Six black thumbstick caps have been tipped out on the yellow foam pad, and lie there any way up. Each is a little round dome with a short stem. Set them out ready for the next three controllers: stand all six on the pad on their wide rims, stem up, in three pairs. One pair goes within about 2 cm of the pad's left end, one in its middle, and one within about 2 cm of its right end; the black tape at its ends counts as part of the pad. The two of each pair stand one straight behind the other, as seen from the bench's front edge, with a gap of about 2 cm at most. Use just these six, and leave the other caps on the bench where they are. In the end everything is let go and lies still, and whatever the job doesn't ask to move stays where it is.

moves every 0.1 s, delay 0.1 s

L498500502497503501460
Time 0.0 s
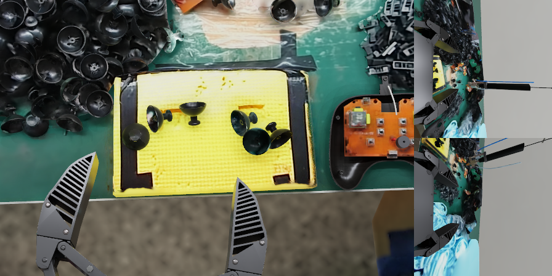C584 R607623263484522596599501516094e622658145 L499627262517524596599498483095e485659145

L495500505494507501460
L493505509490513504460
L494514511485519506460e436473542
L494518513484521508474e421458537
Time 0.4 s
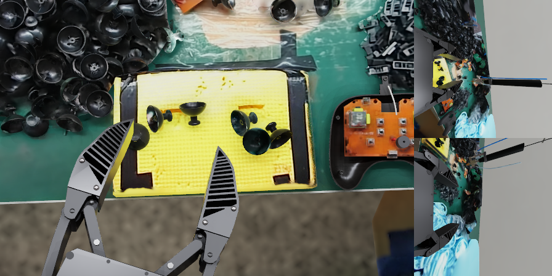C584 R607623263484522596599501516094e622658145 L500630264532537588594498467055e474654155

L491524513482523511485e422446533
L493525512483522513494
L500527508484523513500
L500528507486524515500e457428527
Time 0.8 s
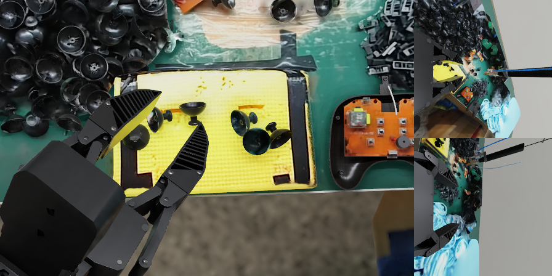C584 R607623263484522596599501516094e622658145 L499638267549559564580499440035e447637167

L498528508487523517500e475433532
L497529507488523518500
L500528506490524519500
L499527504492523519500
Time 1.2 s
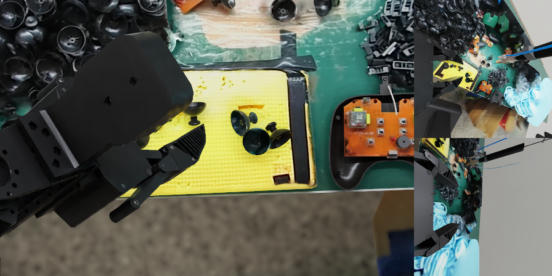C584 R607623263484522596599501516094e622658145 L500651269550582528549499413035e437610181

L498526503494522518500
L495521502496515513500
L494515500498509509500
L496507500499504504500
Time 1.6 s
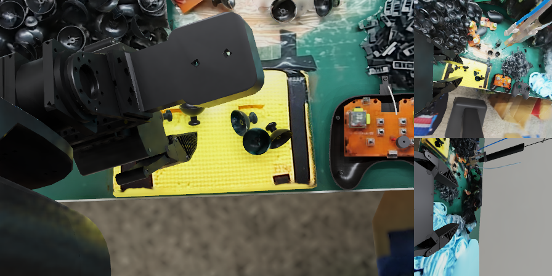C584 R607623263484522596599501516094e622658145 L500660270537593509525499403035e442603190

L500502500
hold
hold
hold
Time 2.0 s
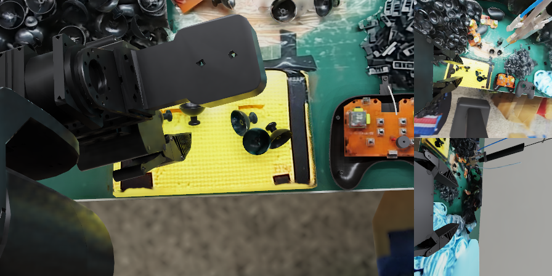C584 R607623263484522596599501516094e622658145 L499662270534594507522500402035e443602192

L497503502499500506500
L495505504498499512500
L496509504498499512500
L496513504498499510500
L497519502499499506500
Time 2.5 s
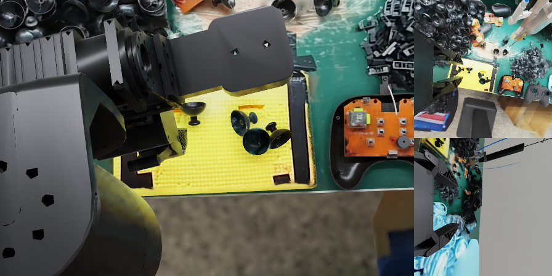C584 R607623263484522596599501516094e622658145 L497664271522597505523500403035e446601196

L499523501
L498523499
L499520499
L500514499
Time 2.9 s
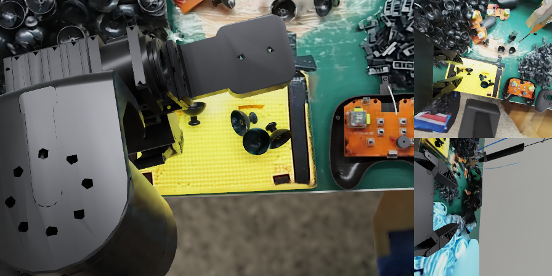C584 R607623263484522596599501516094e622658145 L496673272516599505523501403035e449604197

L500509499
L501504500500500499484
L500502501500500499484
L500501501500499500488
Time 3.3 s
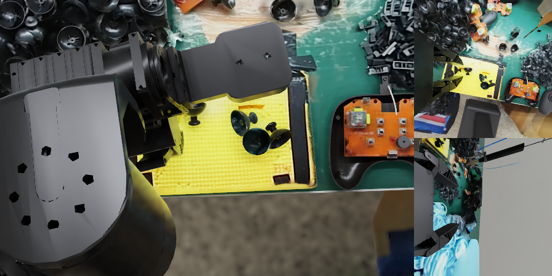C584 R607623263484522596599501516094e622658145 L496676272517598504523500403028e449605197

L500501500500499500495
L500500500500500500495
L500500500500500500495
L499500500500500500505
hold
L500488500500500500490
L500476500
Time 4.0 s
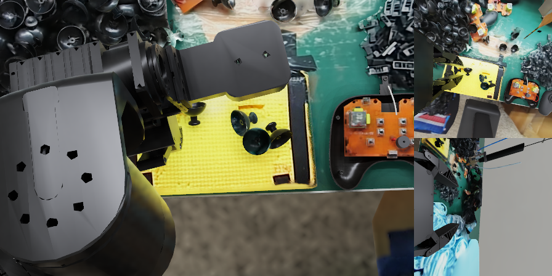C584 R607623263484522596599501516094e622658145 L496676272517598504524500403025e449605197

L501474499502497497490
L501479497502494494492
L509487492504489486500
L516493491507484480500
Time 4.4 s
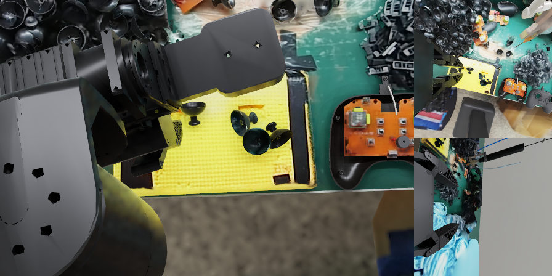C584 R607623263484522596599501516094e622658145 L497667271524597508531500405015e446603195

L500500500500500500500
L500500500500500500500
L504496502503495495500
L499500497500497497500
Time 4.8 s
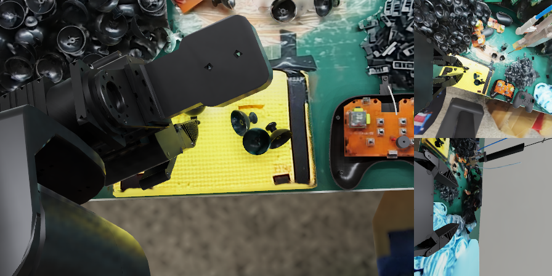C584 R607623263484522596599501516094e622658145 L500666270533593515539501408014e444607191

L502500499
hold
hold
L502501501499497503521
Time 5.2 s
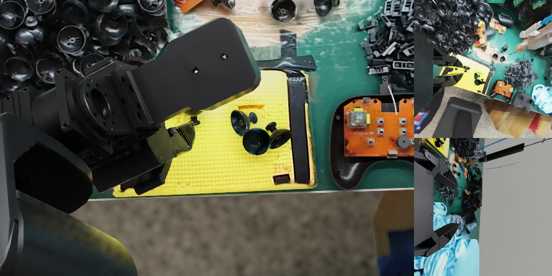C584 R607623263484522596599501516094e622658145 L499666270534593515540500409014e443608190

L501502502498494505521
L497504505496488508516
L490506507493482512507
L491508505494486510500
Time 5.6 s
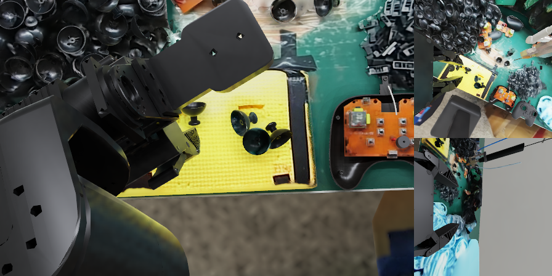C584 R607623263484522596599501516094e622658145 L498668270523596514553500415033e448607195

L490510503497491506500
L492508501498495503500
L498503500
hold
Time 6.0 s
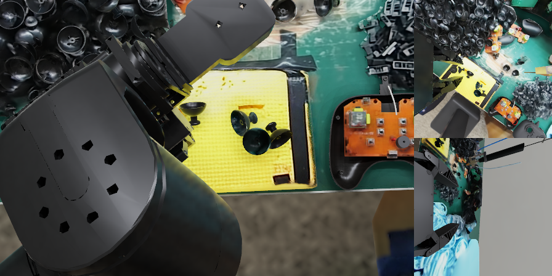C584 R607623263484522596599501516094e622658145 L495671271514598511562500422034e453607200

hold
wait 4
L498506500500496500500
L497512500500491500500
L496510501500493500500
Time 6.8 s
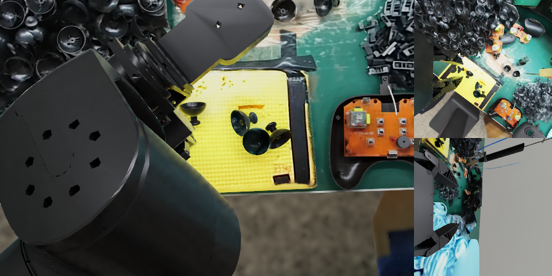C584 R607623263484522596599501516094e622658145 L496672271514598511564500423034e454606200

L496508502501496500500
L499509499e499498500
L501508498e499494501
L497502502500499501485
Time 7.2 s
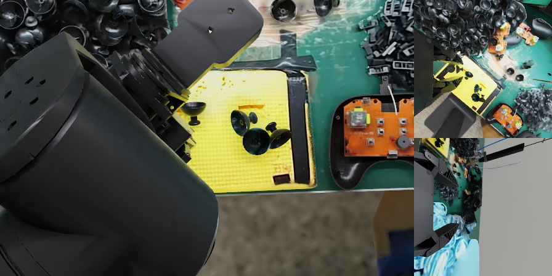C584 R607623263484522596599501516094e622658145 L495677271513598512569500427034e453604200

L499501501500499500485
L500500500500500500489
L500500500500500500495
L500500500500500500495
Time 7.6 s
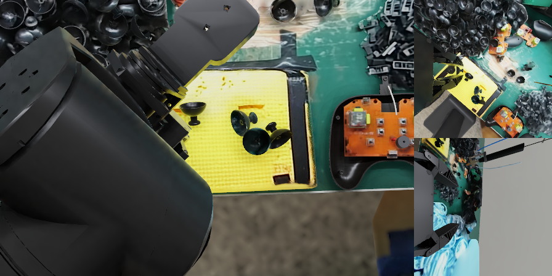C584 R607623263484522596599501516094e622658145 L494677271513598512569500428025e453603200

L500500500500500500495
L500489500500500500488
L500477500
L499474498503498497490
L496478494506496495490
L493486491512490490490
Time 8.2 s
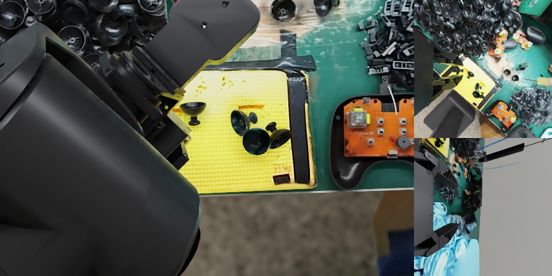C584 R607623263484522596599501516094e622658145 L494669270515598515571500430025e450601198

L496493489517486485490
L497500487518483483490
L499502488520483484490e458512431
L498504487521483486490e458492429
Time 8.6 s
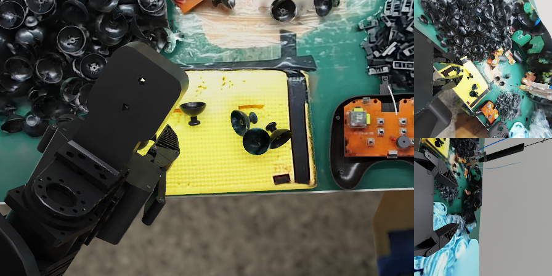C584 R607623263484522596599501516094e622658145 L493665268527585544585501447025e437612179

L496505485522483488490e467487433
L501508482522484489490
L501508483522484491490
L502510482522484492490
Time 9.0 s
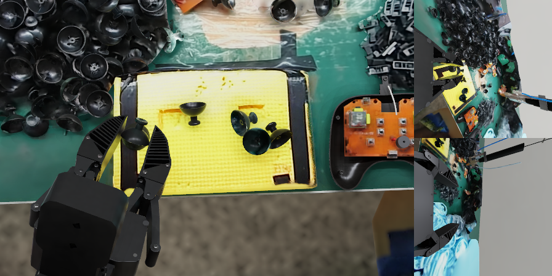C584 R607623263484522596599501516094e622658145 L491663267523558579596502471025e426610154

L501511483522484493490
L500510485521485495490
L496510489520485497490
L495515493515489498490
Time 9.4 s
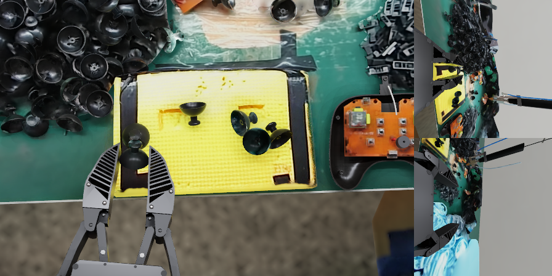C584 R607623263484522596599501516094e622658145 L490663263504524597600501495025e430622144

L494523495509493498490
L494522498504496500490
L498522499
L500515500
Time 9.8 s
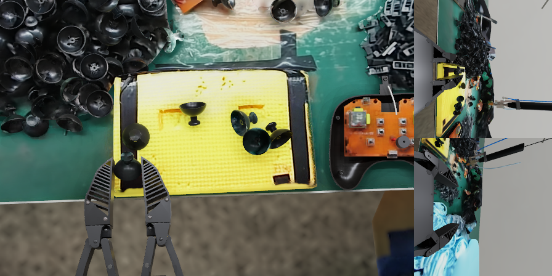C584 R607623263484522596599501516094e622658145 L488671261496511599600500504025e439634140

L501511500
L501505500500500500514
L500502500500500500508
L501502500499500500506
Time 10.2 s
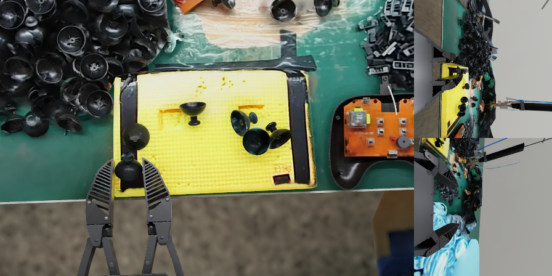C584 R607623263484522596599501516094e622658145 L488674261495511599600500505029e441636140

hold
Le502502496
Le502502496
hold
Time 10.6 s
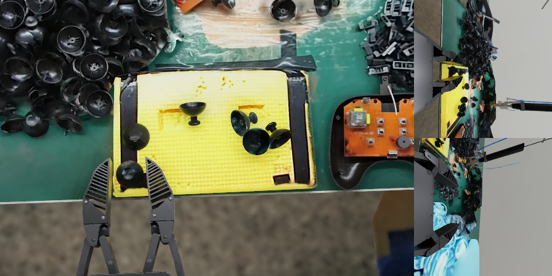C584 R607623263484522596599501516094e622658145 L488674261495512599600500505032e441637140

hold
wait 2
L500489499
L500478499
L500466506497500499492
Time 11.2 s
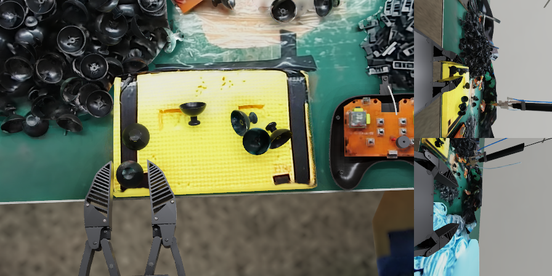C584 R607623263484522596599501516094e622658145 L488674261495513599600500505032e440636139

L500462511492500499492
L502471520484501499494
L504484525476501499500
L503493521483500500500
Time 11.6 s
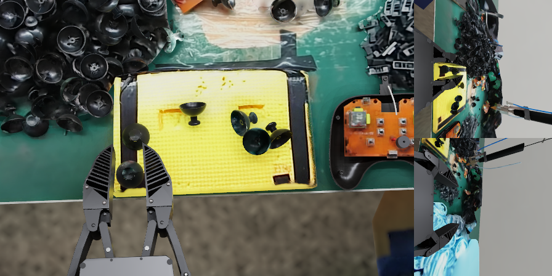C584 R607623263484522596599501516094e622658145 L488668264496538592600499504026e434627145

L501501516492500500500e508508515
L499508507495499500500e507509505
L497497506
L497494505
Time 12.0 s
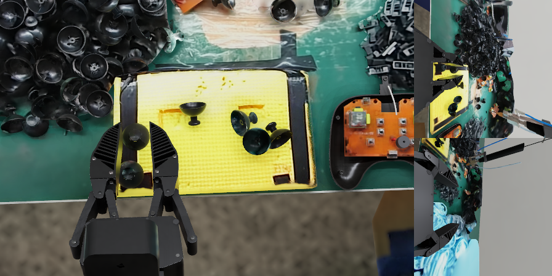C584 R607623263484522596599501516094e622658145 L490670268497551586600500504025e435628152

L497496503
L498496503
L498495503
L498496503
L499498502
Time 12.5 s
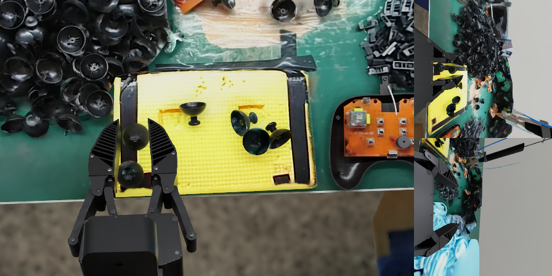C584 R607623263484522596599501516094e622658145 L489669269496550586600500504025e435628152

hold
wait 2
L500504500
L500508501
L501511500
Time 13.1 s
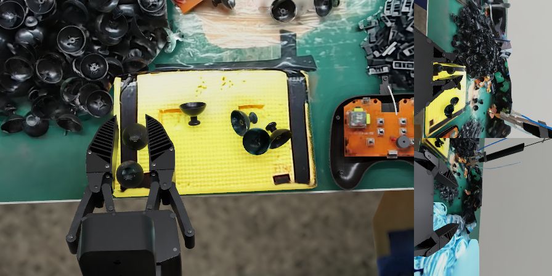C584 R607623263484522596599501516094e622658145 L489669269496549587600500505025e435628152

L501510499
L500508499
L500506499
L500504499500500500484
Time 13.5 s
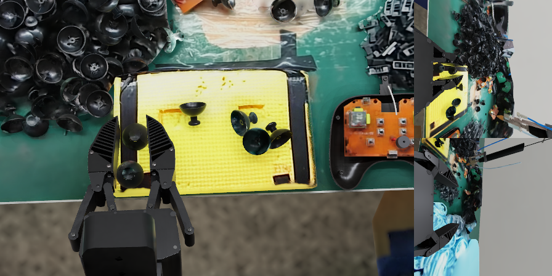C584 R607623263484522596599501516094e622658145 L489672270496550587600500505025e436630152

L501503499500501500484
L501503498500501500488
L500502499500500500495
L500502499499500500495
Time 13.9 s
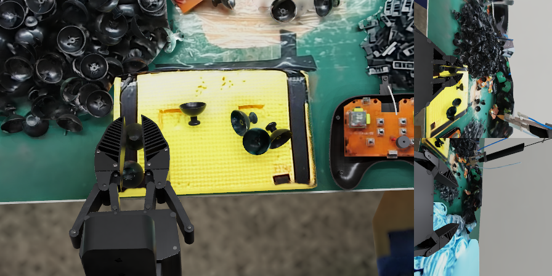C584 R607623263484522596599501516094e622658145 L489672270496549587600500504015e436630152

L500502499499500500495
L500501499500500500504
hold
hold
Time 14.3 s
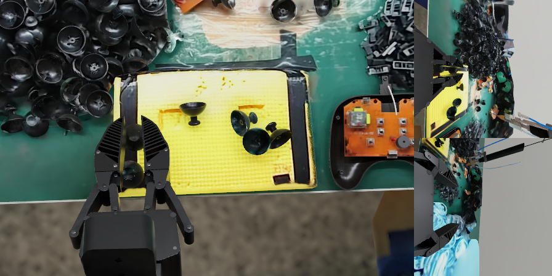C584 R607623263484522596599501516094e622658145 L489673269496549587600500504015e436630152

hold
L499499499500500500490
L499496500
L497497500
L495497501
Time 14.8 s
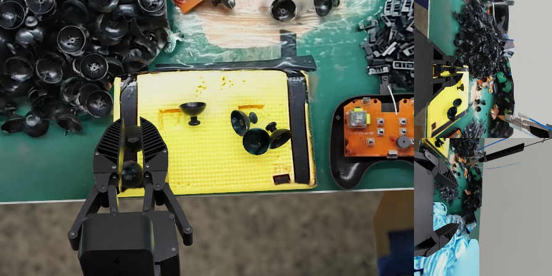C584 R607623263484522596599501516094e622658145 L488673269496550587600500504015e436629151

L497500501
L499501501
L499501501500500500514
L499501501500500500509
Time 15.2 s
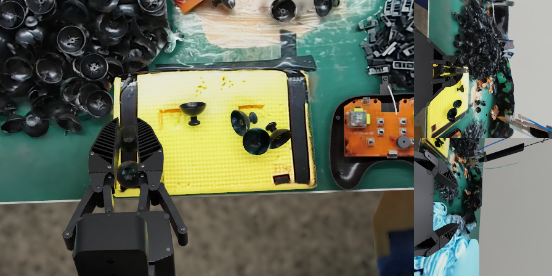C584 R607623263484522596599501516094e622658145 L488673269496550587600500504015e435629151

L500501501500500500506
hold
L500498501
L500498501
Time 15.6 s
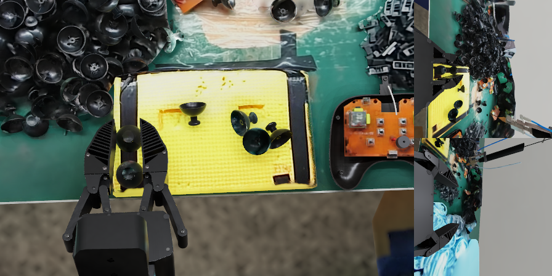C584 R607623263484522596599501516094e622658145 L487673269496550587600500504023e435628151

L500498501
L500498501
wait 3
L500488500
L500477500
L505477501499504500512
L511486500498509500512
L528492499495517501509
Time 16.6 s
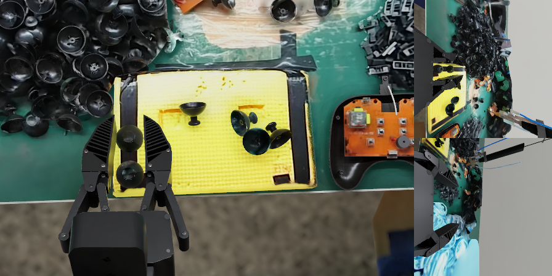C584 R607623263484522596599501516094e622658145 L489667269500551586600499500028e433625153

L544497498493524502500
L552496498493526502500
L554500496492526503500
L542504496495519502500
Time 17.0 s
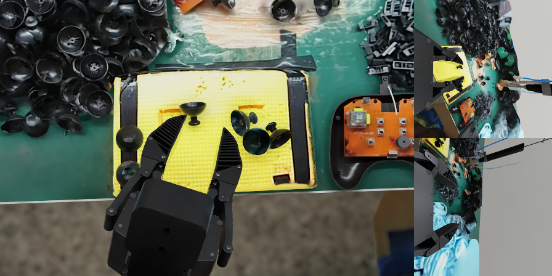C584 R607623263484522596599501516094e622658145 L505666268524559577595500470034e433623160

L528509496498512502500e513510513
L513510496498506501500e508509505
L504503499
L498501501
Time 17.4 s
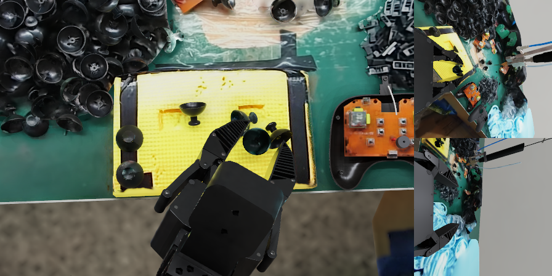C584 R607623263484522596599501516094e622658145 L519668266538564567587499451034e438626167

hold
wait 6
L500501499505500498500
L500501499510500495500
L501506495509500494500
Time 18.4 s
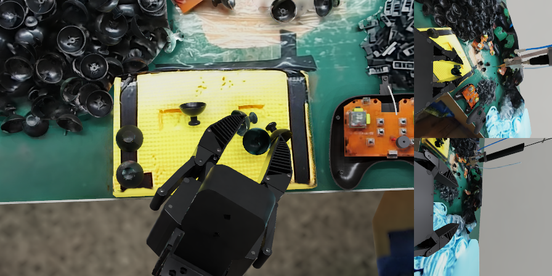C584 R607623263484522596599501516094e622658145 L518668267538561569587500451034e437626165

L501510495508500495500
L502511496504500497500
L500512496
L500506499
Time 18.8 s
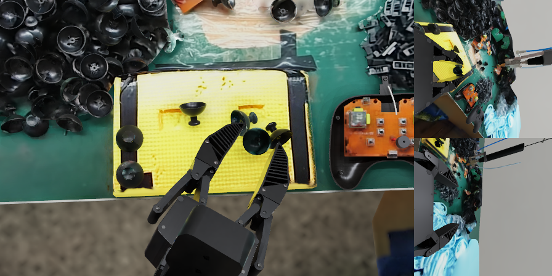C584 R607623263484522596599501516094e622658145 L518671266542550576588500452034e436627158

L500504500
L502503501
L502501502
L503500503
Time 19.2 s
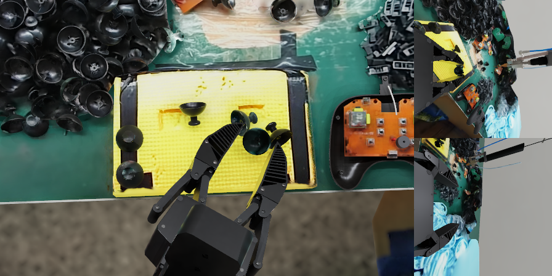C584 R607623263484522596599501516094e622658145 L518672266542550576588500452034e436628157

L502499503
L502500502500501501486
L501500501500501501486
L501500500500500500489
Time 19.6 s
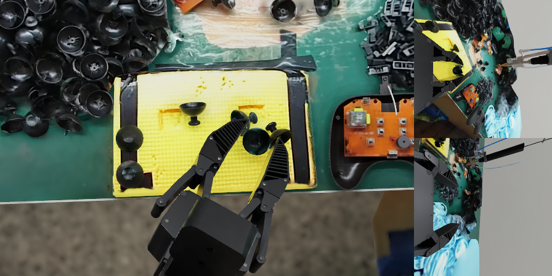C584 R607623263484522596599501516094e622658145 L519673267542550576587500451031e437629158

L501500500500500500495
L501500500500500500495
L500500500500500500495
L500500500500500500505
hold
L500488500500500500490
L500477500
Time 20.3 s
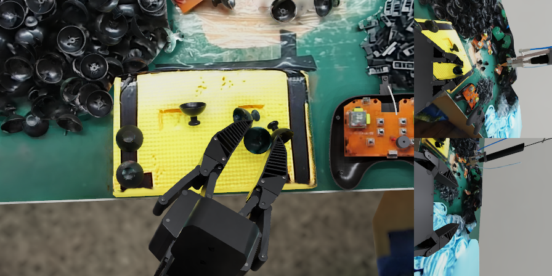C584 R607623263484522596599501516094e622658145 L519672267542551575587500451025e437629158

L499473499504497498490
L497478497506494497490
L493492493510488495490
L487498495515483494490
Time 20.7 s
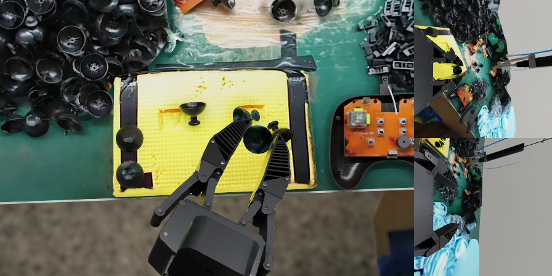C584 R607623263484522596599501516094e622658145 L518664267539546579590500456025e435627157

L486508490514482493490
L483508493516480494490
L480509495516480496490e530534473
L480510495515482497490
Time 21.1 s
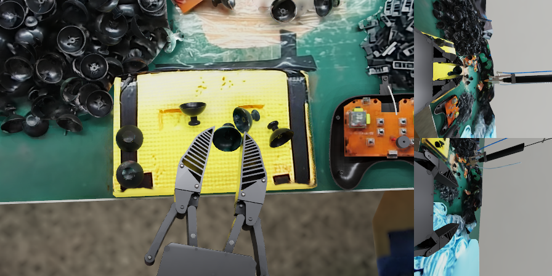C584 R607623263484522596599501516094e622658145 L511661266516519597599501483025e441637146

L480513497511486498490
L485520498506491499490
L491520499502496500490
L497521499
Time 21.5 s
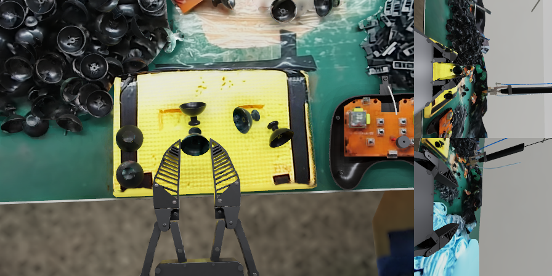C584 R607623263484522596599501516094e622658145 L503666265496502600600500504025e453647140

L499515500
L500512500
L500505500500500500514
L501502500500500500508
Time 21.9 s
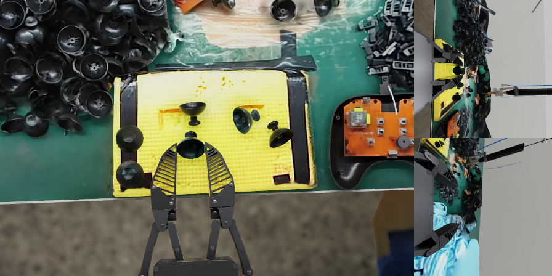C584 R607623263484522596599501516094e622658145 L502672265495502600600500505026e455648140

L501500500501500500505
hold
hold
hold
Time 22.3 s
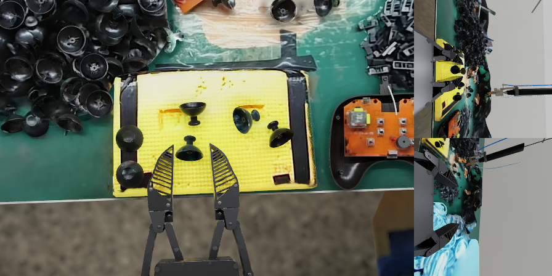C584 R607623263484522596599501516094e622658145 L503673265495502600600500505033e455648140

hold
L500488500
L500476500
L508472502497497500500
L516476503492494499500
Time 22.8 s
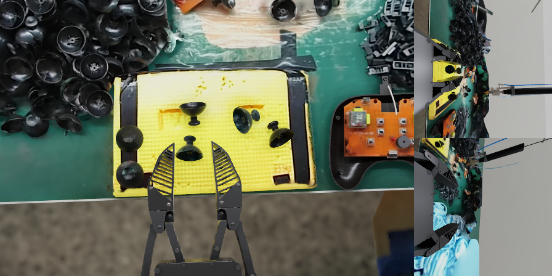C584 R607623263484522596599501516094e622658145 L503668265496502600600500504033e453647140

L530480507486488497500
L538487510480482496500
L542491510479481493500
L538496510479481492500e592517537
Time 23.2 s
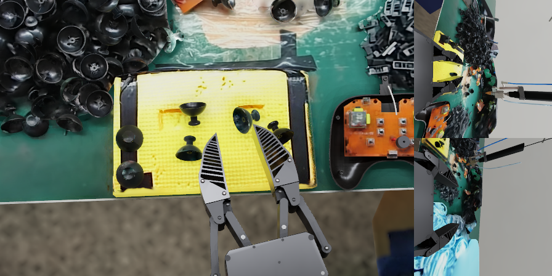C584 R607623263484522596599501516094e622658145 L512664267476525594597501524033e466654149

L524509506484486493500e566507521
L513518501490491494500
L502516499495495498500
L501505500
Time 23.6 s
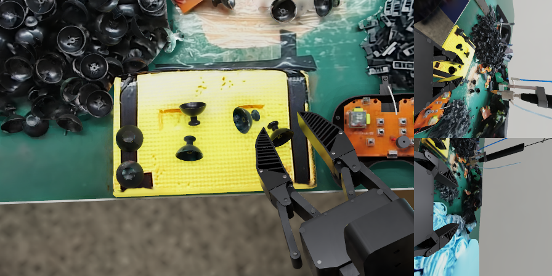C584 R607623263484522596599501516094e622658145 L523668269462550578590500544033e493658159

hold
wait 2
L498506500
L498511500500498501500
L498514499
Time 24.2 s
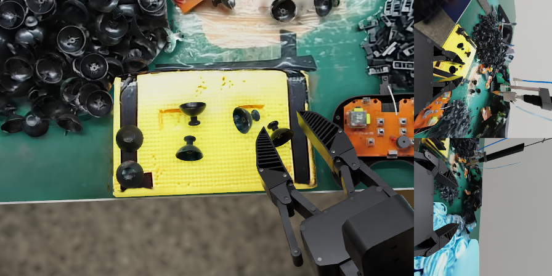C584 R607623263484522596599501516094e622658145 L523669269462550578589499545033e494658159

L501513498
L500510499
L500507499
L500504499500500500487e494499503
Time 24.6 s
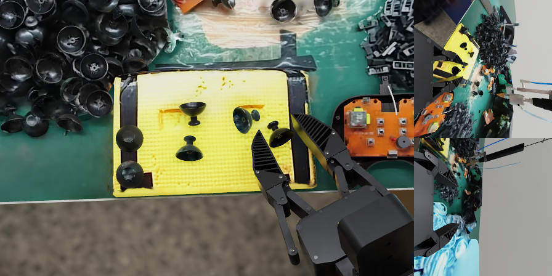C584 R607623263484522596599501516094e622658145 L523674269460550577589500546033e494658158

L500503499500500500487e493499504
L500501500500500500490
L501500500500500500495
L500500500500500500495
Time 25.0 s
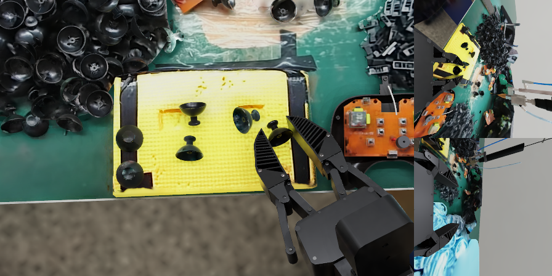C584 R607623263484522596599501516094e622658145 L523675269460550577589500546026e492658158

L500500500500500500495
L500488500500500500488
L500477500
L492473503501504500490
L483477503500508500490
L466486508501515500490
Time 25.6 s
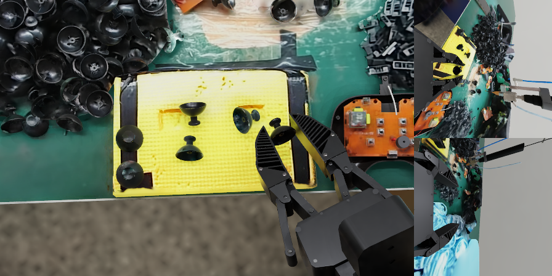C584 R607623263484522596599501516094e622658145 L521668269463551578591501542025e488657160

L458492513501521499490
L449496513501523501490
L451495515501524501490e429470488
L454497514500523502490e438465489
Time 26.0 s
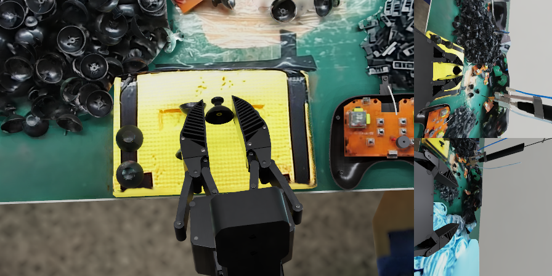C584 R607623263484522596599501516094e622658145 L508665273488550586599499514025e465652157

L457497513501522501490
L469508509500516501490
L480518505500509502490
L495522500499504501490
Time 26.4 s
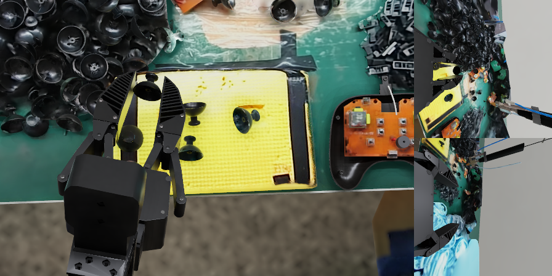C584 R607623263484522596599501516094e622658145 L493665278515549586598500482025e443637153

L497522499
L501516499
L500512499
L501507499500500499514
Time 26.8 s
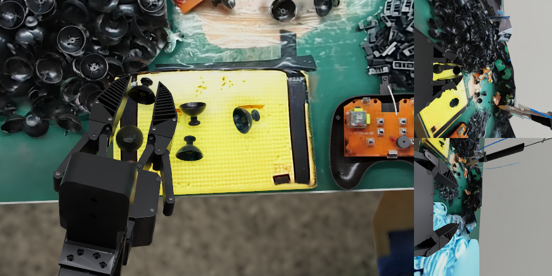C584 R607623263484522596599501516094e622658145 L491673279518550585598501479025e442637152

L501504499500500499508
L501502499500500500505
hold
hold
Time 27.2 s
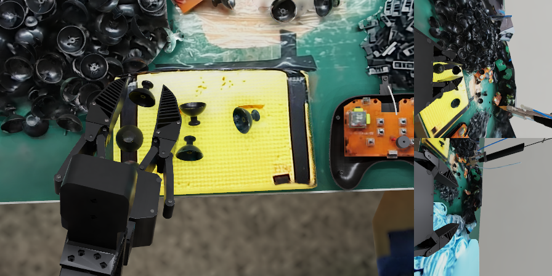C584 R607623263484522596599501516094e622658145 L491674278518550585598500479033e443637151

hold
L500489500
L500477500
L502470502496499501500
L506471501492499502500
L511477499484497504500
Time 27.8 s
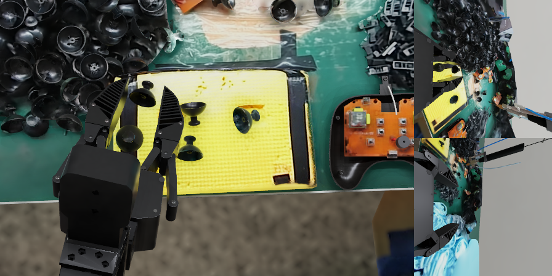C584 R607623263484522596599501516094e622658145 L492668277517556581598499480033e443636156

L513487495475495506500
L515490495472495505500
L514496492469494504500
L514503486466494504500e501448557
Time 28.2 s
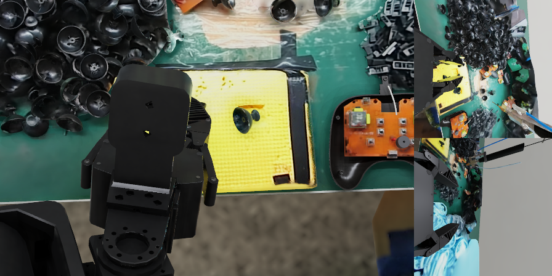C584 R607623263484522596599501516094e622658145 L497665273508581557599499487033e453634178

L512506482465493505500e488426553
L499512483474494507500e489442534
L493516484482495506500e496466518
L494510492492498504500
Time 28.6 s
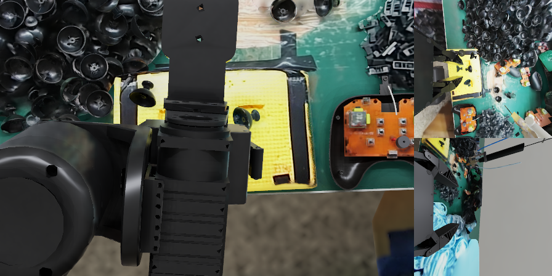C584 R607623263484522596599501516094e622658145 L503669266503598521600498495033e452616194

L497503499
hold
hold
hold
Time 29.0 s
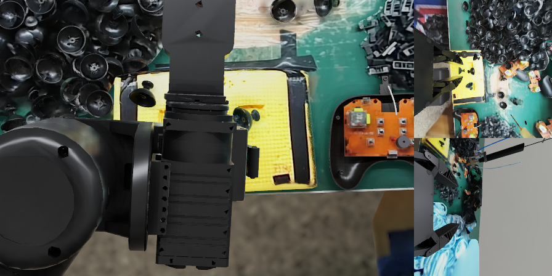C584 R607623263484522596599501516094e622658145 L502671264500599517600500496033e452613195

L500505499501499500500
L501511498501498499500
L501513497
L500511499e494490501
L499508500e493485502
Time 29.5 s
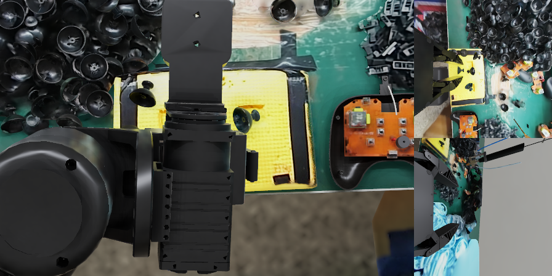C584 R607623263484522596599501516094e622658145 L503675264501598518600499497033e451615194

L496504501
L499503500500500501487
L500501500500499500487
L500500500500499500490e497490502
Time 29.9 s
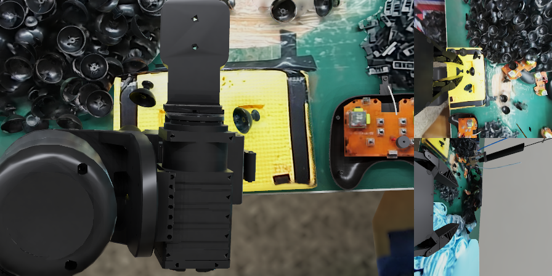C584 R607623263484522596599501516094e622658145 L502677264501598518600500498027e450611195

Le497490502
hold
hold
L501500500500500500506
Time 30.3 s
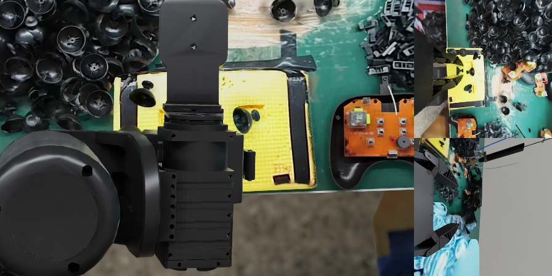C584 R607623263484522596599501516094e622658145 L502677264500598518600500499024e449610195

hold
hold
hold
hold
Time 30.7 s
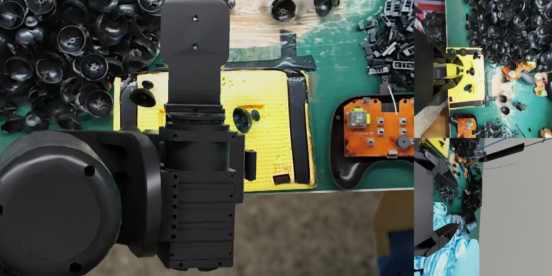C584 R607623263484522596599501516094e622658145 L502677264500598518600500498024e449609195

hold
L500488500500500500490
L499476500
L502475499505501500490
L505479496510502500490e482485490
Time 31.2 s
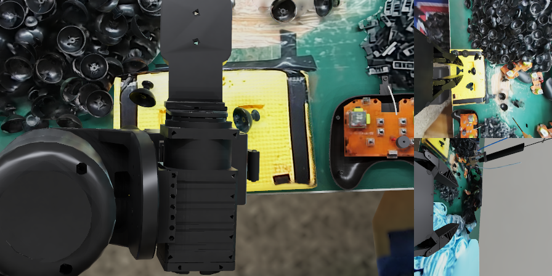C584 R607623263484522596599501516094e622658145 L502671264500598518600500498024e448607194

L513489496518504499490e477492481
L517494501526505499490
L523500499528506497490
L525501500528506497490
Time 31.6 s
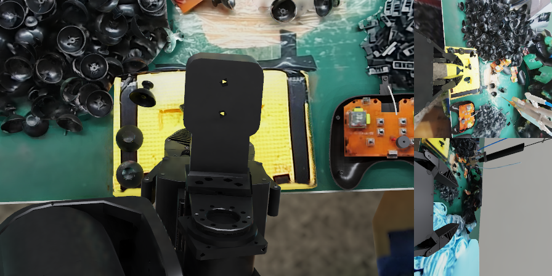C584 R607623263484522596599501516094e622658145 L507666265503587548600500494024e440607187

L525502501528505496490
L526504501528506495490
L524508500527506495490
L524509500527505495490
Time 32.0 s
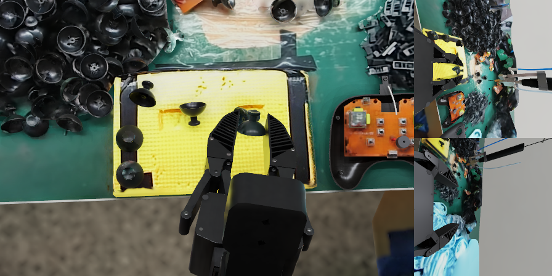C584 R607623263484522596599501516094e622658145 L517663270512556582599500486024e438616177

L523510501526504495490
L522511503524504495490e521540486
L515517503517503496490e521534488
L507525502509501497490
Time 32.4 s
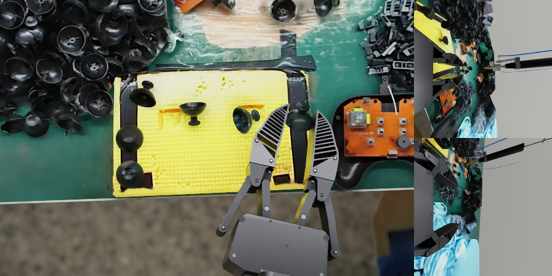C584 R607623263484522596599501516094e622658145 L528664272521518596598500479024e443629172

L501524502504500499490
L499524500
L498517500
L499512499
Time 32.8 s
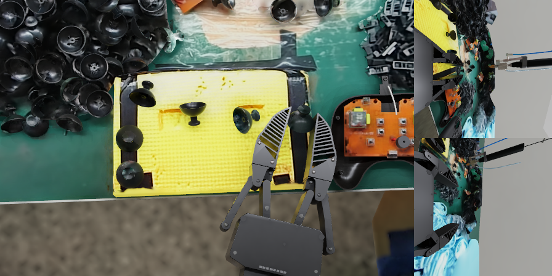C584 R607623263484522596599501516094e622658145 L529672272522512597598499478024e448636170

L500507500500499501514
L500504500500500501509
L500502500500500500506
L498502500
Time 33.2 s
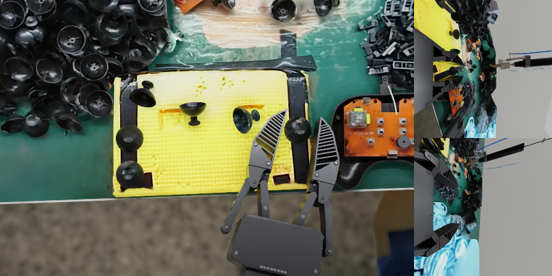C584 R607623263484522596599501516094e622658145 L529674272522512597598499478032e449637170

L499502500
L499502500
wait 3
L500489500
L500478500
L496472502501498500500
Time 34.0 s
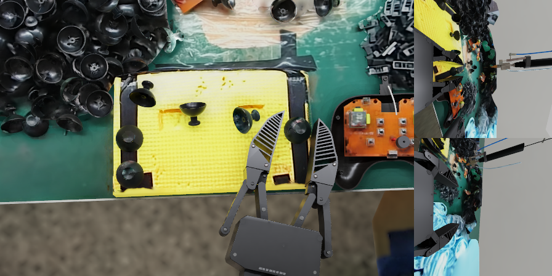C584 R607623263484522596599501516094e622658145 L529673272521513597598500479032e449636170

L491475503501496500500
L477486506500491500500
L463493509500486499500
L456498509500485500500
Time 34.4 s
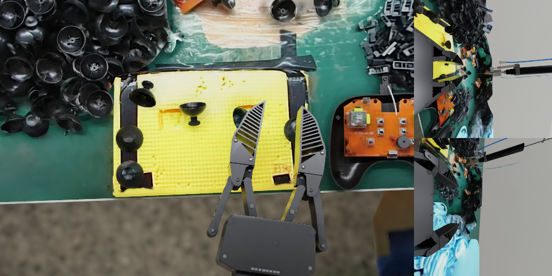C584 R607623263484522596599501516094e622658145 L521665274510513599599500489032e446633170

L454499509501485500500e497503490
L463504507501489500500e499505490
L473511504500493500500
L487508502500496500500
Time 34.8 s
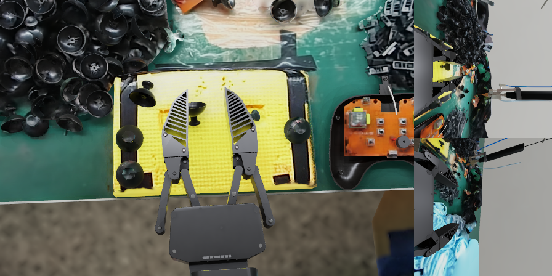C584 R607623263484522596599501516094e622658145 L504666276492512599600500508032e445634167

L496501501
L501498500
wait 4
L501504501
L501510501
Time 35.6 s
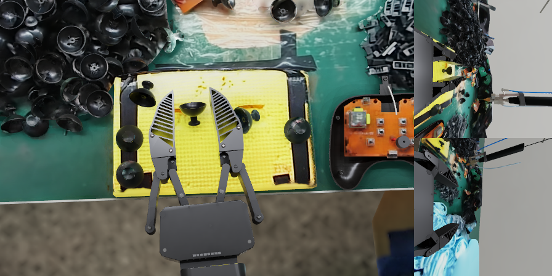C584 R607623263484522596599501516094e622658145 L502668277490512599599500510032e445635167

L500514501
L500514500499499500500
L500511500
L500508499
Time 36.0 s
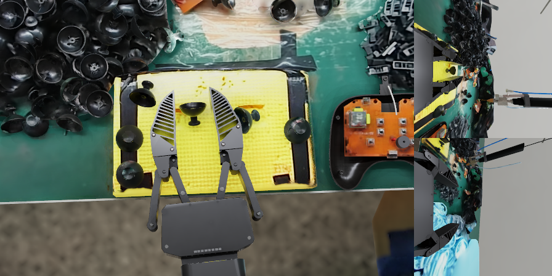C584 R607623263484522596599501516094e622658145 L502672277489512599599499511032e447637167

L500505500499500501487
L501504500499500500487
L501502500500500500490
hold
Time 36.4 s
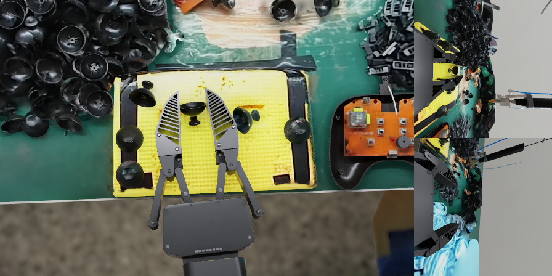C584 R607623263484522596599501516094e622658145 L503673277489512599599500511024e448637167

hold
hold
L500501500500500500506
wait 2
L500489500500501500490
L500477500
L498468500497503500490
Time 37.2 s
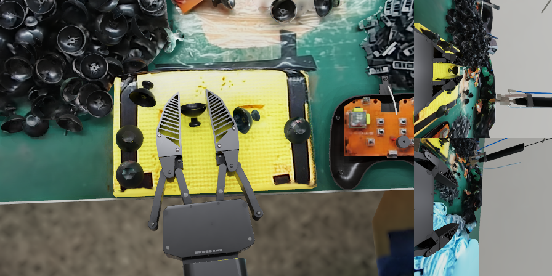C584 R607623263484522596599501516094e622658145 L503672277489513599599500511024e446635167

L498466500493505499490
L500473500487511499490
L504482498481517500490
L503486498478519503490
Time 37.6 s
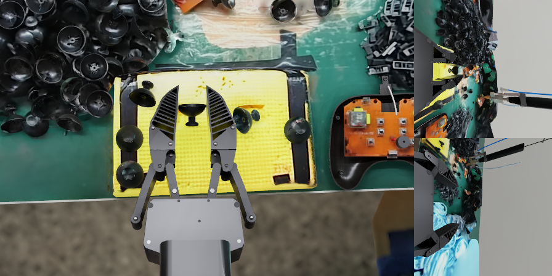C584 R607623263484522596599501516094e622658145 L503664276499527596600500501024e438626167

L506489498478519504490
L506490499479519506490e495474513
L506493499478519507490
L504493501479518509490
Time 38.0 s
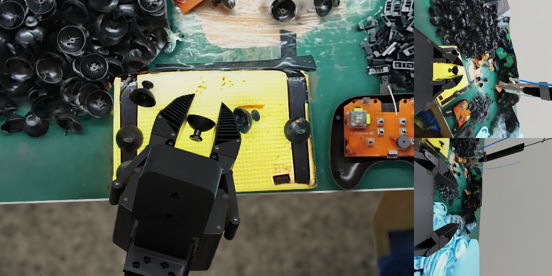C584 R607623263484522596599501516094e622658145 L506665272525564572595500468024e432609171

L504494501480519511490
L505496500481519513490
L505499499481518514490
L506500497482518516490
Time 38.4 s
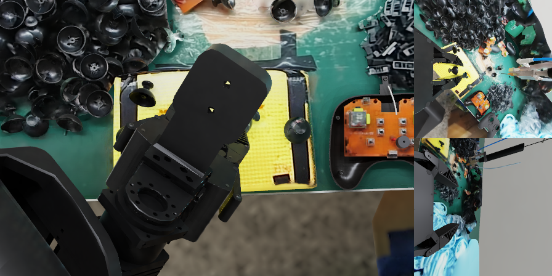C584 R607623263484522596599501516094e622658145 L509666269528588539581499442024e441603189

L505501495483519518490
L504502493484518518490
L500503492486517519490e545454529
L495511493491513515490e531464517
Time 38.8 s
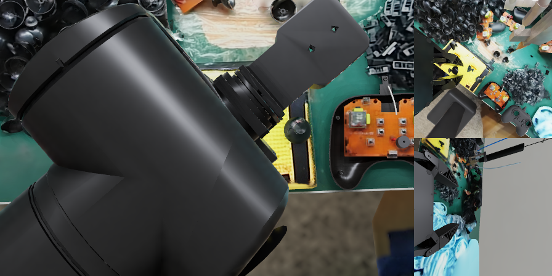C584 R607623263484522596599501516094e622658145 L511668266515598510565498424024e458594206

L488516496496508512490
L490519497498503506490
L499518499
L499514500e503497501
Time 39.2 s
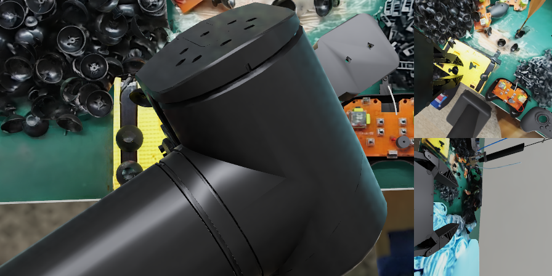C584 R607623263484522596599501516094e622658145 L510674263500600500554500416024e467585211

L499511500e503493501
L497503503501500501514
L497502503501500501509
L497502503501500501507
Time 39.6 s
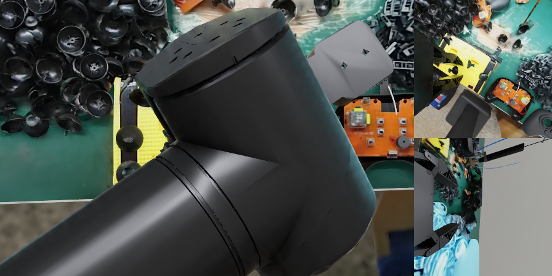C584 R607623263484522596599501516094e622658145 L511678262501600499554498416028e468584211

L496502503e501495500
L496502503e501495500
L496501504
L496501503
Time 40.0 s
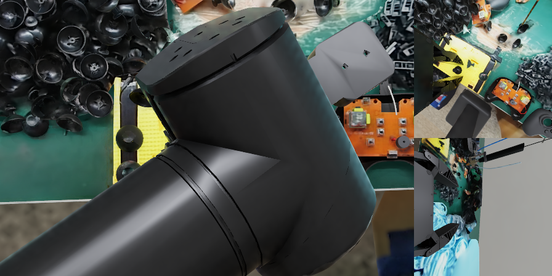C584 R607623263484522596599501516094e622658145 L511678262501600499554498416031e468583211

L496502503
L496502503
L496501503
L496490503
L496478503
L501475505502502498500
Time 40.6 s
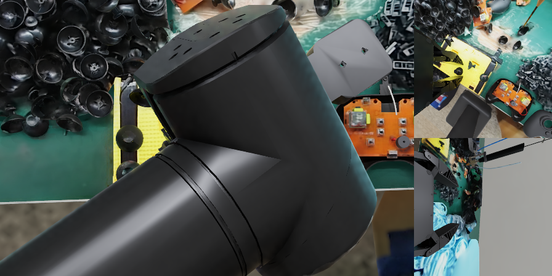C584 R607623263484522596599501516094e622658145 L509676263500600499554499416032e468581211

L504478507503505496500
L509487514504509492500e491483494
L515494520506513489500e490489494
L510503516505510493500
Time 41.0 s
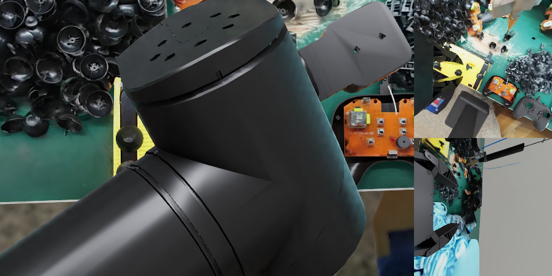C584 R607623263484522596599501516094e622658145 L513668268510599504545499411032e465576210

L510509509502506495500
L506507504500503498500
L500503501
hold
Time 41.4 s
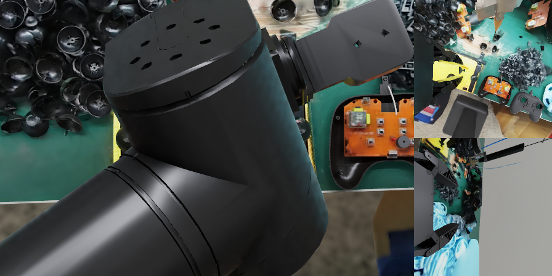C584 R607623263484522596599501516094e622658145 L516671271516599506538499407032e464577209

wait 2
L500505500
L499511500501500499500
L499513500
L499512499
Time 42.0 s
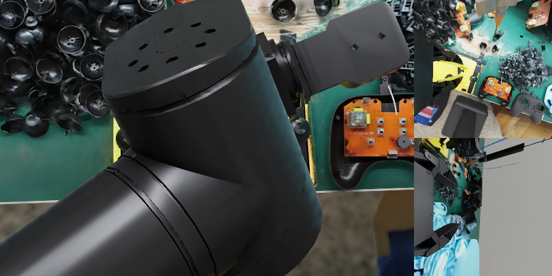C584 R607623263484522596599501516094e622658145 L516673272516598507537500407032e464578209

L501508500
L500506500
L500503500500500500487
L500502500500500500487
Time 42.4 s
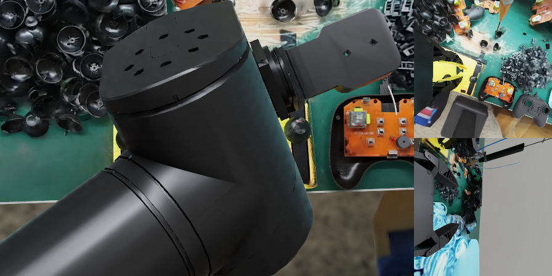C584 R607623263484522596599501516094e622658145 L516676271517598507537500407031e464580209

L500501500500500500490
L501500500500500500495
L501500501500500500495
L500500501500500500494
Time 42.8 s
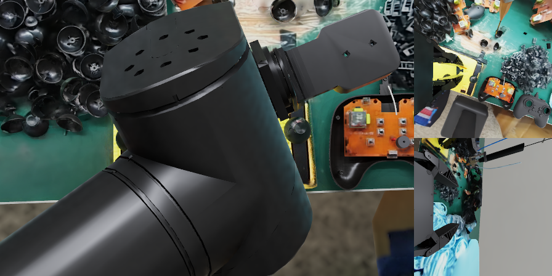C584 R607623263484522596599501516094e622658145 L516677271517598506537500407026e464580209

L500500500500500500504
hold
L500489500500500500490
L500477500
L500474498502498496490
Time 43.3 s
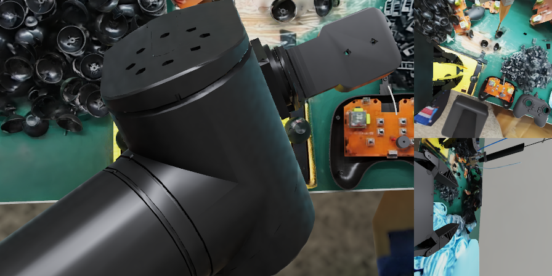C584 R607623263484522596599501516094e622658145 L516674271516598506538500407026e462579209

L499477495503496493490
L501487492506492486490
L508492491510489480490
L510498487511487478490
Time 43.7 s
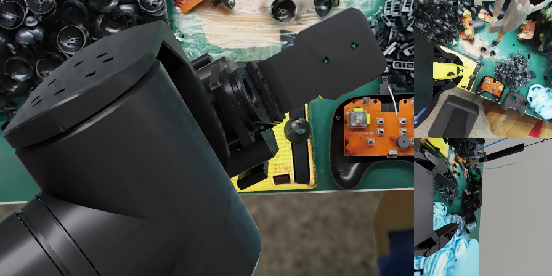C584 R607623263484522596599501516094e622658145 L516667270530594517546501411026e452580201

L515499487512487477490
L515500487513487478490e463535457
L513502487514486479490e471534458
L515502487516486480490
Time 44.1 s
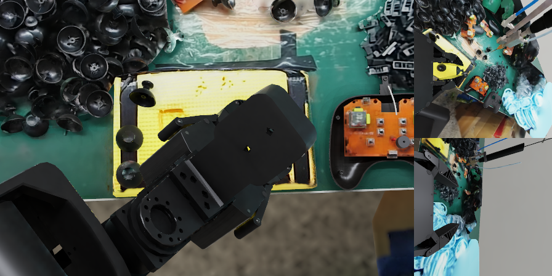C584 R607623263484522596599501516094e622658145 L521665268551574544564501423026e435592185

L515504486516487481490
L515506485516488482490
L513508486517487483490
L512507488517487484490
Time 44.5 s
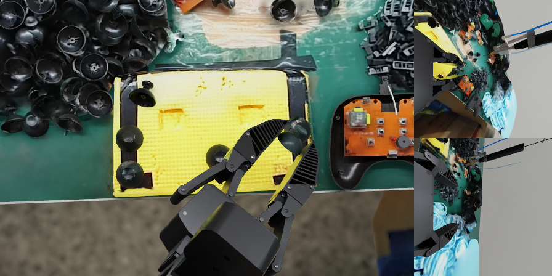C584 R607623263484522596599501516094e622658145 L527663266555541573579502439025e431604174

L511509489516488486490
L505516494512491491490
L502524496507495495490
L498523500503497498490
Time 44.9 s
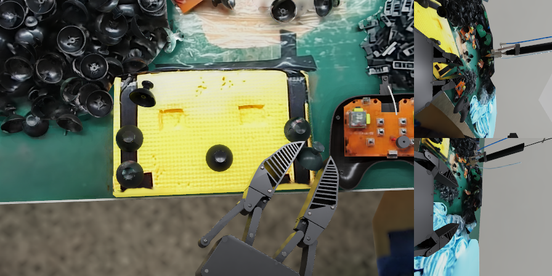C584 R607623263484522596599501516094e622658145 L530665263548515586587500451025e436617174

L499522500e508516496
L499515501e505512495
L499510501
L500505501500500500514
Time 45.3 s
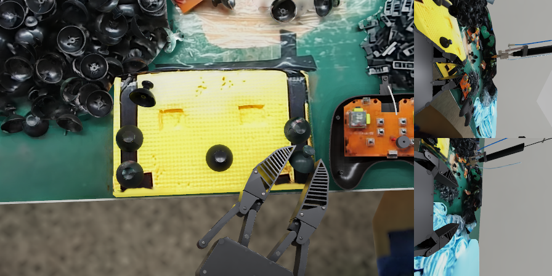C584 R607623263484522596599501516094e622658145 L530674263546512588589500454025e440624173

L500502500500500500508
L500501500500500500505
hold
hold
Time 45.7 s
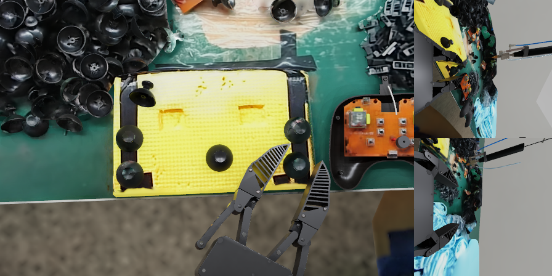C584 R607623263484522596599501516094e622658145 L530674263546512588589500454033e440625173

hold
L501489500
L501478500
L497468502497499501500
L494465503493499503500
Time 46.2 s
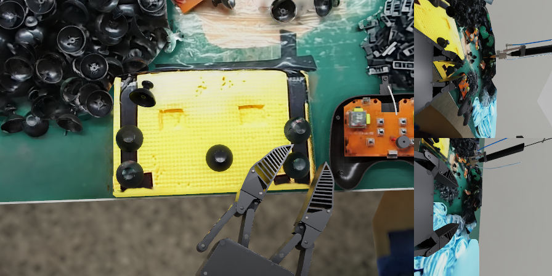C584 R607623263484522596599501516094e622658145 L529670263545515588589500454033e438621173

L488472506486499507500
L482482507480498511500
L478486510478497512500
L477489512478497512500
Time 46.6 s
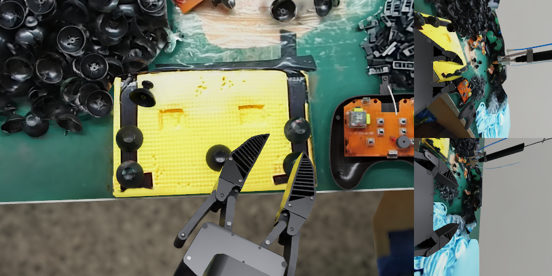C584 R607623263484522596599501516094e622658145 L522666264539544581591499458033e431608173

L475491515478497512500
L473492518477497512500e511484526
L472493522476497512500e520487535
L472495524476496511500
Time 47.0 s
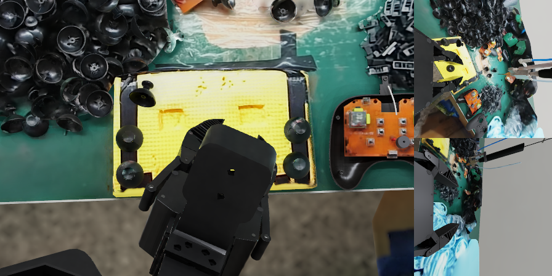C584 R607623263484522596599501516094e622658145 L512667267525578558592499461033e434598182

L470497525476495511500
L469499526475495511500
L468501524475495511500
L468501521476495510500
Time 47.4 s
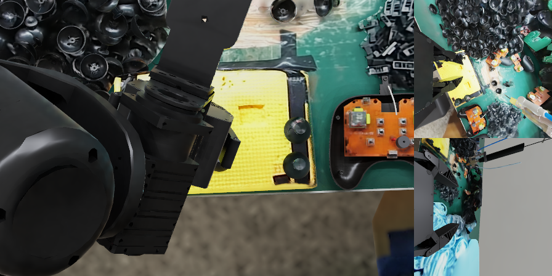C584 R607623263484522596599501516094e622658145 L500668274510597523594499465033e451591201

L474505512483495507500
L480508504488496506500e554487520
L488506501494498503500
L494499503
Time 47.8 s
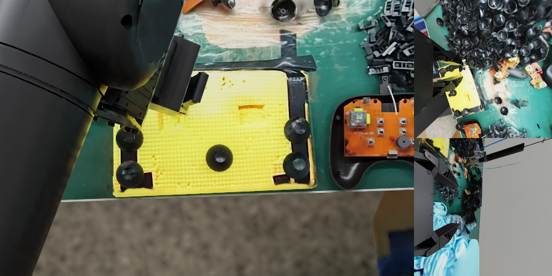C584 R607623263484522596599501516094e622658145 L492671277502600500595499469033e474585213

L497498502
hold
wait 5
L499505499
L499511498
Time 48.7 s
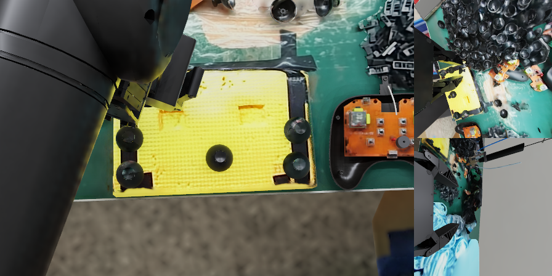C584 R607623263484522596599501516094e622658145 L491671278500600500595500470033e476584214

L500514497
L501513498
L501509499
L501506500e500495500
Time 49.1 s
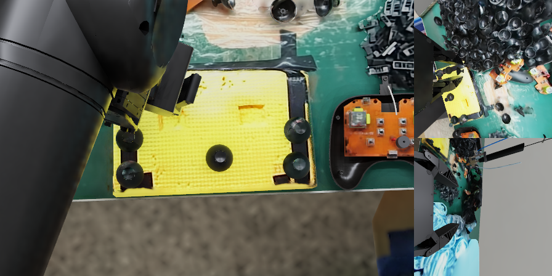C584 R607623263484522596599501516094e622658145 L491675277500600500595500470033e475587214

L501504500500500500487e501493500
L496501501501500502487
L498501500501500501490
L500501500500500500495
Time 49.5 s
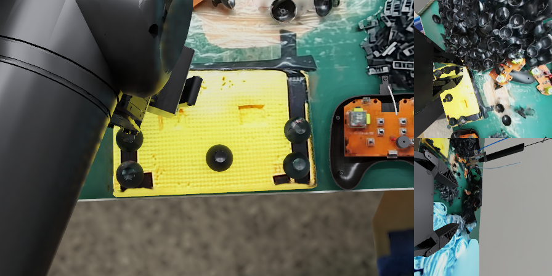C584 R607623263484522596599501516094e622658145 L491677277500600500595500470026e475585214

L501500500500500500495
L501500500500500500495
L501501500500500500505
L500500500
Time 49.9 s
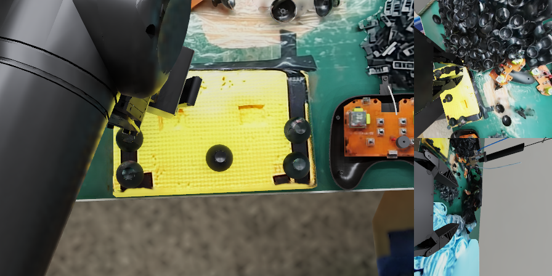C584 R607623263484522596599501516094e622658145 L491677277500600501596500470026e475585214

hold
hold
L501488500500500500490
L500476500
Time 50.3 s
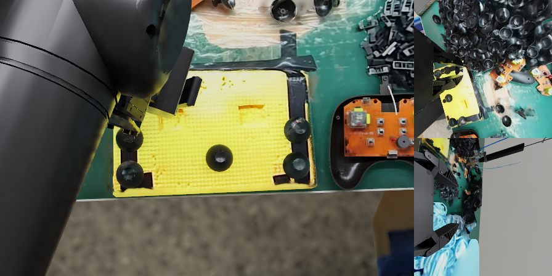C584 R607623263484522596599501516094e622658145 L491677277500600501596501470026e475585214

L501473498505499498490
L502478493509498497490
L505489491516496495490
L510495493514498495490e451499472
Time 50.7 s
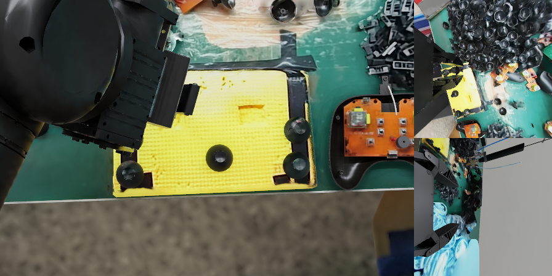C584 R607623263484522596599501516094e622658145 L491667276502599511597501474025e461583207

L513498487517497494490e452506465
L517497494526494494490
L520501490529493492490
L525503488530494493490
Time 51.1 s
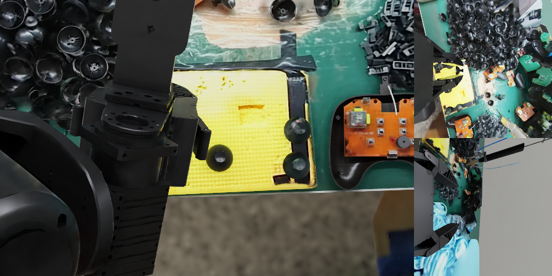C584 R607623263484522596599501516094e622658145 L495665276506589544599501484025e440587192

L523504488530494494490
L524506488529494495490
L520509488529493496490
L520510489528493497490e515549498
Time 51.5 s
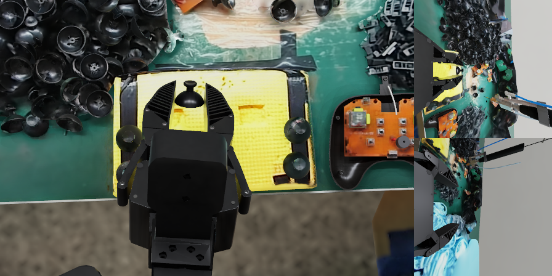C584 R607623263484522596599501516094e622658145 L503663276504556583600501495025e434600181

L517512490525493499490e523552502
L509518495518495499490
L503524498511497500490
L498524500504497501490
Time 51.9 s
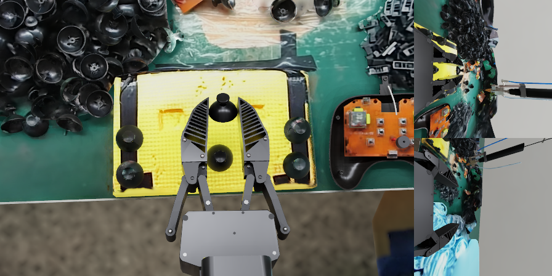C584 R607623263484522596599501516094e622658145 L510665274498526596600499502025e441617181

L499523499
L498515500
L499512500
L500507500500500500514
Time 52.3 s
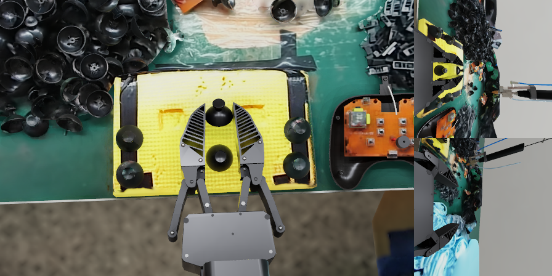C584 R607623263484522596599501516094e622658145 L509673274495523597600500505025e445623182

L500503499500500500508
L500501500500500500505
hold
hold
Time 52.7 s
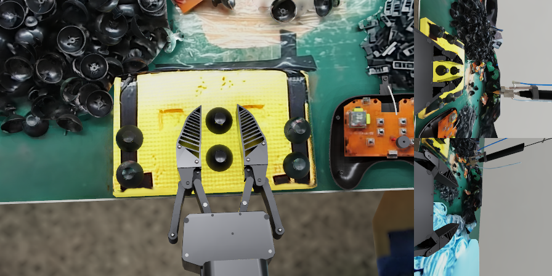C584 R607623263484522596599501516094e622658145 L509674274495523597600500505033e445623182

hold
L499489500
L499478500
L498470498498501500500
L496470495495502500500
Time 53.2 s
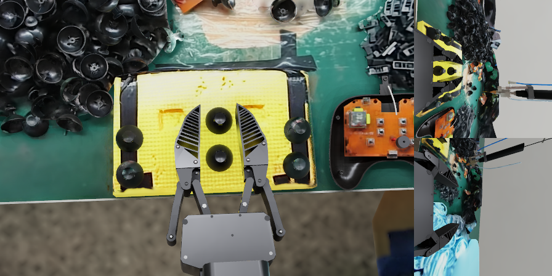C584 R607623263484522596599501516094e622658145 L509671273495523597600500505033e444621182

L492475489489504499540
L491481484483506499540
L489469481482507500540
L490455480482507501534e474458474
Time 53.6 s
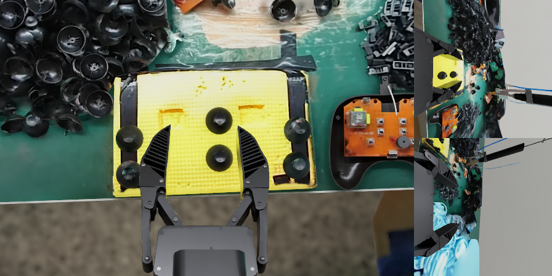C584 R607623263484522596599501516094e622658145 L505663267501545589600500498065e433607176

L491451481483507501523
L492453481484507501513
L493466486490505502505
L496477492495503502500
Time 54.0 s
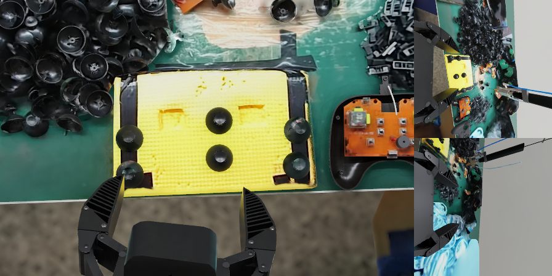C584 R607623263484522596599501516094e622658145 L501649257508568573599499489094e425593167

L499493494497501501500
L499495500
hold
hold
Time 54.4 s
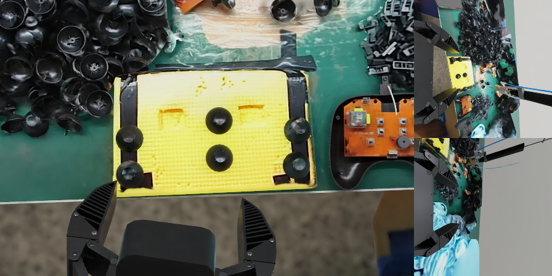C584 R607623263484522596599501516094e622658145 L500645255509571570599500487094e425590166

hold
hold
hold
hold
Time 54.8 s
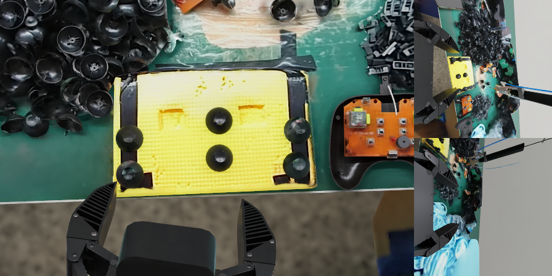C584 R607623263484522596599501516094e622658145 L500645255509571570599500487094e425590166

hold
hold
hold
hold
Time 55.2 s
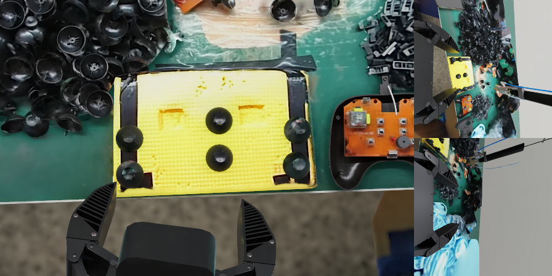C584 R607623263484522596599501516094e622658145 L500645255509571570599500487094e425590166

hold
hold
hold
hold
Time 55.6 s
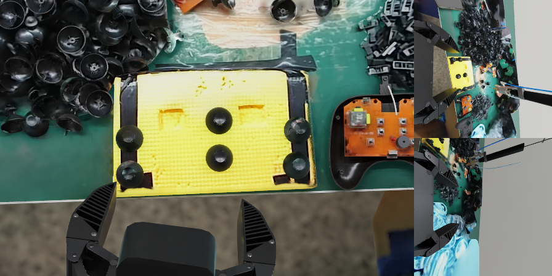C584 R607623263484522596599501516094e622658145 L500645255509571570599500487094e425590166

done
